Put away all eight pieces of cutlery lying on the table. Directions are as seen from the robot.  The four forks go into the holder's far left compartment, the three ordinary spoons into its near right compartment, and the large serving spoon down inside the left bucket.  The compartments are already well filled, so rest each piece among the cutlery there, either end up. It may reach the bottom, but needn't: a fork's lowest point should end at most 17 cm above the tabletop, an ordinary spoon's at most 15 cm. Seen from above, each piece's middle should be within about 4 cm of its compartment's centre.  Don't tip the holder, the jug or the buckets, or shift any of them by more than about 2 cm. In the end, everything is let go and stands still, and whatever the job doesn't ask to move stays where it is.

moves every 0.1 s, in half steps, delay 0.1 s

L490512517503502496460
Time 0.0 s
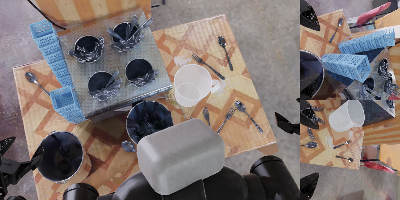C575 R619769317458560567586503551093e601747205 L402768287522559578597498474092e449748184

L479526533505504491460
L465546560510502483460
L457560579513500478460e446518557
L455570595515490468472e451522574
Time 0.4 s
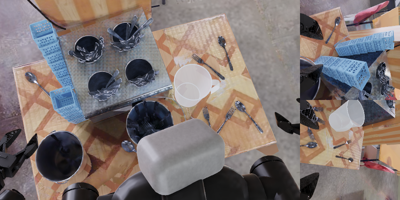C575 R619769317458560567586503551093e601747205 L397774296527553581596492472051e444750191

L454576599511480461483
L465576606502468456493
L471574607490460454500
L487572607477458462500
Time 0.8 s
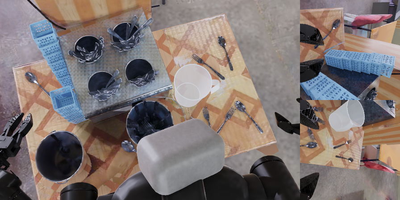C575 R619769317458560567586503551093e601747205 L387790315524543587594467490029e438756208

L496576604466460469500
L513578597458466480500e500504619
L522580588455468488500e507496624
L535572569459474492500
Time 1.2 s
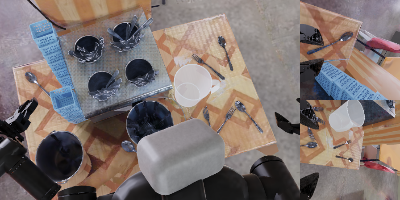C575 R619769317458560567586503551093e601747205 L385808333508563577584454529029e439758231

L541560556462478495500
L537546539470480496500
L538536532477484495500
L528528518482488496500
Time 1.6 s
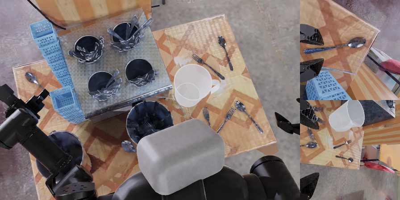C575 R619769317458560567586503551093e601747205 L391820341498581559575463554029e445756251

L520520515488490496500
L509510507494494499500
L509504505e494500499
Le489502492
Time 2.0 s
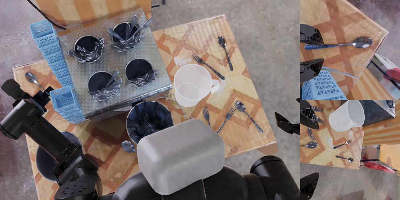C575 R619769317458560567586503551093e601747205 L394824344496585553572465561029e448754258

L495504493
L497502495
hold
hold
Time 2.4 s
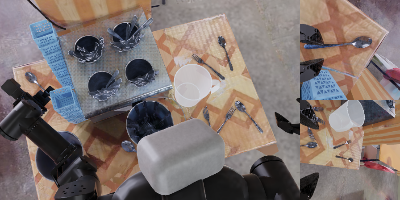C575 R619769317458560567586503551093e601747205 L394824344496585553572466561029e447755257

hold
L498514500
L496526501
L496532499498498498500
L496532501
L495524503
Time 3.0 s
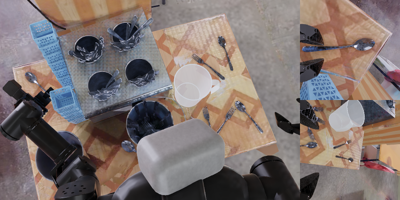C575 R619769317458560567586503551093e601747205 L393829344496585552571466562029e446755257

L497518504e486502488
L499512504e484502486
L495516493
L499514496
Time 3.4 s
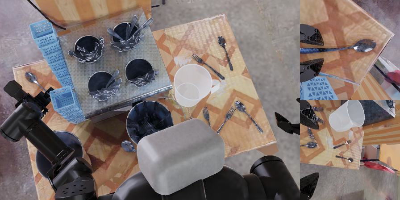C575 R619769317458560567586503551093e601747205 L393832345496585552571465562029e444754256

L500510498
L503508496
L503508496
L503508494e495502491
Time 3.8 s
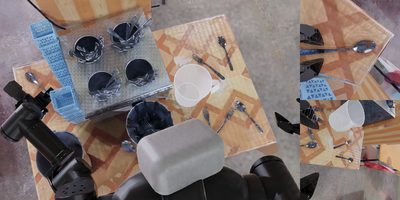C575 R619769317458560567586503551093e601747205 L392832345495585553571465562029e444754256

L505508495e495502491
L503508492
L503508494
L503508494
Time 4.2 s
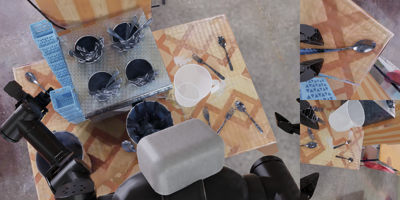C575 R619769317458560567586503551093e601747205 L392832345496585553571465561029e443754255

L503508494
L503508494498500500472
L503508494498500500472
L503506494498500500480
L501504496498500500491
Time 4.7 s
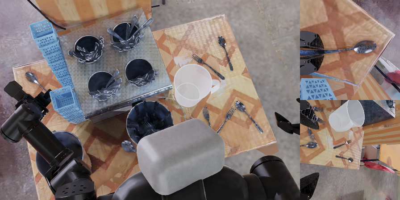C575 R619769317458560567586503551093e601747205 L393833345496585553571465562010e443754255

L501504496498500500491
L503504496498500500491
L503504496
L501504496
L501504496
L503504496
L503504496
L501504496
L501504496
L503504496
L503504496
L501504496
L501504496
L503504496
L503504496
L501504496
L501504496
L503504496
L503504496
L501504496
L501504496
L503504496
L503504496
L501504496
L501504496
L503504496
L501482496
L501460496500500502491
L490438499509512507491
L485432494514524512491
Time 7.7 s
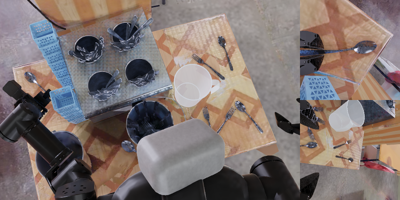C575 R619769317458560567586503551093e601747205 L393828344496585553572466560010e442755253

L473436478517536521491
L471436476523546525491e418494382
L471434464522552531491e409478370
L472432454520554533491
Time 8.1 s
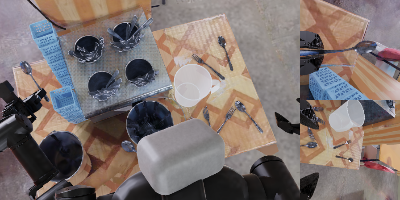C575 R619769317458560567586503551093e601747205 L389813342502575566589469533010e431754236

L482422455520556533491
L484420453518556533491
L490416452515554534491
L490412452513554536491
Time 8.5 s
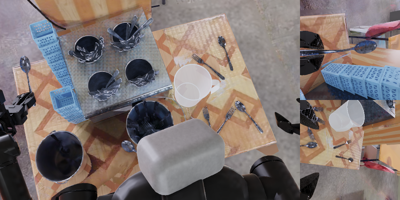C575 R619769317458560567586503551093e601747205 L386796334515565574599489490010e416745215

L498410455513554536491
L498410455511554538491
L502414454509552538491
L504412456509552540491
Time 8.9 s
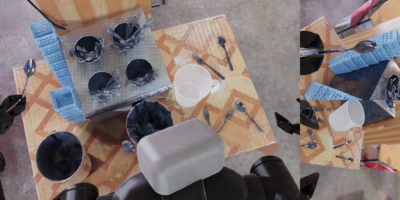C575 R619769317458560567586503551093e601747205 L387778325527564572587516453010e408733203

L510418457509552540491
L510420459508552542491
L512428457504550543491
L514432458502548543491
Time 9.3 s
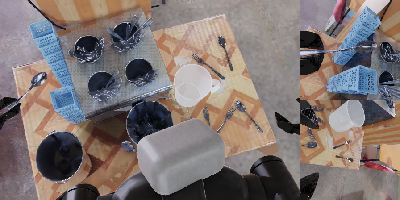C575 R619769317458560567586503551093e601747205 L389762317534569563555540426010e404724197

L518442456502548545491
L517448454500548544491
L519458452496548546491
L518464454495546548491
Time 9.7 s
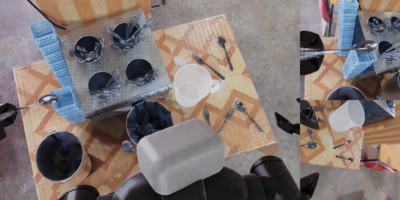C575 R619769317458560567586503551093e601747205 L393751307531580551511550414010e402718195

L521476452491544547491
L521484452487542547491
L521500452483540548491
L521514452481538550491e489458488
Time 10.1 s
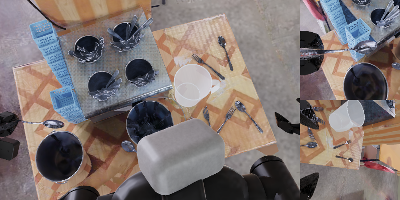C575 R619769317458560567586503551093e601747205 L397747297515592536468539414010e400713195

L522532457480530546491e492456485
L522544461480524542491
L521548467483518536491
L520548472484516530491
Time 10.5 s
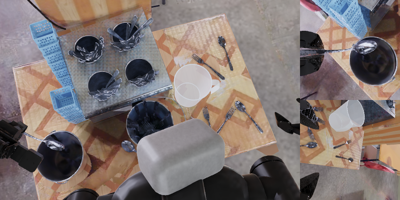C575 R619769317458560567586503551093e601747205 L400754289490597523443513419010e399707193

L517538478487512520491e492468497
L515530482492508517491e492464499
L506516489495504509491
L507506495
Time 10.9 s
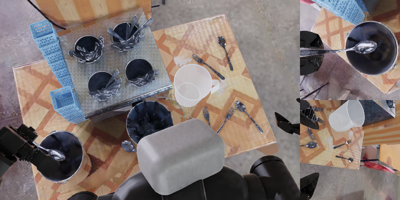C575 R619769317458560567586503551093e601747205 L402761285477596516437498422010e398703192

hold
hold
hold
L502520498505500507491
L507538495509500511491
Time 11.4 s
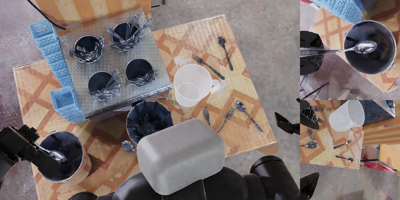C575 R619769317458560567586503551093e601747205 L402762285475595517437497423010e398703192

L522568485510500514491
L525584483514500518491
L536598475512500518491e522508471
L538600473512500518491e514514486
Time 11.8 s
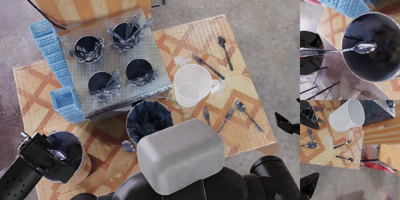C575 R619769317458560567586503551093e601747205 L403774284461588527438497422010e402705187

L538598473512500518491
L538596473510500516491
L533580478505500507491
L527562483500500500491
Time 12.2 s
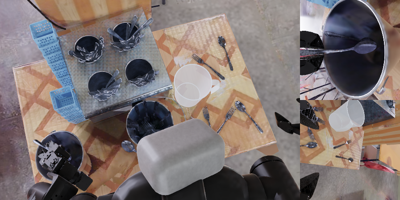C575 R619769317458560567586503551093e601747205 L407791281449579535439495421010e405710185

L513538494
L509526495
L504512499
L502504500
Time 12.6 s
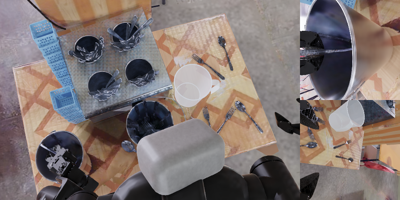C575 R619769317458560567586503551093e601747205 L410799279449579535439495421010e407715185

hold
hold
hold
L500498502502500500519
L500498502502500500519
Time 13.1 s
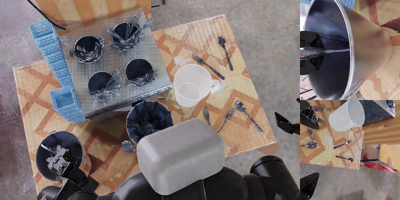C575 R619769317458560567586503551093e601747205 L410799279449578535439495421011e407715185

L500500500500500500516
L500500498500500500507
hold
hold
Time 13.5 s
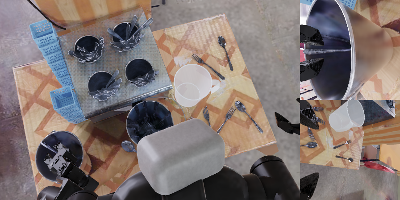C575 R619769317458560567586503551093e601747205 L410799279449578536439496421027e407715185

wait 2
L502488498
L505474497
L509448495
L511430495
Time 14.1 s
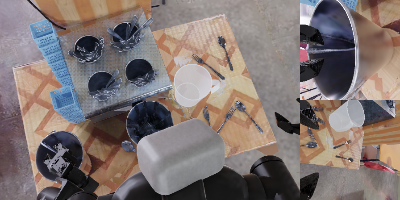C575 R619769317458560567586503551093e601747205 L411795279449578535439496421028e407713184

L508426499
L504432499
L502448500
L500462500
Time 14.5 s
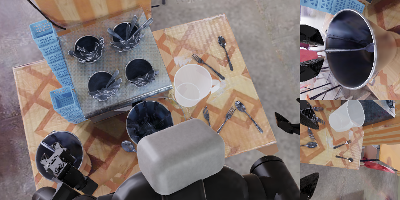C575 R619769317458560567586503551093e601747205 L412782278449578535439496421028e405707182

L500480500
L500492500
hold
hold
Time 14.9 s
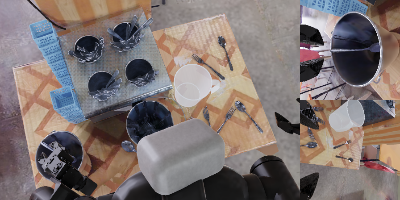C575 R619769317458560567586503551093e601747205 L412779278449578536439496421028e405705182

R501522494498498498460
R502546488496498497460
R501576480494498497460
R499590478493496495460e509472465
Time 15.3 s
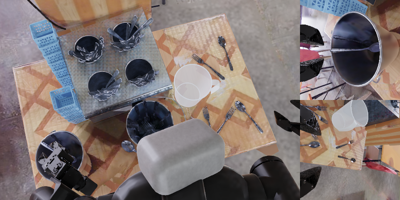C575 R619775316458562566585501553063e601746203 L412778278449578536439496421028e405705182

R498598473490496497472e521464465
R498600467488492496482
R498598469490494497493
R500596474493496495500
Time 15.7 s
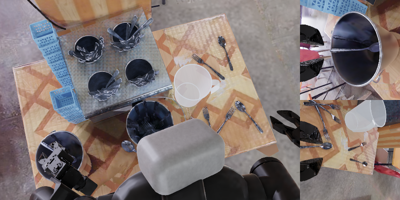C575 R619793312458567562583501556030e602742199 L412778278449578536439496421028e405705182

R498596473493496495500e531478492
R498598473490494497500e541474494
R498594467489492494500
R500588474491496495500
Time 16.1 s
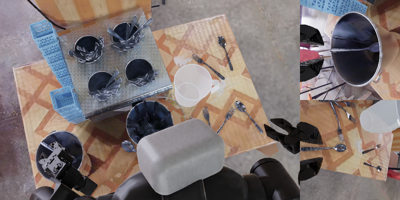C575 R620812307459571557581500559029e606739198 L412778278449578536439496421028e405705182

R498568484494496497500
R497552490e529490510
R501528496e526486504
R499512490
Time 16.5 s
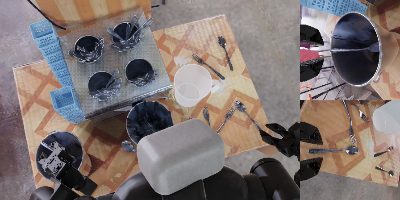C575 R620824304459573554580500560029e609739200 L412778278449578536439496421028e405705182

R499502496
hold
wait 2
R497512504
R497522508498498500500
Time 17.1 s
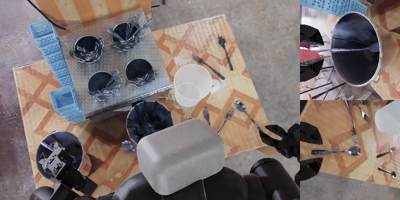C575 R620825304459574554580500560029e610739200 L412778278449578536439496421028e405705182

R499530510
R500530512e518502519
R499526506e518500515
R498520502
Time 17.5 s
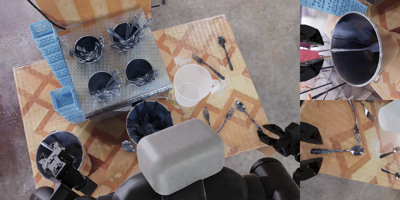C575 R619831305459574553579500561029e612740203 L412778278449578536439496421028e405705182

R500516502
R501512504
R502510502
R500510502
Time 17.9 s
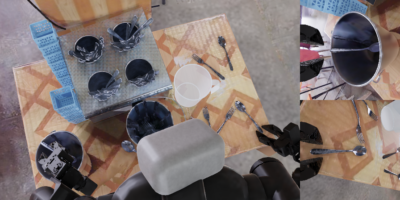C575 R619833305458574553579501561029e613740205 L412778278449578536439496421028e405705182

R500508500
R501508496e508496501
R501508494e508494501
R501508492
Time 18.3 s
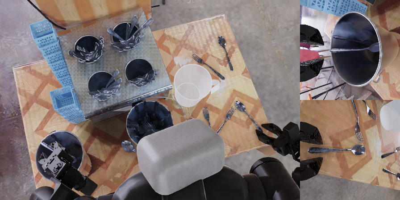C575 R619834307458574554579500561029e614740205 L412778278449578536439496421028e405705182

R501508492
R501508492
R501508492
R501508492
R501508492498500500471
R501508492498500500471
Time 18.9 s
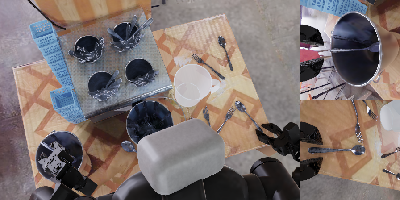C575 R619833307459573554579500561025e614740205 L412778278449578536439496421028e405705182

R499508492498500500480
R499508492498500500488
R499508492496500499488
R499508492496500499488
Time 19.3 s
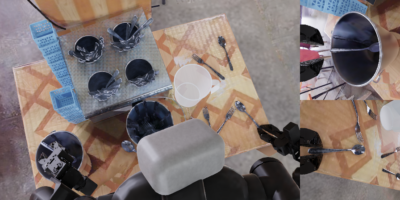C575 R619833307459573554579499562013e614740206 L412778278449578536439496421028e405705182

R499508492
R499508492
R499508492
R499508492
R499508492
R499508492
R499508492
R499508492
R499486494
R499464494498500500490
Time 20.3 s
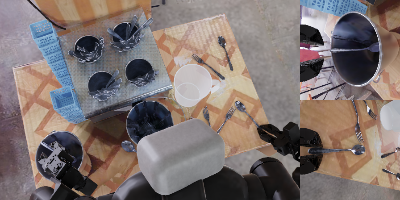C575 R619833306459574553579500562013e614740205 L412778278449578536439496421028e405705182

R495432523511492495490
R487414551519486491490
R477408576529480484490
R473408589535476481490
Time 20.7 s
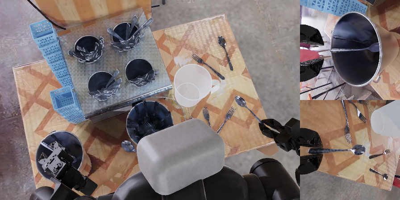C575 R617820312458571556574491566013e616737203 L412778278449578536439496421028e405705182

R467408590535474481490
R467406592537476481490
R459404589539474479490
R452404582540472477490
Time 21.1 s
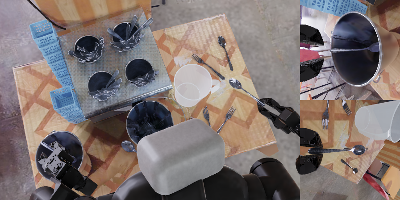C575 R611802330457562566558463573013e619737207 L412778278449578536439496421028e405705182

R441402573540468477490
R434400566540466475490
R428400557540464473490
R422400550542462474490
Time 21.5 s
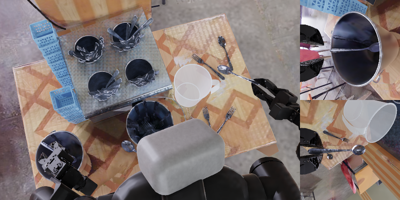C575 R599782344451551571532435569013e624738214 L412778278449578536439496421028e405705182

R420402541542460472490
R416404535542460472490
R413404528542460472490
R414408524542460472490
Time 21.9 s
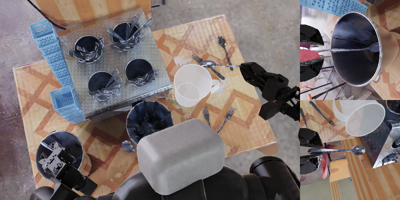C575 R582763352440541569499413550013e630736224 L412778278449578536439496421028e405705182

R412410520542460472490
R413412516543460470490
R414412510545460470490
R414412508545460470490e520478586
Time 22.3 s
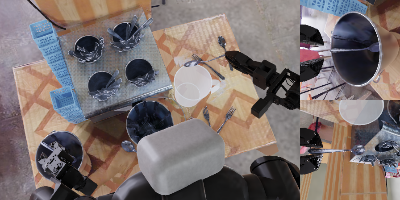C575 R564746355429536561468407518013e635733238 L412778278449578536439496421028e405705182

R413414504544460472490
R413412502546460472490
R414418496547462470490
R414420492547462470490
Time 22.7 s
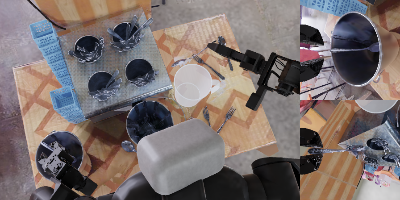C575 R547730355421534551450416478013e639726256 L412778278449578536439496421028e405705182

R413424488547462470490
R415426488547464468490
R411432486547464468490
R409436485547464468490
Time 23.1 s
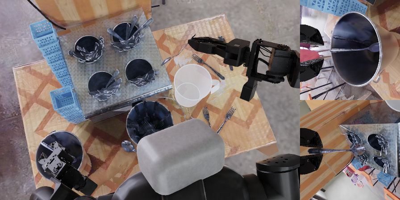C575 R530717353417538540444442440013e637717275 L412778278449578536439496421028e405705182

R405450485545464470490
R405462487543466470490
R409498487534470470490
R413524490530474472490
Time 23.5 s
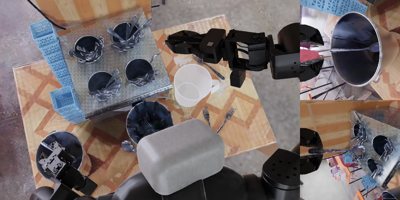C575 R512711350418547533452477415013e625712295 L412778278449578536439496421028e405705182

R424554492522478475490
R434562493517482478490
R454556494510488483490e475490519
R465542493505492491490e492484511
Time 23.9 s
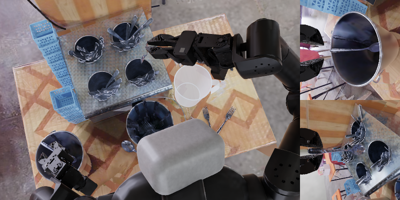C575 R499722349423556530462498407013e612712304 L412778278449578536439496421028e405705182

R486522500505496495490
R494508497
R498496500
hold
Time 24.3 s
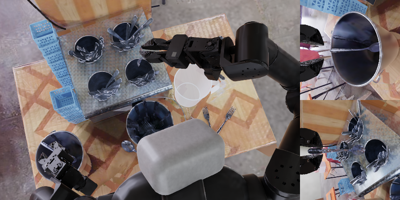C575 R496726349424559529465501406013e611710306 L412778278449578536439496421028e405705182

hold
hold
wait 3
R502520498
R504540499502498498490
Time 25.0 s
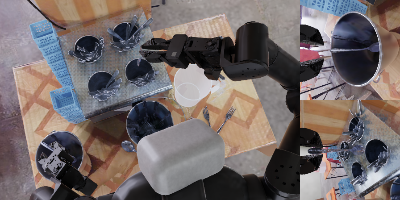C575 R495726349424558529465501406013e612711305 L412778278449578536439496421028e405705182

R500578498
R494598501
R492616499
R490618499
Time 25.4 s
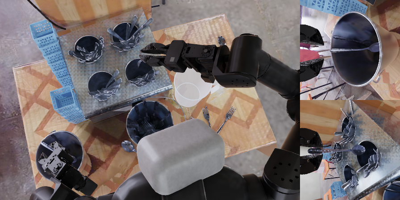C575 R495740350424557530466504406013e614717301 L412778278449578536439496421028e405705182

R490616499
R492614501
R494594499
R494576497
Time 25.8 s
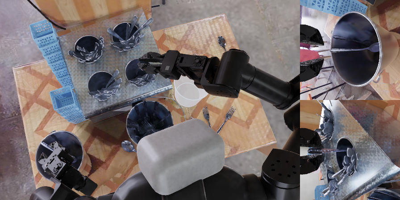C575 R493761352424558530466503406013e614724296 L412778278449578536439496421028e405705182

R494550497
R496538499
R496520499
R498510498
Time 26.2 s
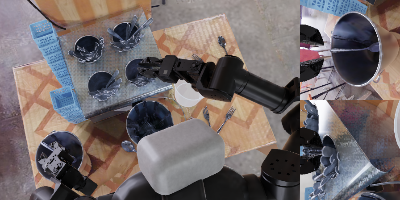C575 R492770352424558529466503406013e614727294 L412778278449578536439496421028e405705182

hold
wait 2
R500502500500500500516
R500500500500500500516
R500500500500500500514
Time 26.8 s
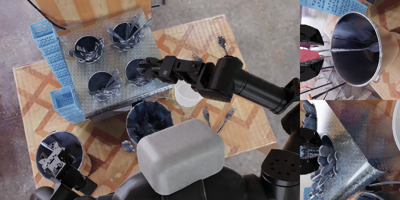C575 R492771352424558529466503406018e614728294 L412778278449578536439496421028e405705182

R500500500500500500506
hold
hold
hold
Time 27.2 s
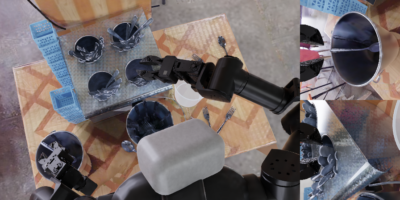C575 R492771352424558529466503406027e614728294 L412778278449578536439496421028e405705182

hold
R505482497
R509462495
R525442506495506505500
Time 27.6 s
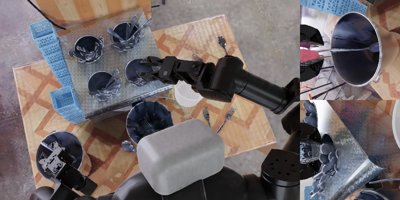C575 R492769350424559528466502406027e615727294 L412778278449578536439496421028e405705182

R539432511490512513500
R553456526479524523500
R560484531470532530500
R572506536463538533500
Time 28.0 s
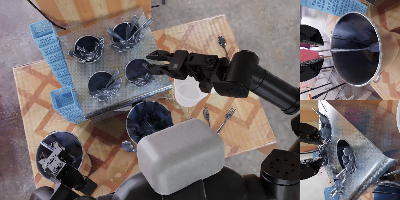C575 R499758353420552531457486411027e621725290 L412778278449578536439496421028e405705182

R574508536461540535500
R578518535459540533500
R578522531457538532500
R577526529457538532500
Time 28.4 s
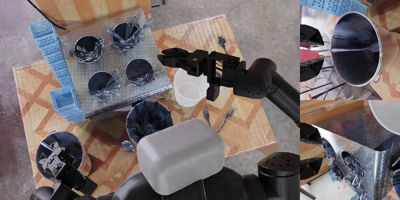C575 R513758360418540540444450434027e629728278 L412778278449578536439496421028e405705182

R577528529459540533500
R575532525459540533500
R574534522459540533500
R576536523459540533500
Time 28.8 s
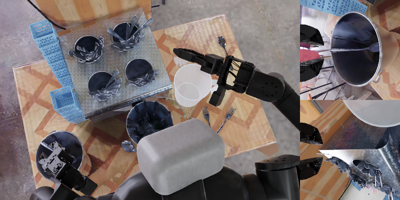C575 R527762365421533552447421469027e633729268 L412778278449578536439496421028e405705182

R576538521459538533500
R576540521459538533500e499522451
R574538520459540533500e493526451
R572540518459542535500
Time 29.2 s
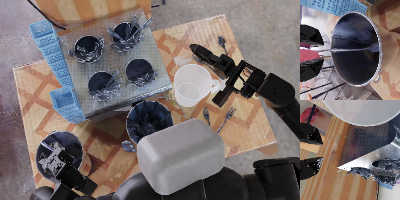C575 R542768370429531563465406508027e634732259 L412778278449578536439496421028e405705182

R570540516461540535500
R569546514461540535500
R569546514461540535500
R565548509463542535500
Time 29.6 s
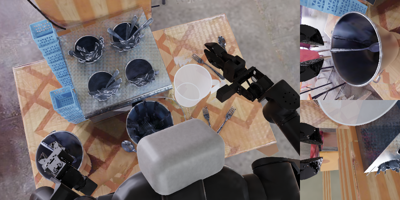C575 R556776374441534573497409541027e632737250 L412778278449578536439496421028e405705182

R563550509463542533500
R554554503463540535500
R556550504465540535500
R554556501465542535500
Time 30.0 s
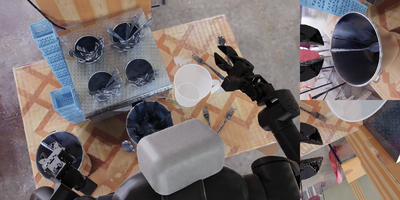C575 R569787376455542579534427559027e625744244 L412778278449578536439496421028e405705182

R554556501465542535500
R549558499465542535500
R550558501465544534500e441538500
R546560500465542532500e440536512
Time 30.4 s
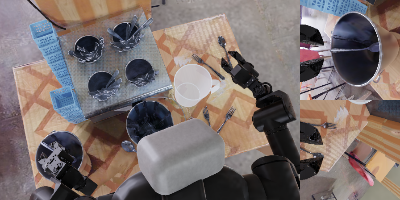C575 R581801375468554578568456559027e617750241 L412778278449578536439496421028e405705182

R544560500465542532500
R540558502470538526500
R534556505475534523500
R526554504477528519500
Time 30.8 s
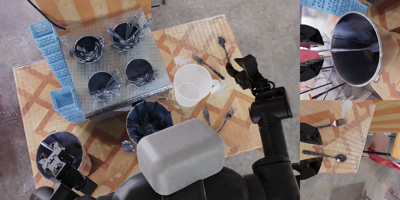C575 R590814374477567571589484543027e606756245 L412778278449578536439496421028e405705182

R522548505482524516500
R515534506486516512500
R512528504489512509500
R507512505495506505500
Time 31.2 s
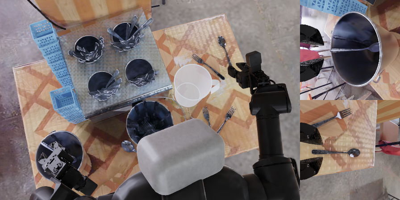C575 R594824374481574565595498531027e601757251 L412778278449578536439496421028e405705182

R499502504
hold
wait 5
R497512504
R497524510
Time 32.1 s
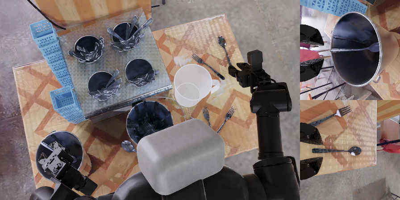C575 R594825375480574564596500529027e600757253 L412778278449578536439496421028e405705182

R495532509
R495532509500502498500
R497526506
R496522501e509496507
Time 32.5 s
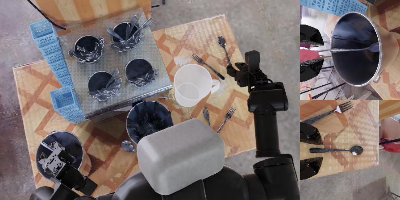C575 R594830377481574565596500528027e599757255 L412778278449578536439496421028e405705182

R500516502e513494506
R502514500
R502510500
R502508500
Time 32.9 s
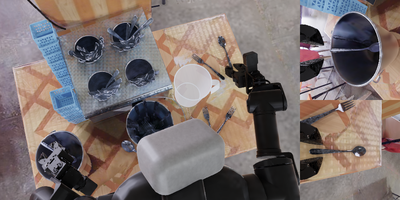C575 R593834377481574565596500528027e600757256 L412778278449578536439496421028e405705182

R502506498
R501506496
R501504496
R501504496
R501504496
R501504496
R503504496
R501504496
R501504496
R501504496
R501504496
R501504496
R501504496
R501504496
R501504496
R500504498498500500473
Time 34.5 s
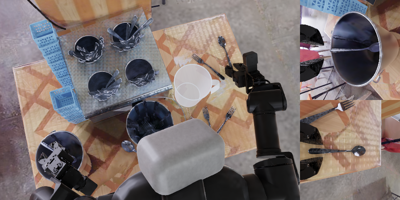C575 R593834378481574565596500528027e600757256 L412778278449578536439496421028e405705182

R500502498498500500473
R498502498500500502481
R498504498500500502488
R498504498500500502488
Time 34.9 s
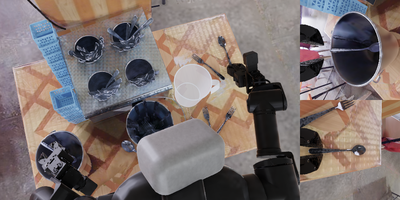C575 R594834378482574565596499528013e600757256 L412778278449578536439496421028e405705182

R498504498498500502488
R498504498
R498504498
R498504498
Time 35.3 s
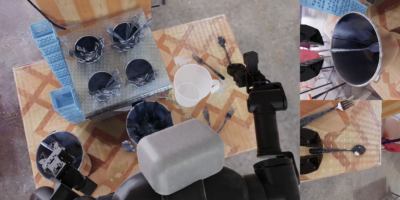C575 R594834378481574565596500528013e600757256 L412778278449578536439496421028e405705182

R498504498
R498504498
R498504498
R498504498
R498504498
R496480497
R496458497500500500490
R484428510513490494490
R473406520522480487490
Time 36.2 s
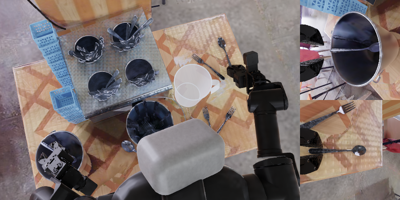C575 R593830376481575564596499529013e601757254 L412778278449578536439496421028e405705182

R453400520529470480490
R438396522536462475490
R429394518540458471490
R427394514540456471490
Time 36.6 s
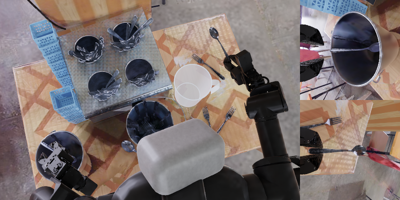C575 R584811380477563574585477547013e608755249 L412778278449578536439496421028e405705182

R424392510541456469490
R426390508541456469490
R423388505543456470490
R427388504543458470490
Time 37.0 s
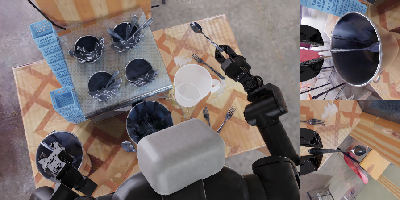C575 R569790381465548581560445558013e617750247 L412778278449578536439496421028e405705182

R425392500541458469490
R427390500543458470490
R428388498543458470490
R430390494543458468490e527468536
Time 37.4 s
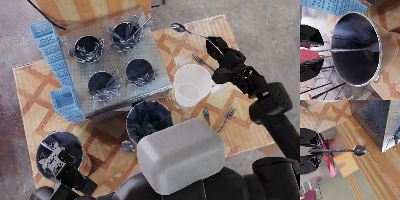C575 R555770381450534580527419551013e626743251 L412778278449578536439496421028e405705182

R431390490545458468490e523468540
R433394491543460470490
R435396487543460468490
R436396483543460466490
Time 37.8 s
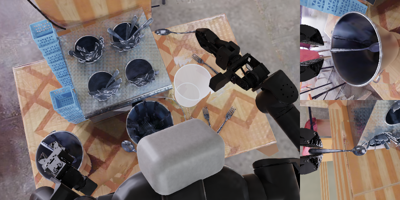C575 R542751378435525572494404528013e631736259 L412778278449578536439496421028e405705182

R438402479545462466490
R439404477545462468490
R441408472543462466490
R447410472545464464490
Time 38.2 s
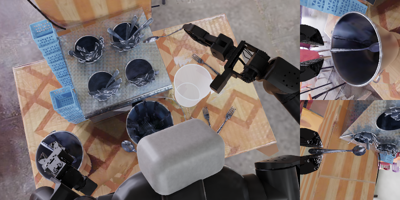C575 R529734373422524559466406493013e634727270 L412778278449578536439496421028e405705182

R448414469545464464490
R450418467545464466490
R454420465545466466490
R455424463545466464490
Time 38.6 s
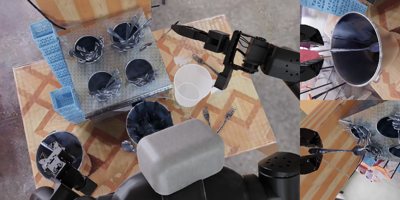C575 R519720366416529545450425456013e632719281 L412778278449578536439496421028e405705182

R453432457545466464490
R453438457545466464490
R453456457545466464490
R453468457543468464490
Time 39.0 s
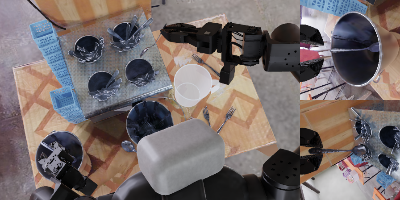C575 R510711357415540535449457425013e627711293 L412778278449578536439496421028e405705182

R455500459537472467490
R454524465532474470490e454492538
R460556470524478473490e460510527
R461564474521482479490
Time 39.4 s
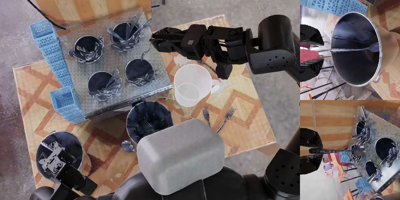C575 R502714351420551531458489410013e619707302 L412778278449578536439496421028e405705182

R472560482514486484490
R478550483508488487490
R489524490505494493490
R495506491
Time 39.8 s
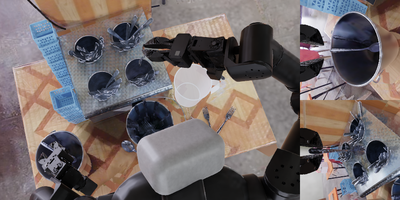C575 R497725349423557529465501406013e614710304 L412778278449578536439496421028e405705182

R500496498
R500496500
R500496498
R500496498
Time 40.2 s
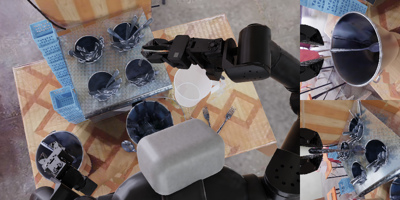C575 R497726348423557529465501406013e614710304 L412778278449578536439496421028e405705182

R500496498
R500496498
R500496498
R500496498
R500496498
R500496500
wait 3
R498516502
R495536503504498499490
R492574501
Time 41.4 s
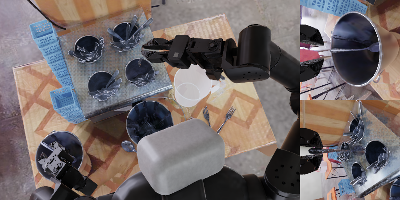C575 R496727349423557530466503406013e614711304 L412778278449578536439496421028e405705182

R492600501
R492618499
R490618499
R490616499
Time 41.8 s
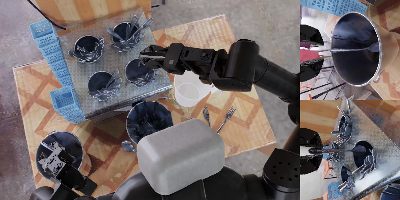C575 R494745351423556530467505406013e615718299 L412778278449578536439496421028e405705182

R492614501
R494596499
R494578497
R496550499
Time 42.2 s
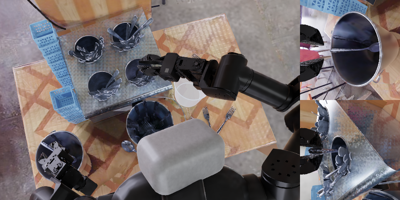C575 R492764351423557530467505406013e615725295 L412778278449578536439496421028e405705182

R498538500
R498518500
R500510498
R500504498
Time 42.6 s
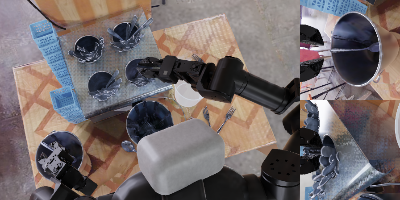C575 R492770352423557530467504406013e614727294 L412778278449578536439496421028e405705182

R500504498
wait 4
R500500500500500500516
R500500500500500500516
R500500500500500500514
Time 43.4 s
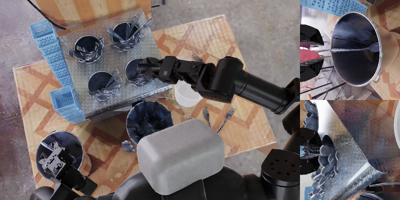C575 R492770351423557529467504406018e614727294 L412778278449578536439496421028e405705182

R500500500500500500506
hold
hold
hold
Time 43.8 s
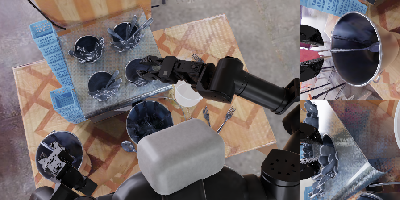C575 R492770351423557529467504406027e614727294 L412778278449578536439496421028e405705182

R506480499
R510460497
R527438508497508506500
R540430516490518511500
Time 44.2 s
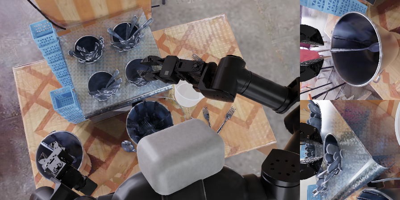C575 R493766350423557529466502406027e616726294 L412778278449578536439496421028e405705182

R558458530479532517500
R565482541472542524500
R577506545466550526500
R581512544464552525500
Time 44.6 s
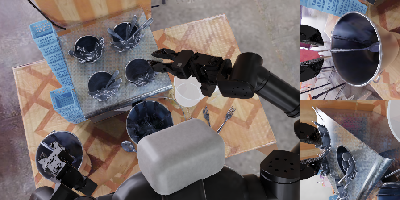C575 R504758356424552539446481418027e623726288 L412778278449578536439496421028e405705182

R581520540462550525500
R580526537462550525500
R580532535462550523500
R579538529460550523500
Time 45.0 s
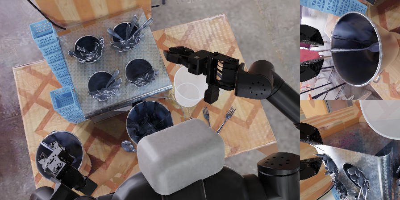C575 R519762364431550552428450452027e628729277 L412778278449578536439496421028e405705182

R579540527460550525500
R578542523460550525500
R578544521459548523500e496528457
R574544518458548524500e489530462
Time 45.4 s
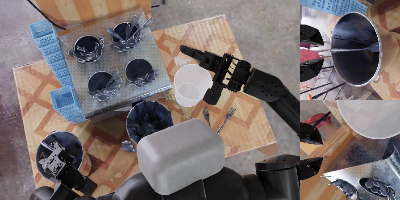C575 R535769370442555559429430496027e630733269 L412778278449578536439496421028e405705182

R572542518460548527500
R571546512460546527500
R570548508460546527500
R570548506460548527500
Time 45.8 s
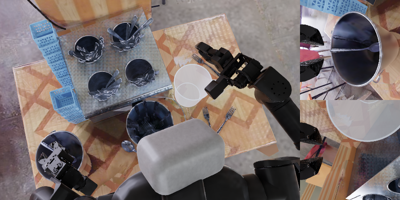C575 R549778373451563560450423540027e628738262 L412778278449578536439496421028e405705182

R566550501458546526500
R563552497460546529500
R561554494461546531500
R556558488459546531500
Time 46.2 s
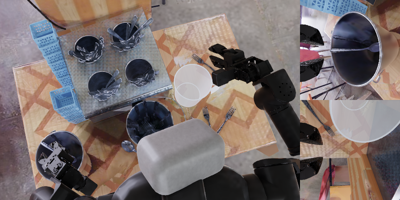C575 R563789373457571555485434573027e624743257 L412778278449578536439496421028e405705182

R557562486459546531500
R551560483461544531500
R549566479461544531500
R545568478463544531500e459528490
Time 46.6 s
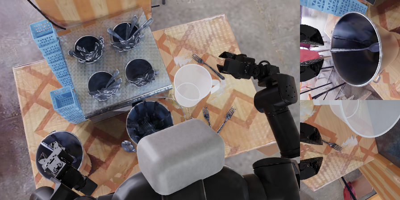C575 R573802369457577547524459588027e617749254 L412778278449578536439496421028e405705182

R537568479468540528500e458526494
R531566482470536524500
R524560485477530521500
R519552491481526518500
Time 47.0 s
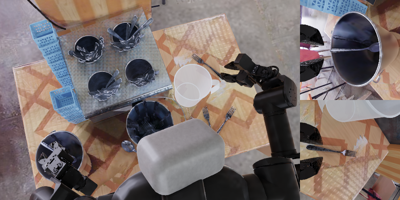C575 R580817364454579541553487584027e610753253 L412778278449578536439496421028e405705182

R515542494486518512500
R510530499491514509500
R506512503495508505500
hold
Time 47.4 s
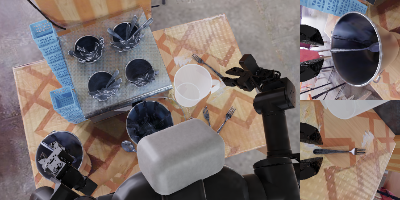C575 R583825363453579539563500577027e607755254 L412778278449578536439496421028e405705182

R499496504
R500498502
hold
R502498502
R501496504
R500498502
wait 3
R497508506
R495520509
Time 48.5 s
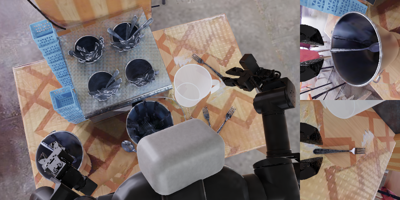C575 R583825363452579539564500577027e606755255 L412778278449578536439496421028e405705182

R491528509
R491530509
R493524505
R495518503
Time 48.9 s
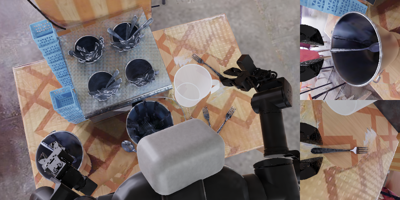C575 R582831364452579539564500577027e605755257 L412778278449578536439496421028e405705182

R497514504
R498512502
R498510502
R498508502
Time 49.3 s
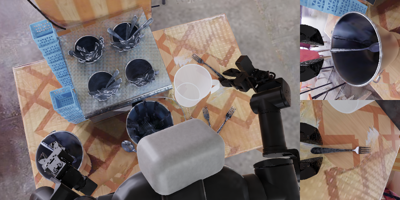C575 R582834365452579539564500577027e604755258 L412778278449578536439496421028e405705182

R498506500
R500504498
R498504498
R498504498
R500504498
R500504498
R498504498
R499504496
R501504496
R500504498
R498504498
R499504496
R501504496500500500473
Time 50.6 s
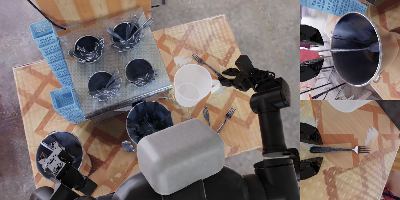C575 R581834365452578540564500577027e604755259 L412778278449578536439496421028e405705182

R501504496500500500473
R499504496500500500481
R499504496498500500486
R499504496498500500486
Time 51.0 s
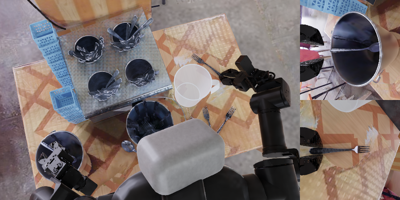C575 R581834366452578540564500577015e604755258 L412778278449578536439496421028e405705182

R499504496498498500486
R499504496
R501504496
R501504496
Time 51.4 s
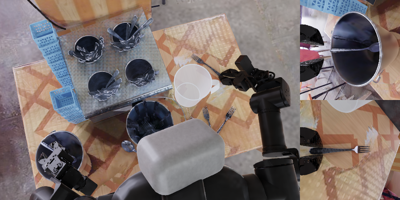C575 R581834365452578540564500577015e604755258 L412778278449578536439496421028e405705182

R501504496
R501504496
R501504496
R501504496
R501504496
R500480498
R500456498502500498490
R486414516515490496490
R474388529525482495490
R460374539533474494490
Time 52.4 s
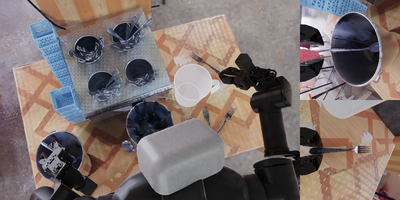C575 R579823366451578540560496580015e606755256 L412778278449578536439496421028e405705182

R452370540537470493490
R450370540540470491490
R447370535540468491490
R443370532540468489490
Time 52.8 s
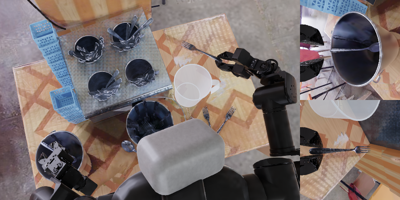C575 R569799373446569548541472587015e610753256 L412778278449578536439496421028e405705182

R443368534542470490490
R437368530544470488490
R436368527544470486490
R426370522545466484490
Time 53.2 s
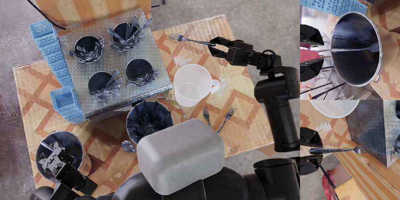C575 R558775378440560553519446582015e614750260 L412778278449578536439496421028e405705182

R423374520547466484490
R415378514549466483490
R412380510549466479490
R404384505550464477490
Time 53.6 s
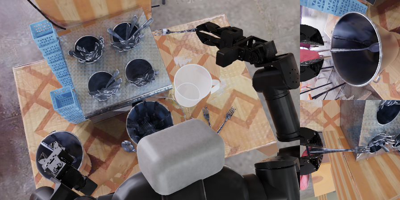C575 R542752381434550556492422562015e615746269 L412778278449578536439496421028e405705182

R401384502552464477490
R399390498554462475490
R400394496554462475490
R400400492552464475490e467460576
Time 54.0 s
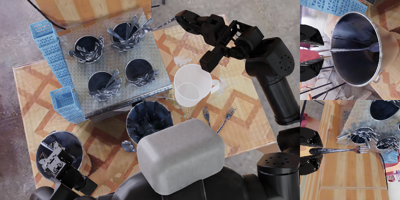C575 R522731381428543554464410524015e613739283 L412778278449578536439496421028e405705182

R399400488554464475490e459456577
R395404483554464475490
R397406484554464473490
R396412479552464473490
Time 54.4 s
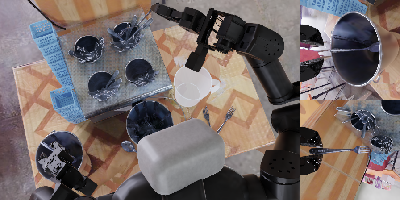C575 R502715378423539550446418480015e606729297 L412778278449578536439496421028e405705182

R398416478552464473490
R397424472552464471490
R397430470551464469490
R396448467549464466490
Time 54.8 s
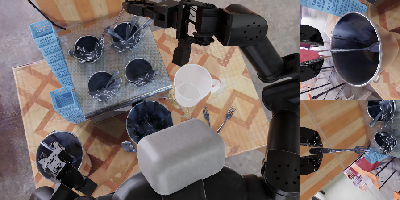C575 R481702374419539544441446440015e595714311 L412778278449578536439496421028e405705182

R397462470547464466490
R405500471539468469490
R413528476534472470490
R426562480526478473490
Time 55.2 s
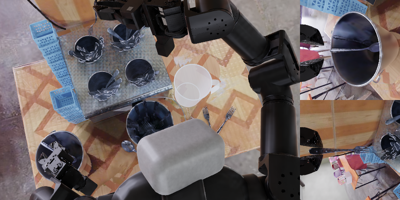C575 R462699369419546538450481416015e581698318 L412778278449578536439496421028e405705182

R434572483519480478490
R453564487512486486490
R467548491508490489490
R483520494505494495490e494486501
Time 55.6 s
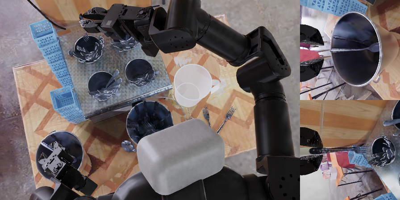C575 R451713367422553534459498409015e573695318 L412778278449578536439496421028e405705182

R493502495e502486502
R498494498
R498494498
R497492495
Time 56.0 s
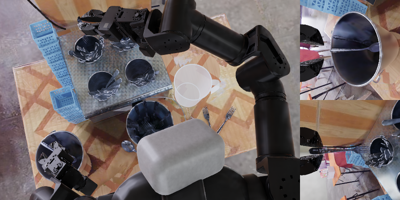C575 R449716367423554534460500408015e572694318 L412778278449578536439496421028e405705182

R497492495
R497492495
R499492496
R499492496
R499494496
R499494496
R499494496
R498494498
R498496500
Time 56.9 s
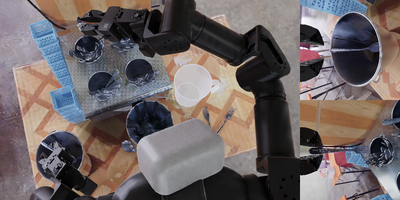C575 R449715367423554534460501408015e572694318 L412778278449578536439496421028e405705182

R498496500
R498496500
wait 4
R496518499
R494538499
R492580499
R490604501
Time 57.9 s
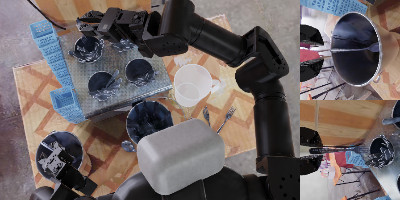C575 R448719367422552534460501408015e572697318 L412778278449578536439496421028e405705182

R494622501
R494622501e505544491
R494620503e501540490
R497620506
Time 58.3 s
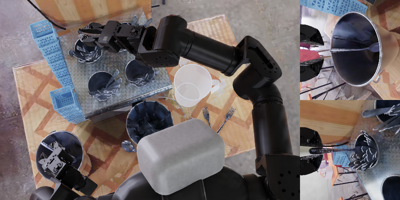C575 R445739368422552534461501408015e573706316 L412778278449578536439496421028e405705182

R498600502
R496580497
R496554497
R498540498
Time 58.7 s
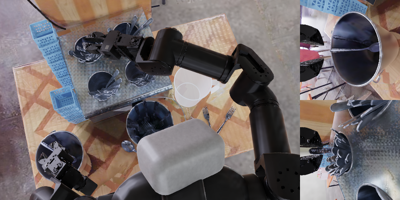C575 R444757370422553534460501408015e571712314 L412778278449578536439496421028e405705182

R498520498
R500510498
R500504498
R500504498
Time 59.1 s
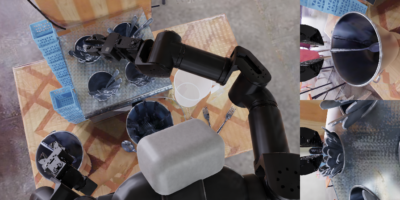C575 R444760370422553534460501408015e571714313 L412778278449578536439496421028e405705182

hold
hold
R500500500500500500514
R500500500500500500514
R500500500500500500512
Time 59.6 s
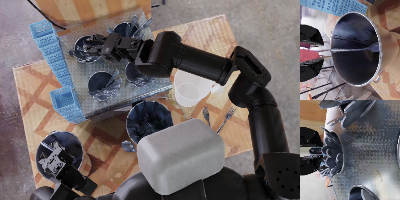C575 R444760369422553534460501408019e571714313 L412778278449578536439496421028e405705182

R500500500500500500505
hold
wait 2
R505480497
R511460493
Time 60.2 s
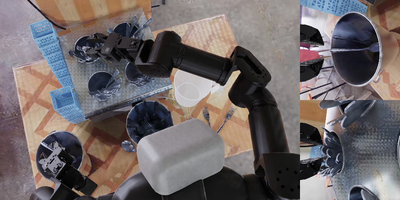C575 R444760369422553534460500408027e571714313 L412778278449578536439496421028e405705182

R525438477491502505500
R536430459481504507500
R549448426464506513500
R554470401449508517500
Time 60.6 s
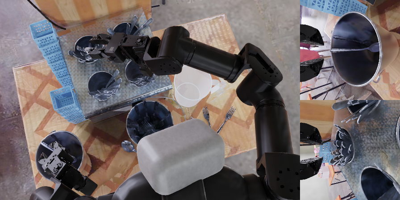C575 R450749362421554529459488410027e578713314 L412778278449578536439496421028e405705182

R562494389441510516500
R562496387439512516500
R562506387436512513500
R560512389434510511500
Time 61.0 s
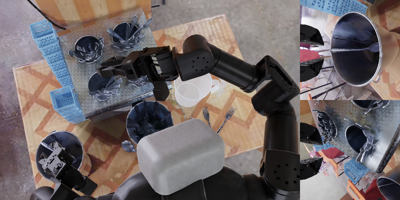C575 R461747339416554512456448427027e592722307 L412778278449578536439496421028e405705182

R559520395435512505500
R556524399435512501500
R552528400436512499500
R550530404436512497500
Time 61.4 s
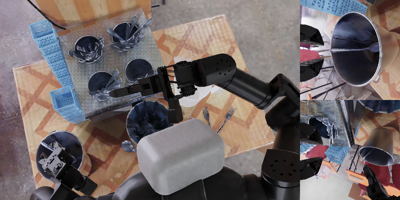C575 R473750317415552494454419464027e604731297 L412778278449578536439496421028e405705182

R547532406436512495500
R547534408435512491500e542532431
R545536409435512489500e538530431
R541536411435512489500
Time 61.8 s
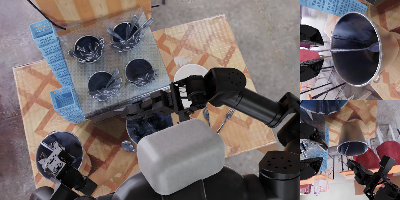C575 R482756299415549478449415509027e614737285 L412778278449578536439496421028e405705182

R540538413435512485500
R540538415437514485500
R538538414438514483500
R538540416436514481500
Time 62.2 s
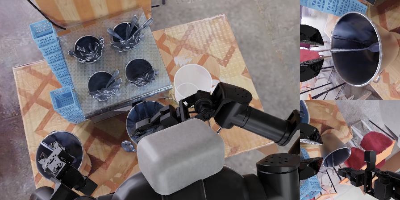C575 R489764283417543465444435551027e622739272 L412778278449578536439496421028e405705182

R536540418438516479500e531500438
R535542420441518478500e529500435
R533542422441520476500
R532546428441520474500
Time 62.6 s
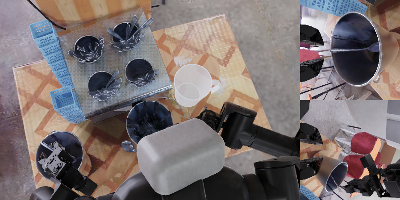C575 R496772267418539458446473580027e628738261 L412778278449578536439496421028e405705182

R531552434445524474500
R531558440448528471500
R529572452454532467500
R525578465460536466500
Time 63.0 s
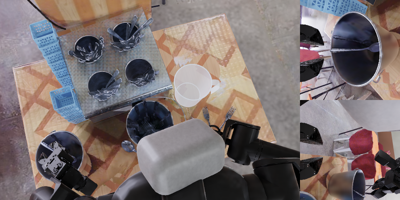C575 R502785256418540459463517591027e633736252 L412778278449578536439496421028e405705182

R523594491475544464500e500504439
R518606513487550462500e489516432
R510598530505550466500
R507590539517548468500
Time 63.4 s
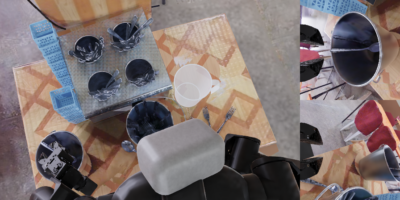C575 R507806257420557481503535594027e632737241 L412778278449578536439496421028e405705182

R501570535524542473500
R497552524525534479500
R498540514523526483500
R499534510520522485500e465516449
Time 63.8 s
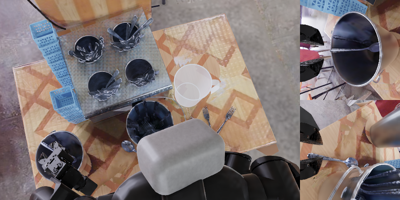C575 R508820266432572516535513593027e626741230 L412778278449578536439496421028e405705182

R497524506516516490500e470512457
R496518499511512493500
R498510500505506497500
R497502495
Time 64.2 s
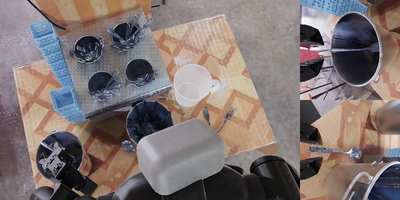C575 R508825268440574531546500589027e621744223 L412778278449578536439496421028e405705182

hold
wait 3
R498510502
R496522501
R495530503500502500500
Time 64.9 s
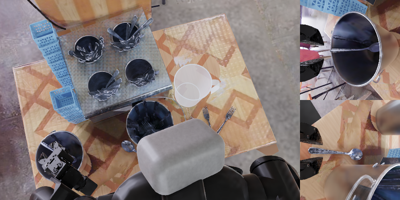C575 R508826268440574531546500589027e620744222 L412778278449578536439496421028e405705182

R494530503
R495524503
R495518503
R496514501
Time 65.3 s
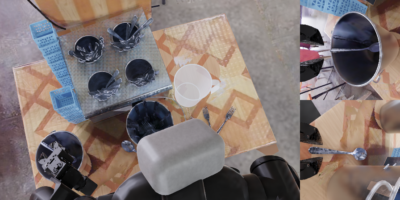C575 R507832269441574531547501588027e618746222 L412778278449578536439496421028e405705182

R498512500
R498510500
R498508502
R500506500
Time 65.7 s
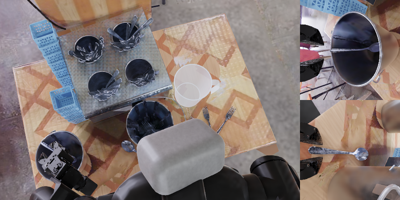C575 R507834269440574531547501588027e617746222 L412778278449578536439496421028e405705182

R502504498
R502504498
R502504498
R502504498
R502504498
R502504498
R502504498
R502504498500500498473
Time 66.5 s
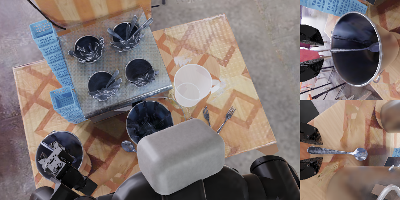C575 R506834269440574531547500588027e617747223 L412778278449578536439496421028e405705182

R502504498500500498473
R503504496500500500481
R503504494498500500485
R503504494498500498485
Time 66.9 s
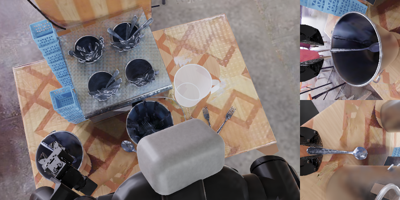C575 R506834270440573532547500588016e617747223 L412778278449578536439496421028e405705182

R503504494498500498485
R503504496
R503504496
R503504496
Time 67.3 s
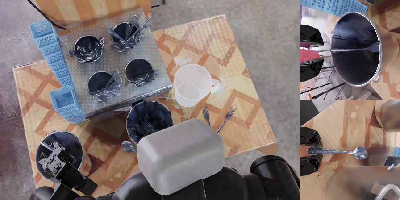C575 R506834269441574532547500588016e617747223 L412778278449578536439496421028e405705182

R503504496
R503504496
R503504496
R503504494
R503504494
R503482494
R503458494
R509436491491486505490
R518428488484474510490
R536428491480462511490
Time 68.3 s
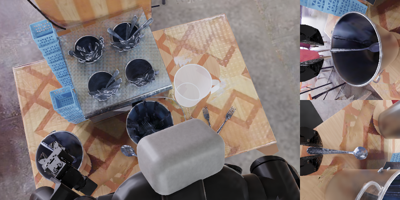C575 R508826265438575522541506591016e622744225 L412778278449578536439496421028e405705182

R540426485476452513490
R548412490482444512490
R546398492488440514490e553442582
R530382504504440515490e538448572
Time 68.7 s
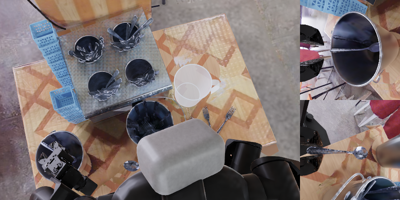C575 R517810259430570484504526597016e635734241 L412778278449578536439496421028e405705182

R518376517518440515490
R495378538534444517490
R484390556544450518490
R477400565548454517490
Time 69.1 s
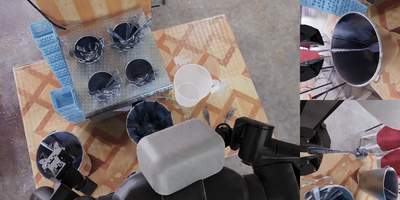C575 R520787263435567465462511592016e639726255 L412778278449578536439496421028e405705182

R475410575552458515490
R469416580558462516490
R471422581560466516490e480506542
R471424577559468514490e481506538
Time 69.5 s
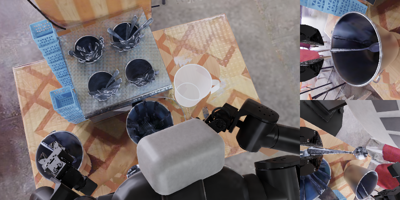C575 R515770278437573473437473573016e637725266 L412778278449578536439496421028e405705182

R473426581559472512490
R475428581561472511490
R477430578563472511490
R478432574561474509490
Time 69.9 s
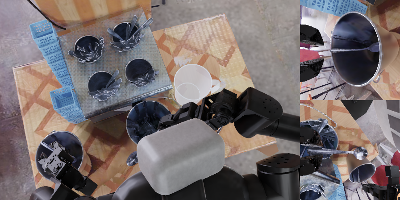C575 R510756293435576491428443540016e633725274 L412778278449578536439496421028e405705182

R478432574561474509490e481496536
R478430570564474507490e479496533
R480432570562474507490
R481430566562472505490
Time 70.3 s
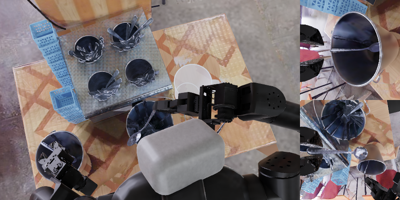C575 R506743308431572511428431497016e630723281 L412778278449578536439496421028e405705182

R484430570562474503490
R485428567562472503490
R485428565561472500490
R487428567559470496490e472478545
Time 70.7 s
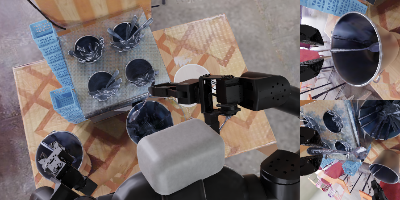C575 R503730321426562526434441453016e627718289 L412778278449578536439496421028e405705182

R487428565559470494490e465476548
R487432567556470492490
R487440563554470487490
R488462561547472484490
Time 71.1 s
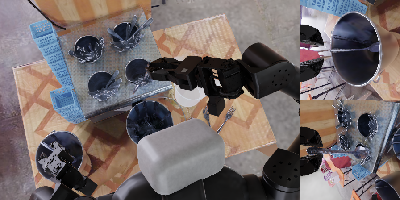C575 R500718334423554533446471421016e620713298 L412778278449578536439496421028e405705182

R486484555541476481490
R483514546531482480490
R483534538523484481490
R487540524514486486490
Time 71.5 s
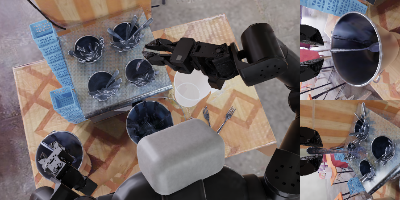C575 R498717345425555535458501409016e613709305 L412778278449578536439496421028e405705182

R490534517512490489490
R495522507505496493490e506486501
R497510495e510482501
R502502500
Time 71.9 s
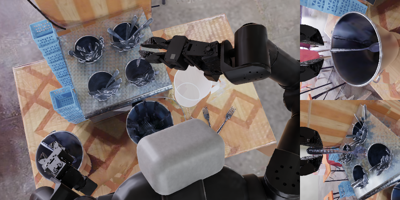C575 R495723348426558535464509407016e610710307 L412778278449578536439496421028e405705182

hold
hold
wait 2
R500518500
R500538502
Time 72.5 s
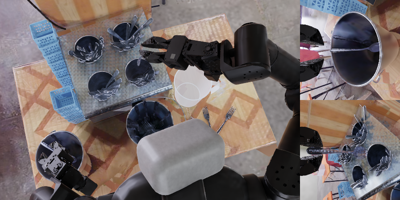C575 R496723349427558535463510408016e610709306 L412778278449578536439496421028e405705182

R496574501
R494596503498500500490
R492612497e517544468
R490614497
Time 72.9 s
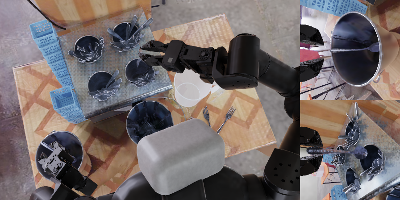C575 R494736351426557536462510408016e612716303 L412778278449578536439496421028e405705182

R492612497
R492610497
R496592497
R497574495
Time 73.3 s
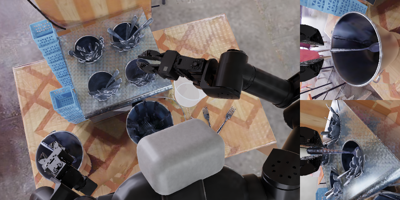C575 R492757352426557536463510408016e614723298 L412778278449578536439496421028e405705182

R498548500
R498536498
R499518496
R501512496
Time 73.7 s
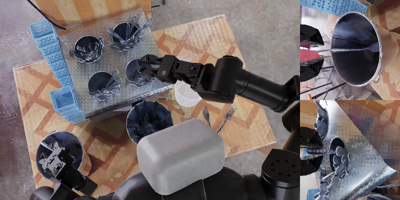C575 R491765352426558536463510408016e614726296 L412778278449578536439496421028e405705182

R502508498
R502508498
R503506496
R503506496
R503506496
R503506496
R501506496
R500506498
R500504498
R502504498
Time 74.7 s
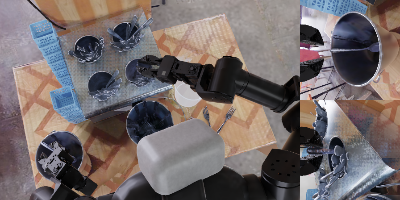C575 R491765352426558535463509408016e614726296 L412778278449578536439496421028e405705182

R502504498
R500504498
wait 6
R500500500500500500514
R500500500500500500513
R500498500500500500511
R500496502
R500496502
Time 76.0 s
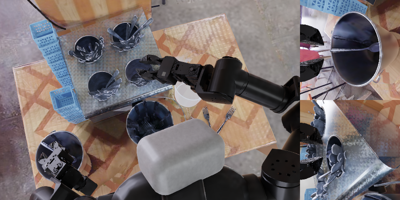C575 R492766351427559535463509407027e614726296 L412778278449578536439496421028e405705182

R500494502
R498494502
R498496502
R500496502
R499494504
R497494504
R498494502
R500494502
R498494502
R498494502
R498496502
R498496502
R498494502
R498494502
R498494502
R498494502
R498494502
R500496502
R500496502
R498496502
R498496502
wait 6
R504482499
R511462495
R523444495495508507500
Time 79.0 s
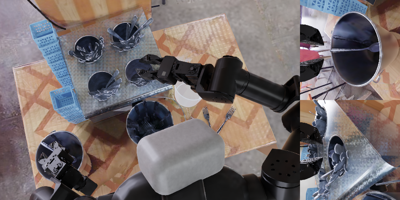C575 R492764351427559534463508407028e614726295 L412778278449578536439496421028e405705182

R533438494490514511500
R542466492481526520500
R544490492474536527500
R551514485466540530500
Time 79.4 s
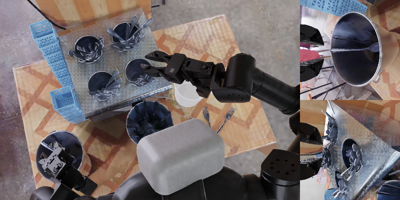C575 R498753350425553540450495413028e620725291 L412778278449578536439496421028e405705182

R553512483465542532500
R557516482464544529500
R554520475462542529500
R554524471460542529500
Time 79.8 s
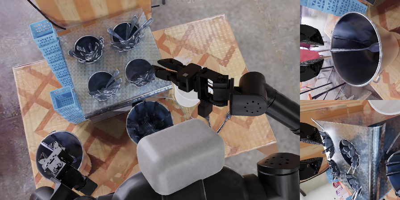C575 R508754348427547550432461438028e628730276 L412778278449578536439496421028e405705182

R553528467458540526500
R552532463456538526500
R552536459456538526500
R553542455454538526500
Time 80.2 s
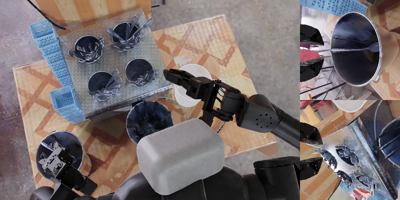C575 R518758343433548557430433475028e635731260 L412778278449578536439496421028e405705182

R552546449454536526500e514500415
R552548447454536524500e510498413
R554550445452538526500
R554552443452538526500
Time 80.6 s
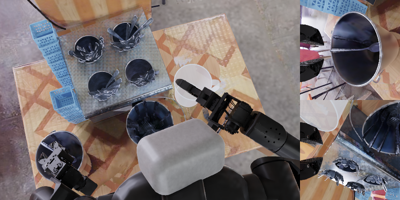C575 R529766334439555558444419517028e638730244 L412778278449578536439496421028e405705182

R555554441452538526500
R555556439454538526500
R557558439454538524500
R561564438454540524500
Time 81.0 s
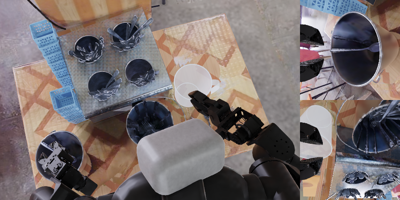C575 R540777323444562554470423557028e638727226 L412778278449578536439496421028e405705182

R563564438456542524500e470482399
R565568436457542522500e461482402
R567572439457544522500
R571576439457546522500
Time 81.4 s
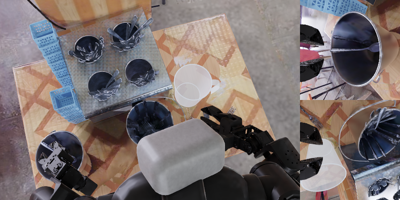C575 R552789311447569550503443582028e632723208 L412778278449578536439496421028e405705182

R571578437459546521500
R571580437461546519500
R567582439463544519500
R560578446467540518500
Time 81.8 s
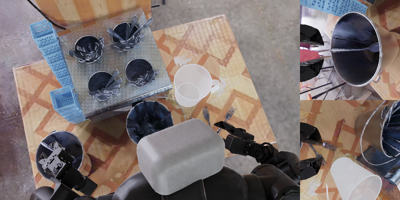C575 R565804299451574545538472588028e623721194 L412778278449578536439496421028e405705182

R553576451470536516500
R542570459476530513500
R535564468481524509500
R523548479487518506500
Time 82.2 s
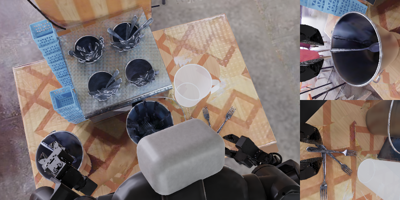C575 R575819290453578542561494579028e616722190 L412778278449578536439496421028e405705182

R518536484491512505500
R507520491495506503500
R503508496
hold
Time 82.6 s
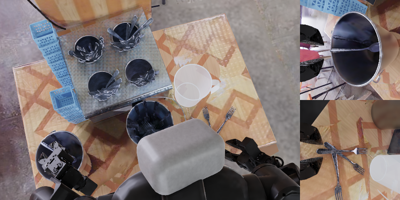C575 R578825287454579541567500575028e614724189 L412778278449578536439496421028e405705182

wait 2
R496512501
R495522505
R495530505
R495530507
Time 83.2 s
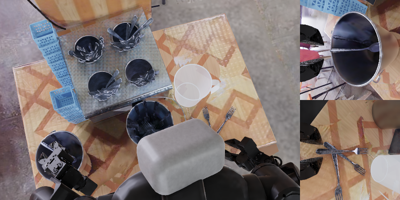C575 R578828287454579541567500575028e614726190 L412778278449578536439496421028e405705182

R495526505
R497520504
R500514502
R500512500
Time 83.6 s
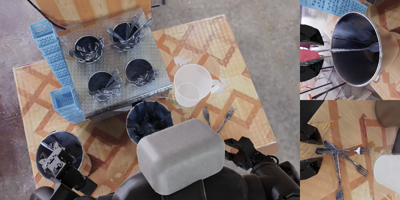C575 R577833288454579541567500575028e613729192 L412778278449578536439496421028e405705182

R500510500
R500510500
R500506500
R503506496
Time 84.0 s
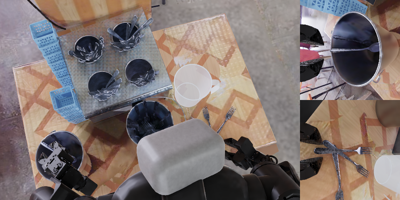C575 R576834289453578542566500575028e613730193 L412778278449578536439496421028e405705182

R503506494
R503506494
R503506494
R503506494
R503506494
R503506494
R503506494498502500472
R503506494498502500472
R503506492498500500481
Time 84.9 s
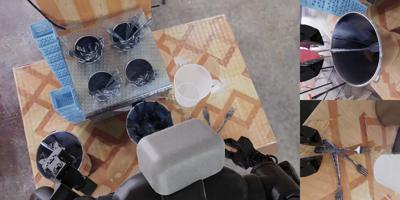C575 R577834290454578542567499574018e613730193 L412778278449578536439496421028e405705182

R503506492498500500486
R503506492498500500486
R503506492496500497486
R503506492
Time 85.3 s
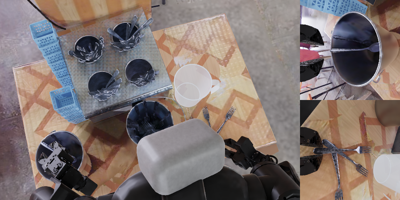C575 R576834290454578542567500574015e613730193 L412778278449578536439496421028e405705182

R501506492
R503506492
R503506492
R503506492
R503506492
R503506492
R503506492
R503482494
R501458494500500500490
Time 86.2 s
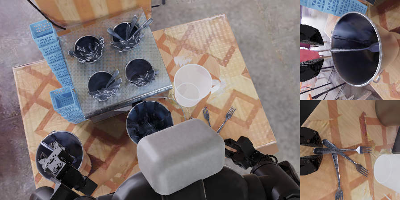C575 R577833289454579541567500574015e613729192 L412778278449578536439496421028e405705182

R499414506515496496490
R498386512524494489490
R494368517532490484490
R487362522539488483490
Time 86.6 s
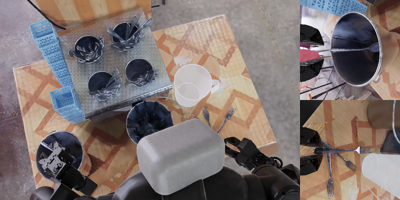C575 R577816290457576549564488576015e613720186 L412778278449578536439496421028e405705182

R480366528541488483490
R475368533541488481490e507426477
R457376547541486483490e515454494
R440386554538484485490
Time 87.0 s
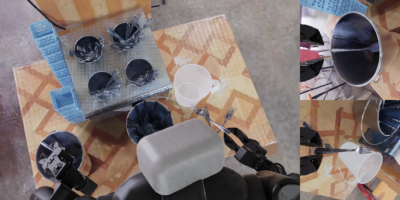C575 R573789298462565566554458572015e613707180 L412778278449578536439496421028e405705182

R428396569540484487490
R421402576542482488490
R414408581544480490490
R410412584544480492490
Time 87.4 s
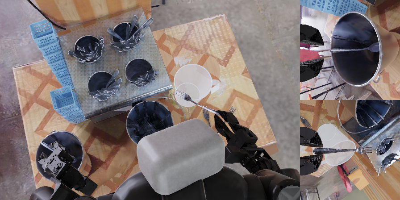C575 R560770311460549578540433563015e615712184 L412778278449578536439496421028e405705182

R407416586544478490490
R404418584542476490490e492616584
R402424581542476488490e485612597
R402422581544476488490
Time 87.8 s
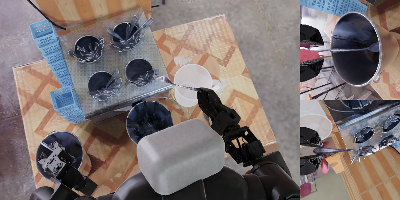C575 R542755328451529582524414545015e616732199 L412778278449578536439496421028e405705182

R399422575543472484490
R399422575543472480490
R399420571543470478490
R398420569544468476490
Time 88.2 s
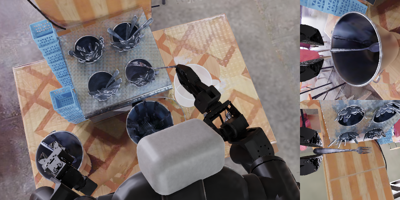C575 R522741343438513577506402521015e614748225 L412778278449578536439496421028e405705182

R400416567546468472490
R400414563547468470490
R401410557545468466490
R402408553548468462490
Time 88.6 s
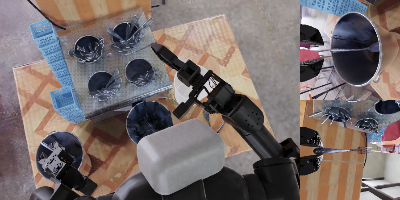C575 R501726355423506563484402489015e611751258 L412778278449578536439496421028e405705182

R407406548548468460490
R411408542546468458490
R415406533546470458490
R418408525548472458490
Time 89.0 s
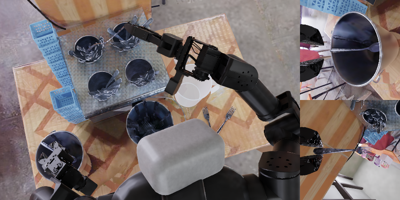C575 R482711363412513546463419454015e603737291 L412778278449578536439496421028e405705182

R421418517546474456490
R426424512547474454490
R431440505545476454490
R433454501543478453490
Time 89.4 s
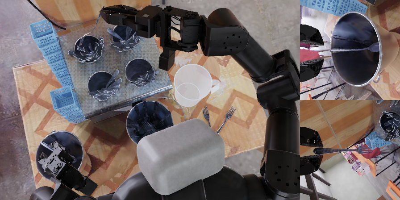C575 R467697366411529536454453425015e591712312 L412778278449578536439496421028e405705182

R438496497538480457490
R444526498534482460490
R454568500523486465490
R458582498518488472490
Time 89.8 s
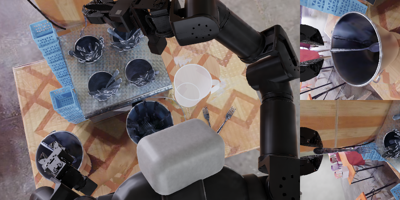C575 R455699366418546534456488411015e578693318 L412778278449578536439496421028e405705182

R470578500511492479490
R478562499506494485490
R490530499503496492490e496486501
R496510497e504488501
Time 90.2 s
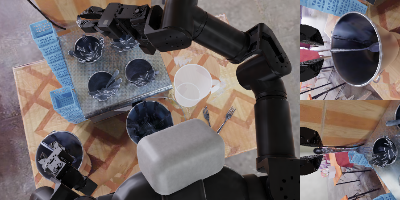C575 R449712367423554533461500408015e572691318 L412778278449578536439496421028e405705182

hold
hold
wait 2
R500516500
R498532502
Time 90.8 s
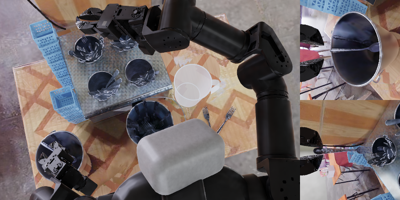C575 R449713367423554533461501408015e572691318 L412778278449578536439496421028e405705182

R494564499
R492584499
R494602499
R492604501
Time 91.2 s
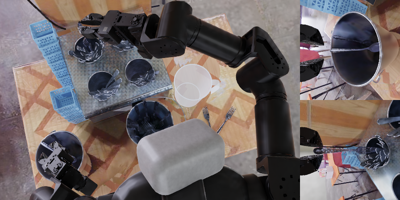C575 R448725368423554534461501408015e573697318 L412778278449578536439496421028e405705182

R492606501
R492606501
R492600499e497534492
R490594497e495530491
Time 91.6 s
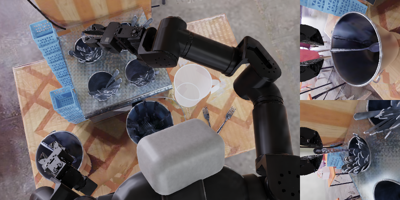C575 R446744369423554534461501408015e573706316 L412778278449578536439496421028e405705182

R494576499
R496562497
R496544497
R497532495
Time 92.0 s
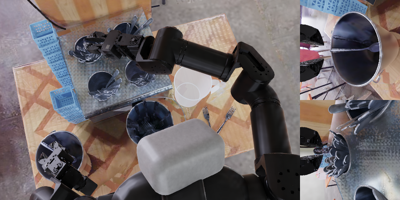C575 R445757370423554534461501408015e572710315 L412778278449578536439496421028e405705182

R497516495
R497508495
R497504495
R499504496
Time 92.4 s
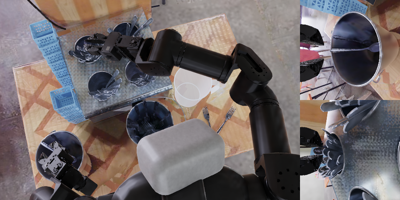C575 R445760370423554534461501408015e571712314 L412778278449578536439496421028e405705182

R499504496
R499504496
R499504496
R499504496
R499504496
R499504496
R498502498500500500514
R500502498500500500514
R500502498500500500512
R500500500500500500505
hold
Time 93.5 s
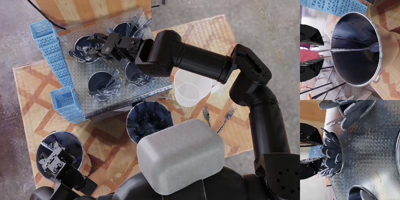C575 R445761369423554533461501408027e571712314 L412778278449578536439496421028e405705182

hold
hold
R506478499
R511460495
R527434496495502509500
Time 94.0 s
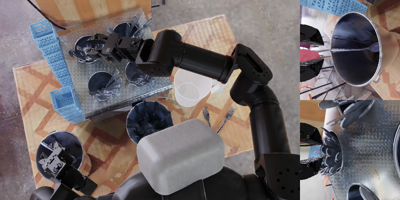C575 R445760368423555533461500408027e573712314 L412778278449578536439496421028e405705182

R543424494488504516500
R567444495474508527500
R578466489463510537500
R592484491456512542500
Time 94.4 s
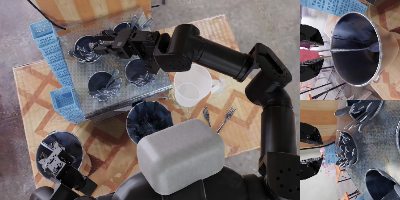C575 R455747366416547527460481410027e585713313 L412778278449578536439496421028e405705182

R595484487454512544500
R597488483454512544500
R599494482454514544500
R598504479454514544500
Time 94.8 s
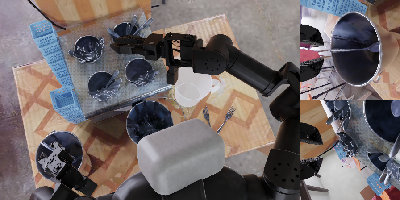C575 R473744362406526522467441427027e606722302 L412778278449578536439496421028e405705182

R598506477455514544500
R598514475454516542500
R597516471454518542500
R595522467454518542500
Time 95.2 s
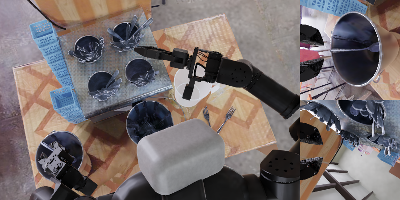C575 R493744357404502527485412454027e621729286 L412778278449578536439496421028e405705182

R592526464454518540500
R588534462454520540500e543512411
R582536459454520540500e536510412
R579544454452522538500
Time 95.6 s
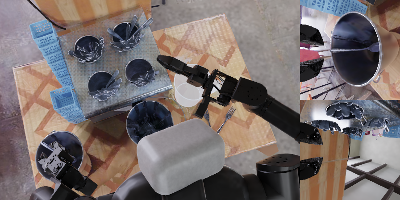C575 R511748350410484541511402486027e631731270 L412778278449578536439496421028e405705182

R577546454453524536500
R568554445451524536500
R565558442449524535500
R561562438449526533500
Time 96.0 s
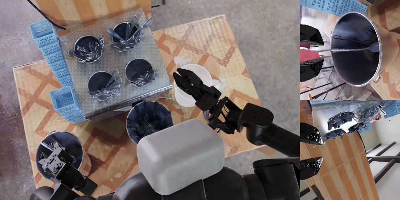C575 R526757341425479563539409515027e636730255 L412778278449578536439496421028e405705182

R559564438449526529500
R556568433448526527500
R556570431448528527500e511484437
R552572429446528525500e509484437
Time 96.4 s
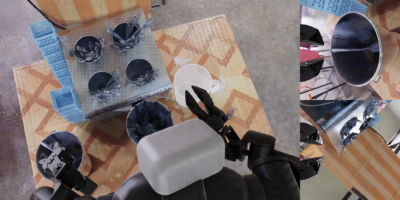C575 R539770329444491582563430535027e640727244 L412778278449578536439496421028e405705182

R554572429444528523500
R554574431445528521500
R552578430445528517500
R550578428445528517500
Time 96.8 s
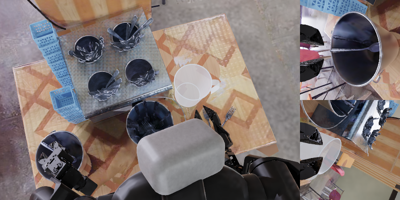C575 R550786315462518591580458542027e642723234 L412778278449578536439496421028e405705182

R550580428443528514500
R550582430444528512500
R548582432448526511500e505480477
R543580439453522508500e501488476
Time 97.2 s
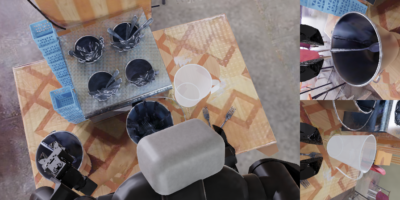C575 R561803300477552583592483536027e643719230 L412778278449578536439496421028e405705182

R539576449457522506500
R530566462467518506500
R524560469473514504500
R521548477479510503500
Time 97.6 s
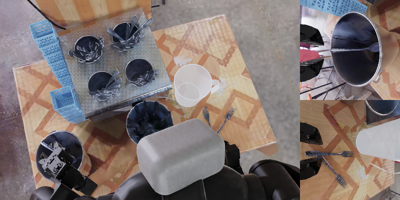C575 R568819289485573567597497524027e643718227 L412778278449578536439496421028e405705182

R516536488486506502500
R508518497494502501500
R503504505
R499498506
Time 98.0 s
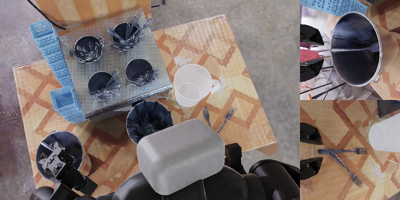C575 R571825286487579560598500521027e643718227 L412778278449578536439496421028e405705182

R499498506
R499498506
R499498506
R499500504
R500500502
hold
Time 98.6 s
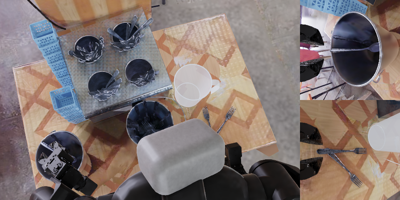C575 R571825286487578561598500521027e643718227 L412778278449578536439496421028e405705182

hold
R499512506
R501522510
R500528512
R501530510
R499526508
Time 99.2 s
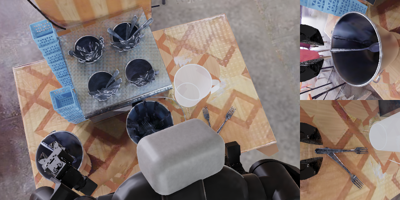C575 R571829288487578561598501521027e641721226 L412778278449578536439496421028e405705182

R499520506
R500514502
R500514500
R500512498
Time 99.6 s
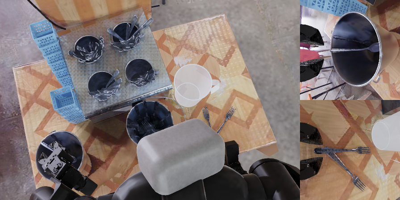C575 R571833289487578561598500521027e639724225 L412778278449578536439496421028e405705182

R500508500
R500506498
R501506496
R503506496
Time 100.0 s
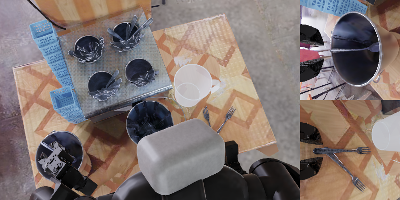C575 R570834290486578561598501521028e639725225 L412778278449578536439496421028e405705182

R503506496
R503506494
R503506494
R503506494
R503506494
R503506494498500498472
R503506494498500498472
R501506492496498499481
R501506492496498499486
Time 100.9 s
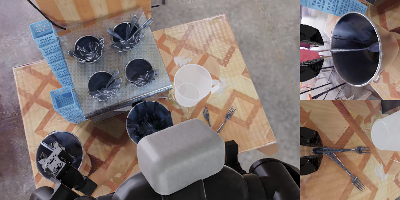C575 R571834290487578562598500521015e639725225 L412778278449578536439496421028e405705182

R501506492498498500486
R501506492498500500486
R501506492
R501506492
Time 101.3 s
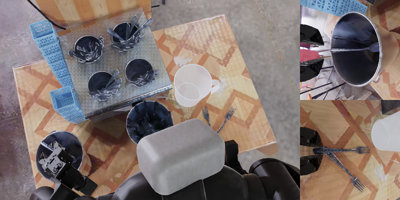C575 R570834290487578561598500521015e639724225 L412778278449578536439496421028e405705182

R501506492
R501506492
R501506492
R501506492
R501506492
R501506492
R501482492
R501458492
R504422499515500496490
R510402501529502494490
R509388495544500492490
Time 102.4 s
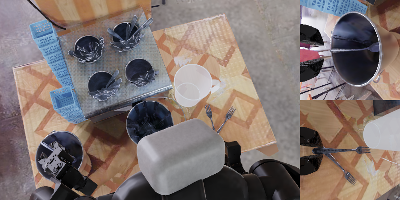C575 R572822291489573567598496520015e642720225 L412778278449578536439496421028e405705182

R510380499554498489490e498474453
R495380507556492490490e492484453
R489382521558488486490
R472386539559482484490
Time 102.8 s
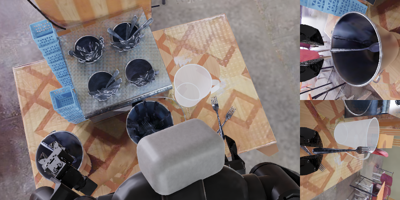C575 R572796293490541590596481519015e642715219 L412778278449578536439496421028e405705182

R459394547557476484490
R448398557557472482490
R441404560557470480490e494522513
R433408563556468477490e492526517
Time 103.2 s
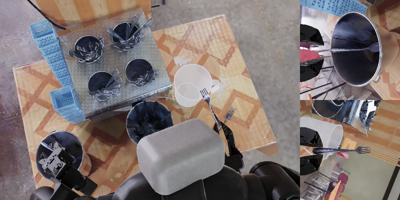C575 R562774303475504597588460524015e641718221 L412778278449578536439496421028e405705182

R432412565554470477490
R428410567554470475490
R426412564556470473490
R424412564556470471490
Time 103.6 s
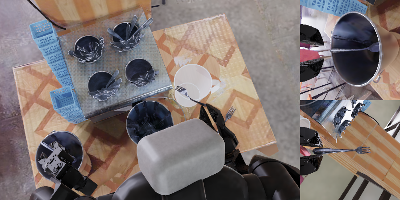C575 R546756314451475584573436523015e640723227 L412778278449578536439496421028e405705182

R420414564555472469490
R419412561555474467490
R417412561555474467490
R417410559553476465490e475532579
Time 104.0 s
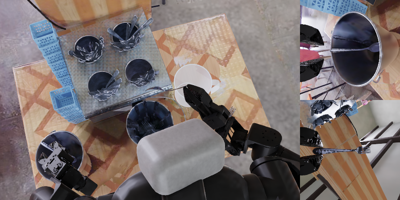C575 R529740326428462558551415508015e638729241 L412778278449578536439496421028e405705182

R417410557553478465490e470530589
R418410555555480465490
R415410557556482461490
R414412551554486461490
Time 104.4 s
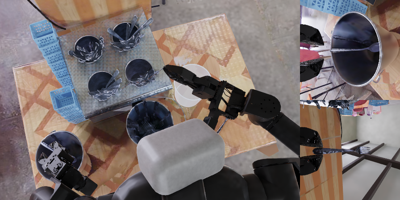C575 R511725336410468531527406481015e632734260 L412778278449578536439496421028e405705182

R414410549554488461490
R413416544552488459490
R415416545554490457490
R415422543552494457490
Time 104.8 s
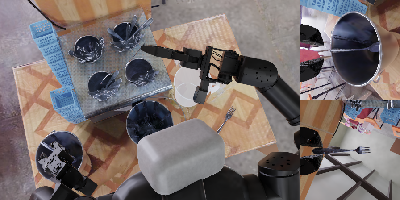C575 R494711345402490515501414449015e622729284 L412778278449578536439496421028e405705182

R414424541552494457490
R414434537551496455490
R414442539551498455490
R414460535549500454490
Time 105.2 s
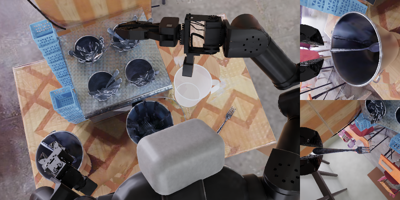C575 R477700354403519513478441422015e606713306 L412778278449578536439496421028e405705182

R414474535549502454490
R419508529542500457490
R425536530536500461490
R438564528529502466490e422466511
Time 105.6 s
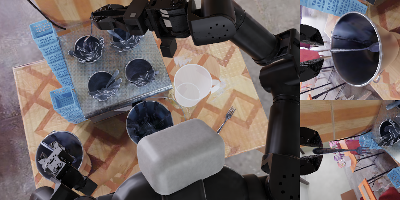C575 R460698361413542524465478409015e587695317 L412778278449578536439496421028e405705182

R444568523524502471490
R460562515515502480490
R470550512510500485490
R486526510507500493490
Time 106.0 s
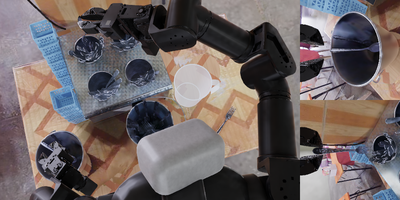C575 R450711366422553532461499408015e574691319 L412778278449578536439496421028e405705182

R494508501
hold
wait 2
R498514502
R497532504
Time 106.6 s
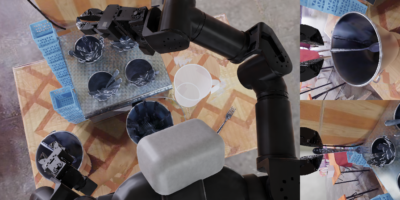C575 R449713366423554534461502408015e572691318 L412778278449578536439496421028e405705182

R496564501
R495584503
R494600503
R494604503
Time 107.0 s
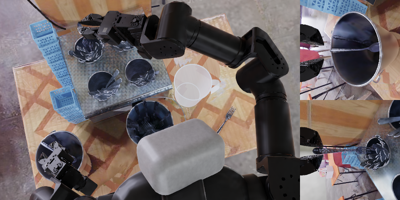C575 R447725368423553534461502408015e573697318 L412778278449578536439496421028e405705182

R494606501e501536492
R495608503e499534492
R497604506
R497598504
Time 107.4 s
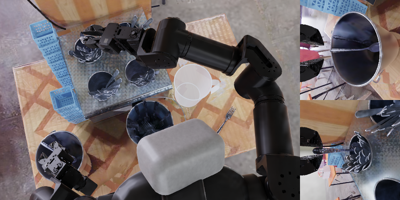C575 R446744369422553534461502408015e573705316 L412778278449578536439496421028e405705182

R494576499
R496560499
R500544500
R500532500
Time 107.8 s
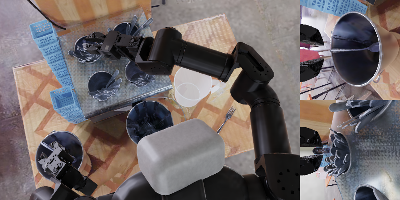C575 R445757370423554534461502408015e571710315 L412778278449578536439496421028e405705182

R500518500
R500510498
hold
hold
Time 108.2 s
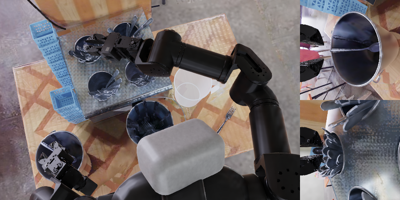C575 R445760370423554534461502408015e571712314 L412778278449578536439496421028e405705182

R500502500498500500514
R500502500498500500514
R500502500500500498512
R500500498500500498505
hold
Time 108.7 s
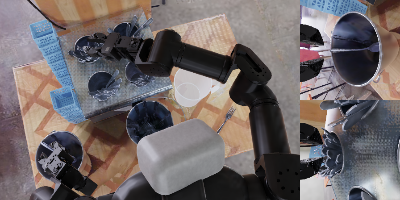C575 R445760370423554533461502408027e571712314 L412778278449578536439496421028e405705182

hold
hold
R505482497
R511462495
R529438494493500509500
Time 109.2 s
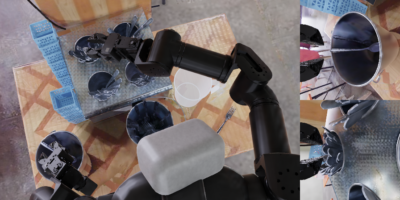C575 R445759368423555533461502408027e572711314 L412778278449578536439496421028e405705182

R548428490486502516500
R574448488474504529500
R586468480464502539500
R602490478455504544500
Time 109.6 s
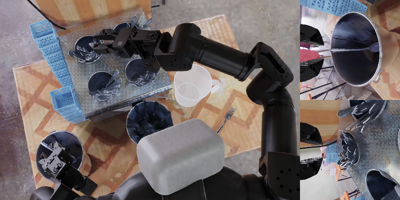C575 R455746365415546526462482409027e586712313 L412778278449578536439496421028e405705182

R605488474453506546500
R607494472455508546500
R607500470455508546500
R605510468454508544500
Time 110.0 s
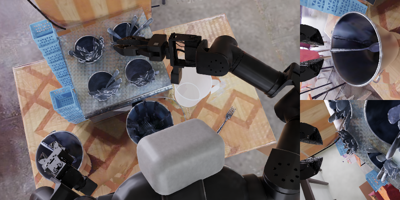C575 R476743360404522518473443423027e609722301 L412778278449578536439496421028e405705182

R603512470454510544500
R599518467454512544500
R598522463454512544500
R594528461454514544500
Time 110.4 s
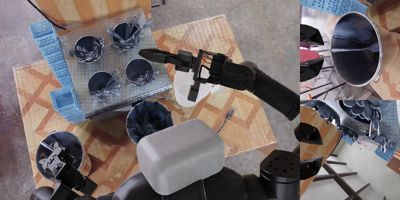C575 R496743353402495521493415448027e623728285 L412778278449578536439496421028e405705182

R590532462454516544500e538522416
R583540457454516542500e529522419
R582540459454518542500
R579546456454520542500
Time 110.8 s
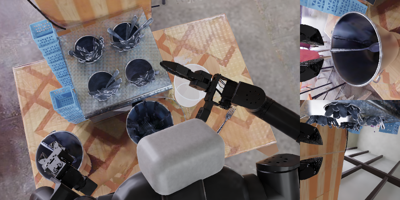C575 R514747346411473537520405477027e631731269 L412778278449578536439496421028e405705182

R573550456454520542500
R567554453452522542500
R565556453452524540500
R562560448452524538500
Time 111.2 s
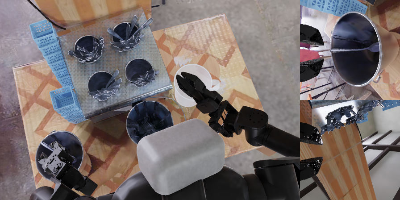C575 R529756338429463560548412502027e634733256 L412778278449578536439496421028e405705182

R560560448454526538500
R556562447454528538500e494514428
R552564447452528538500
R554562449453530536500
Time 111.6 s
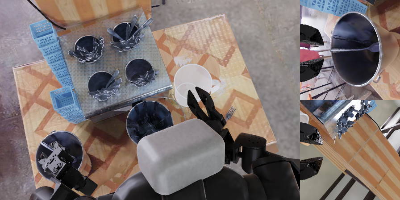C575 R541767328453470583572433517027e634735244 L412778278449578536439496421028e405705182

R551562451455532536500
R547566450455534536500
R543568449455534534500
R541570451455536532500
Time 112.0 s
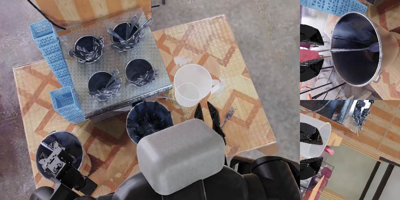C575 R553780319481492598591460514027e631737232 L412778278449578536439496421028e405705182

R541572453457536532500e473508434
R537572455457538530500e467508433
R541574455456542528500
R534572456458542528500
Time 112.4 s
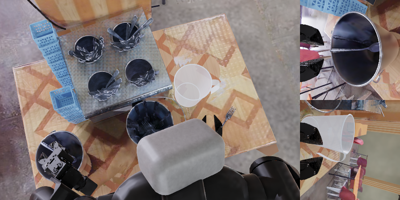C575 R561796310507522597599484497027e626739221 L412778278449578536439496421028e405705182

R532574458458542528500
R528572459458542526500e457508448
R523568463460540525500e451510447
R519560464465538521500
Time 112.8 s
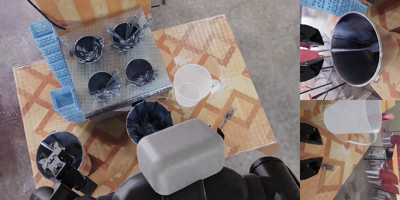C575 R567811302526554580595499470027e619741212 L412778278449578536439496421028e405705182

R514552472467534518500
R507542477474528515500
R506530487478524511500e455512478
R506524489483518508500e457508474
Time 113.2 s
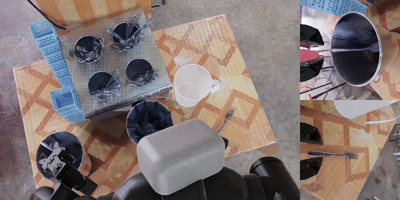C575 R569822296534573559586501449027e611743208 L412778278449578536439496421028e405705182

R507516491489516507500
R505510493494508503500
R503504496
hold
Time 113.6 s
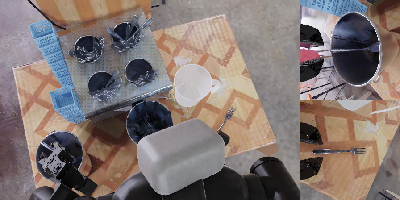C575 R570825294535579551582501442027e606745205 L412778278449578536439496421028e405705182

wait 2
R504512503
R505522507
R507530509
R509530509
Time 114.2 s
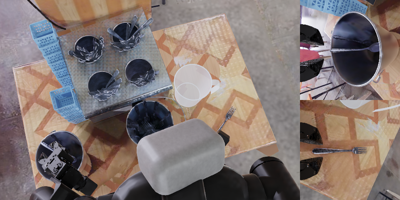C575 R570828295536579550582500442027e605745205 L412778278449578536439496421028e405705182

R507526507e488504498
R505520505e488504498
R502516500
R502514500
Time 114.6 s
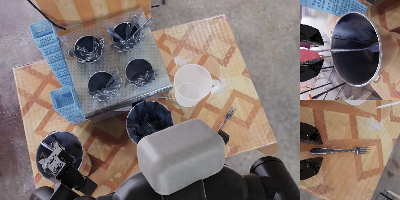C575 R571832296536579550581500442027e603746206 L412778278449578536439496421028e405705182

R500510502
R500508502
R500506500
R500504498
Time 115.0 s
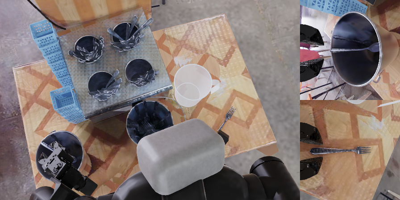C575 R571834296536579550581500442028e602747206 L412778278449578536439496421028e405705182

R500504498
R500504498
R500504498
R500504498
R500506498
R500504498
R500504498
R501504496498498500472
R501504496498498500472
R498504498500498500480
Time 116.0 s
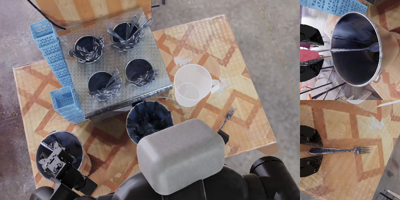C575 R572834296536578551581500442018e602747206 L412778278449578536439496421028e405705182

R498504498500500500486
R499506496498500500486
R499506496498500500486
R499506496
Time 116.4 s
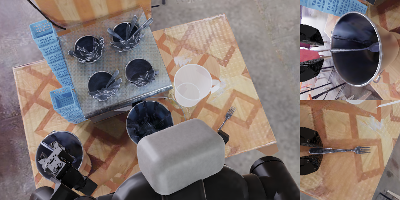C575 R572834297536578551581500442015e603747206 L412778278449578536439496421028e405705182

R499506496
R499506496
R499506496
R501506494
R501506494
R499504496
R499504496
R501480496
R500456498500498498490
R500428516516492490490
R498416526527486483490
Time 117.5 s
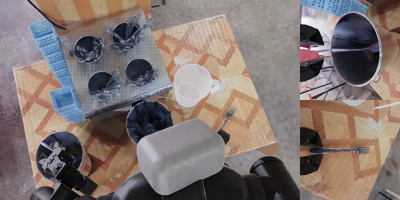C575 R572828297537577552582499443015e604746205 L412778278449578536439496421028e405705182

R493412533536478475490e503486480
R492410543543474468490e498490484
R486412542543472466490
R483410546545470464490
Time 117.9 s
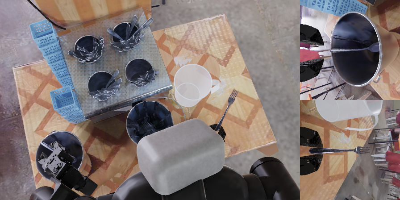C575 R571808306540551577590496456015e606744204 L412778278449578536439496421028e405705182

R474408553547468464490
R468408554545466464490e515506522
R460408555544466462490e515506524
R460410553544466462490
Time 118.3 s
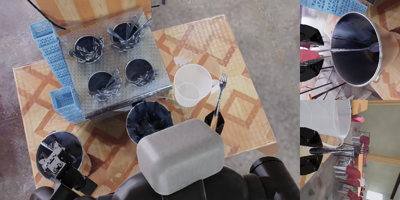C575 R565789316527512595595482475015e610744209 L412778278449578536439496421028e405705182

R452410556544464462490
R444412555544464460490
R436412554544466460490
R434414551544466460490e520510561
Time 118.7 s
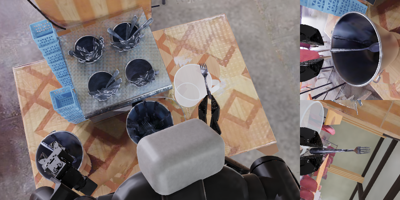C575 R555770327501477597591461490015e616746219 L412778278449578536439496421028e405705182

R431414549544466458490e518508563
R433416549544470458490
R429414549544470458490
R425414548545470456490
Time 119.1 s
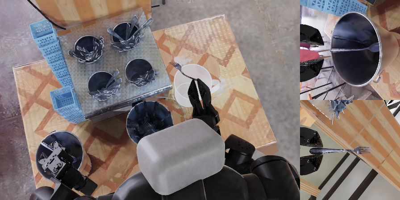C575 R539754336468454583577437495015e620747233 L412778278449578536439496421028e405705182

R423414546545472456490
R421412544545474456490
R418412539545474454490
R418412537545476452490
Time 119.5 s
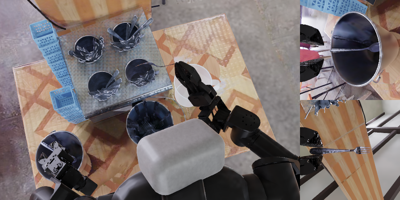C575 R523738345436448557554417486015e623745251 L412778278449578536439496421028e405705182

R418414535545478452490
R417414533547480452490
R417416531547484450490e478466602
R417416531547486450490e471460605
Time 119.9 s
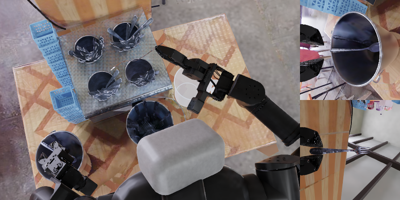C575 R505723351413463531526410465015e622738272 L412778278449578536439496421028e405705182

R419414529547488452490
R418418527547490450490
R416424521547492450490
R416428521547494450490
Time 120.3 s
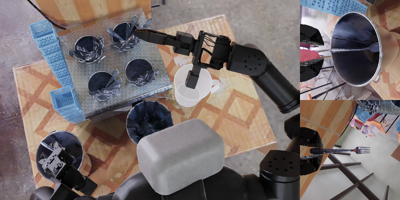C575 R488709357402491516497421439015e615727293 L412778278449578536439496421028e405705182

R417438519547496450490
R415442516547498450490
R417460515547500450490
R417474515547500450490
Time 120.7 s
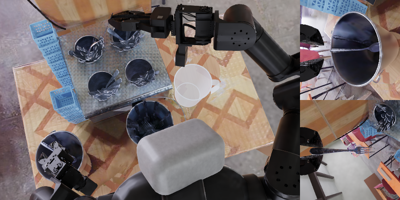C575 R472700361404523517474450417015e601709310 L412778278449578536439496421028e405705182

R423510514541500455490
R427534514536502461490
R439564516529502464490
R446570511524500469490
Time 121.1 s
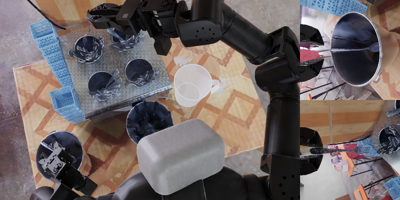C575 R457703364415545528462485409015e584694318 L412778278449578536439496421028e405705182

R462562511517500478490
R471554508512500484490
R487528506505500491490
R494510499
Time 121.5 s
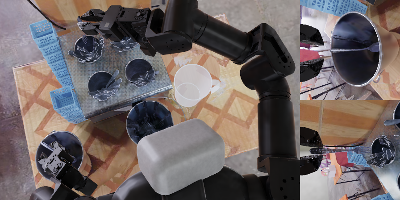C575 R449715366422553533461501408015e574691319 L412778278449578536439496421028e405705182

hold
hold
hold
R500520502
R497540504
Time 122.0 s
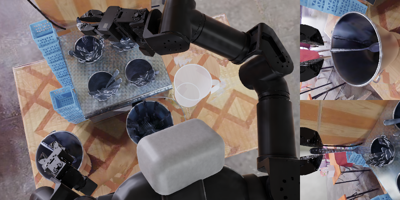C575 R449715366422553533461502408015e573692318 L412778278449578536439496421028e405705182

R494578503
R491600505
R494618503
R494618503
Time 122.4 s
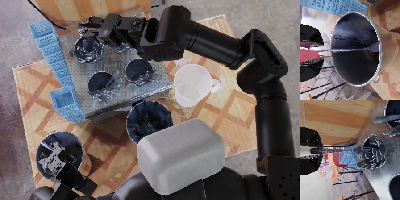C575 R447729368422553534462502408015e573699318 L412778278449578536439496421028e405705182

R493618505
R492616503
R492594501
R496576499e493520493
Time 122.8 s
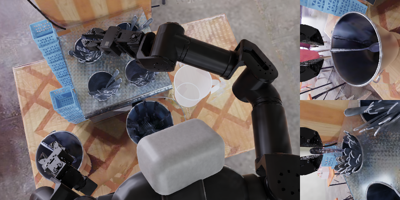C575 R445751369422553534462502408015e572708315 L412778278449578536439496421028e405705182

R500554502e496510497
R504546501
R502522502
R500510500
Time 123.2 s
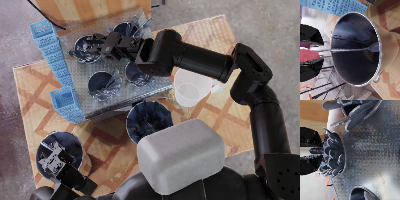C575 R444760370422553533461502408015e571711314 L412778278449578536439496421028e405705182

hold
hold
hold
R500502498500500500514
R500500498500500500514
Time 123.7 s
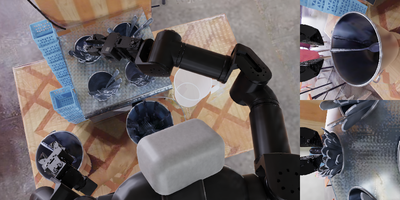C575 R444760370423554533461502408015e571711314 L412778278449578536439496421028e405705182

R500500498500500500512
R500500500500500500505
hold
hold
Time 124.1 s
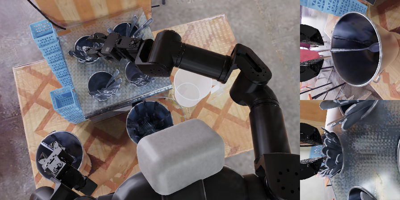C575 R444760370422554533461502408027e571711314 L412778278449578536439496421028e405705182

hold
R504486499
R509472495
R519444493
R527424492
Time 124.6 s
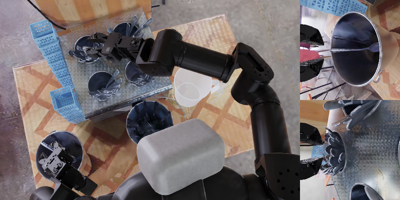C575 R446758368423554533462501408027e573710315 L412778278449578536439496421028e405705182

R536412489
R542410486
R540424485
R534436489
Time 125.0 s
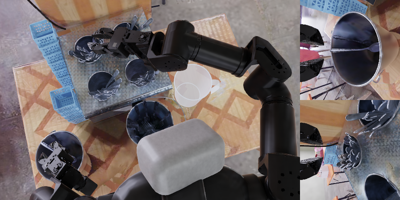C575 R453742365423554533461501408027e581704316 L412778278449578536439496421028e405705182

R526456489
R519468495
R510484497
R504492501
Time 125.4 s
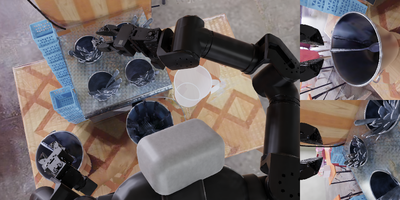C575 R458734363422554533462501408027e585701317 L412778278449578536439496421028e405705182

hold
hold
hold
hold
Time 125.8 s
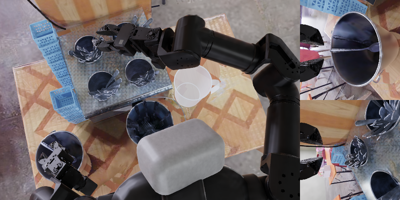C575 R458734363422554533462501408027e586701317 L412778278449578536439496421028e405705182

hold
hold
hold
hold
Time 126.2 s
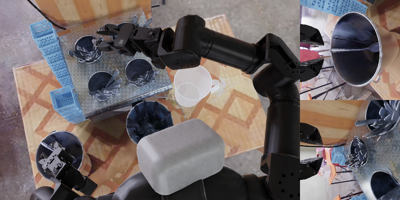C575 R458734364422554533461502408027e586701317 L412778278449578536439496421028e405705182

hold
hold
hold
hold
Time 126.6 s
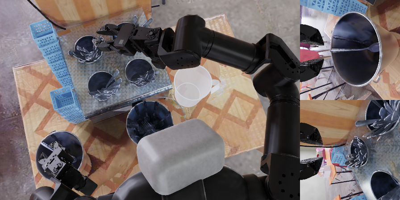C575 R458734364422554533461502408027e586701317 L412778278449578536439496421028e405705182

done
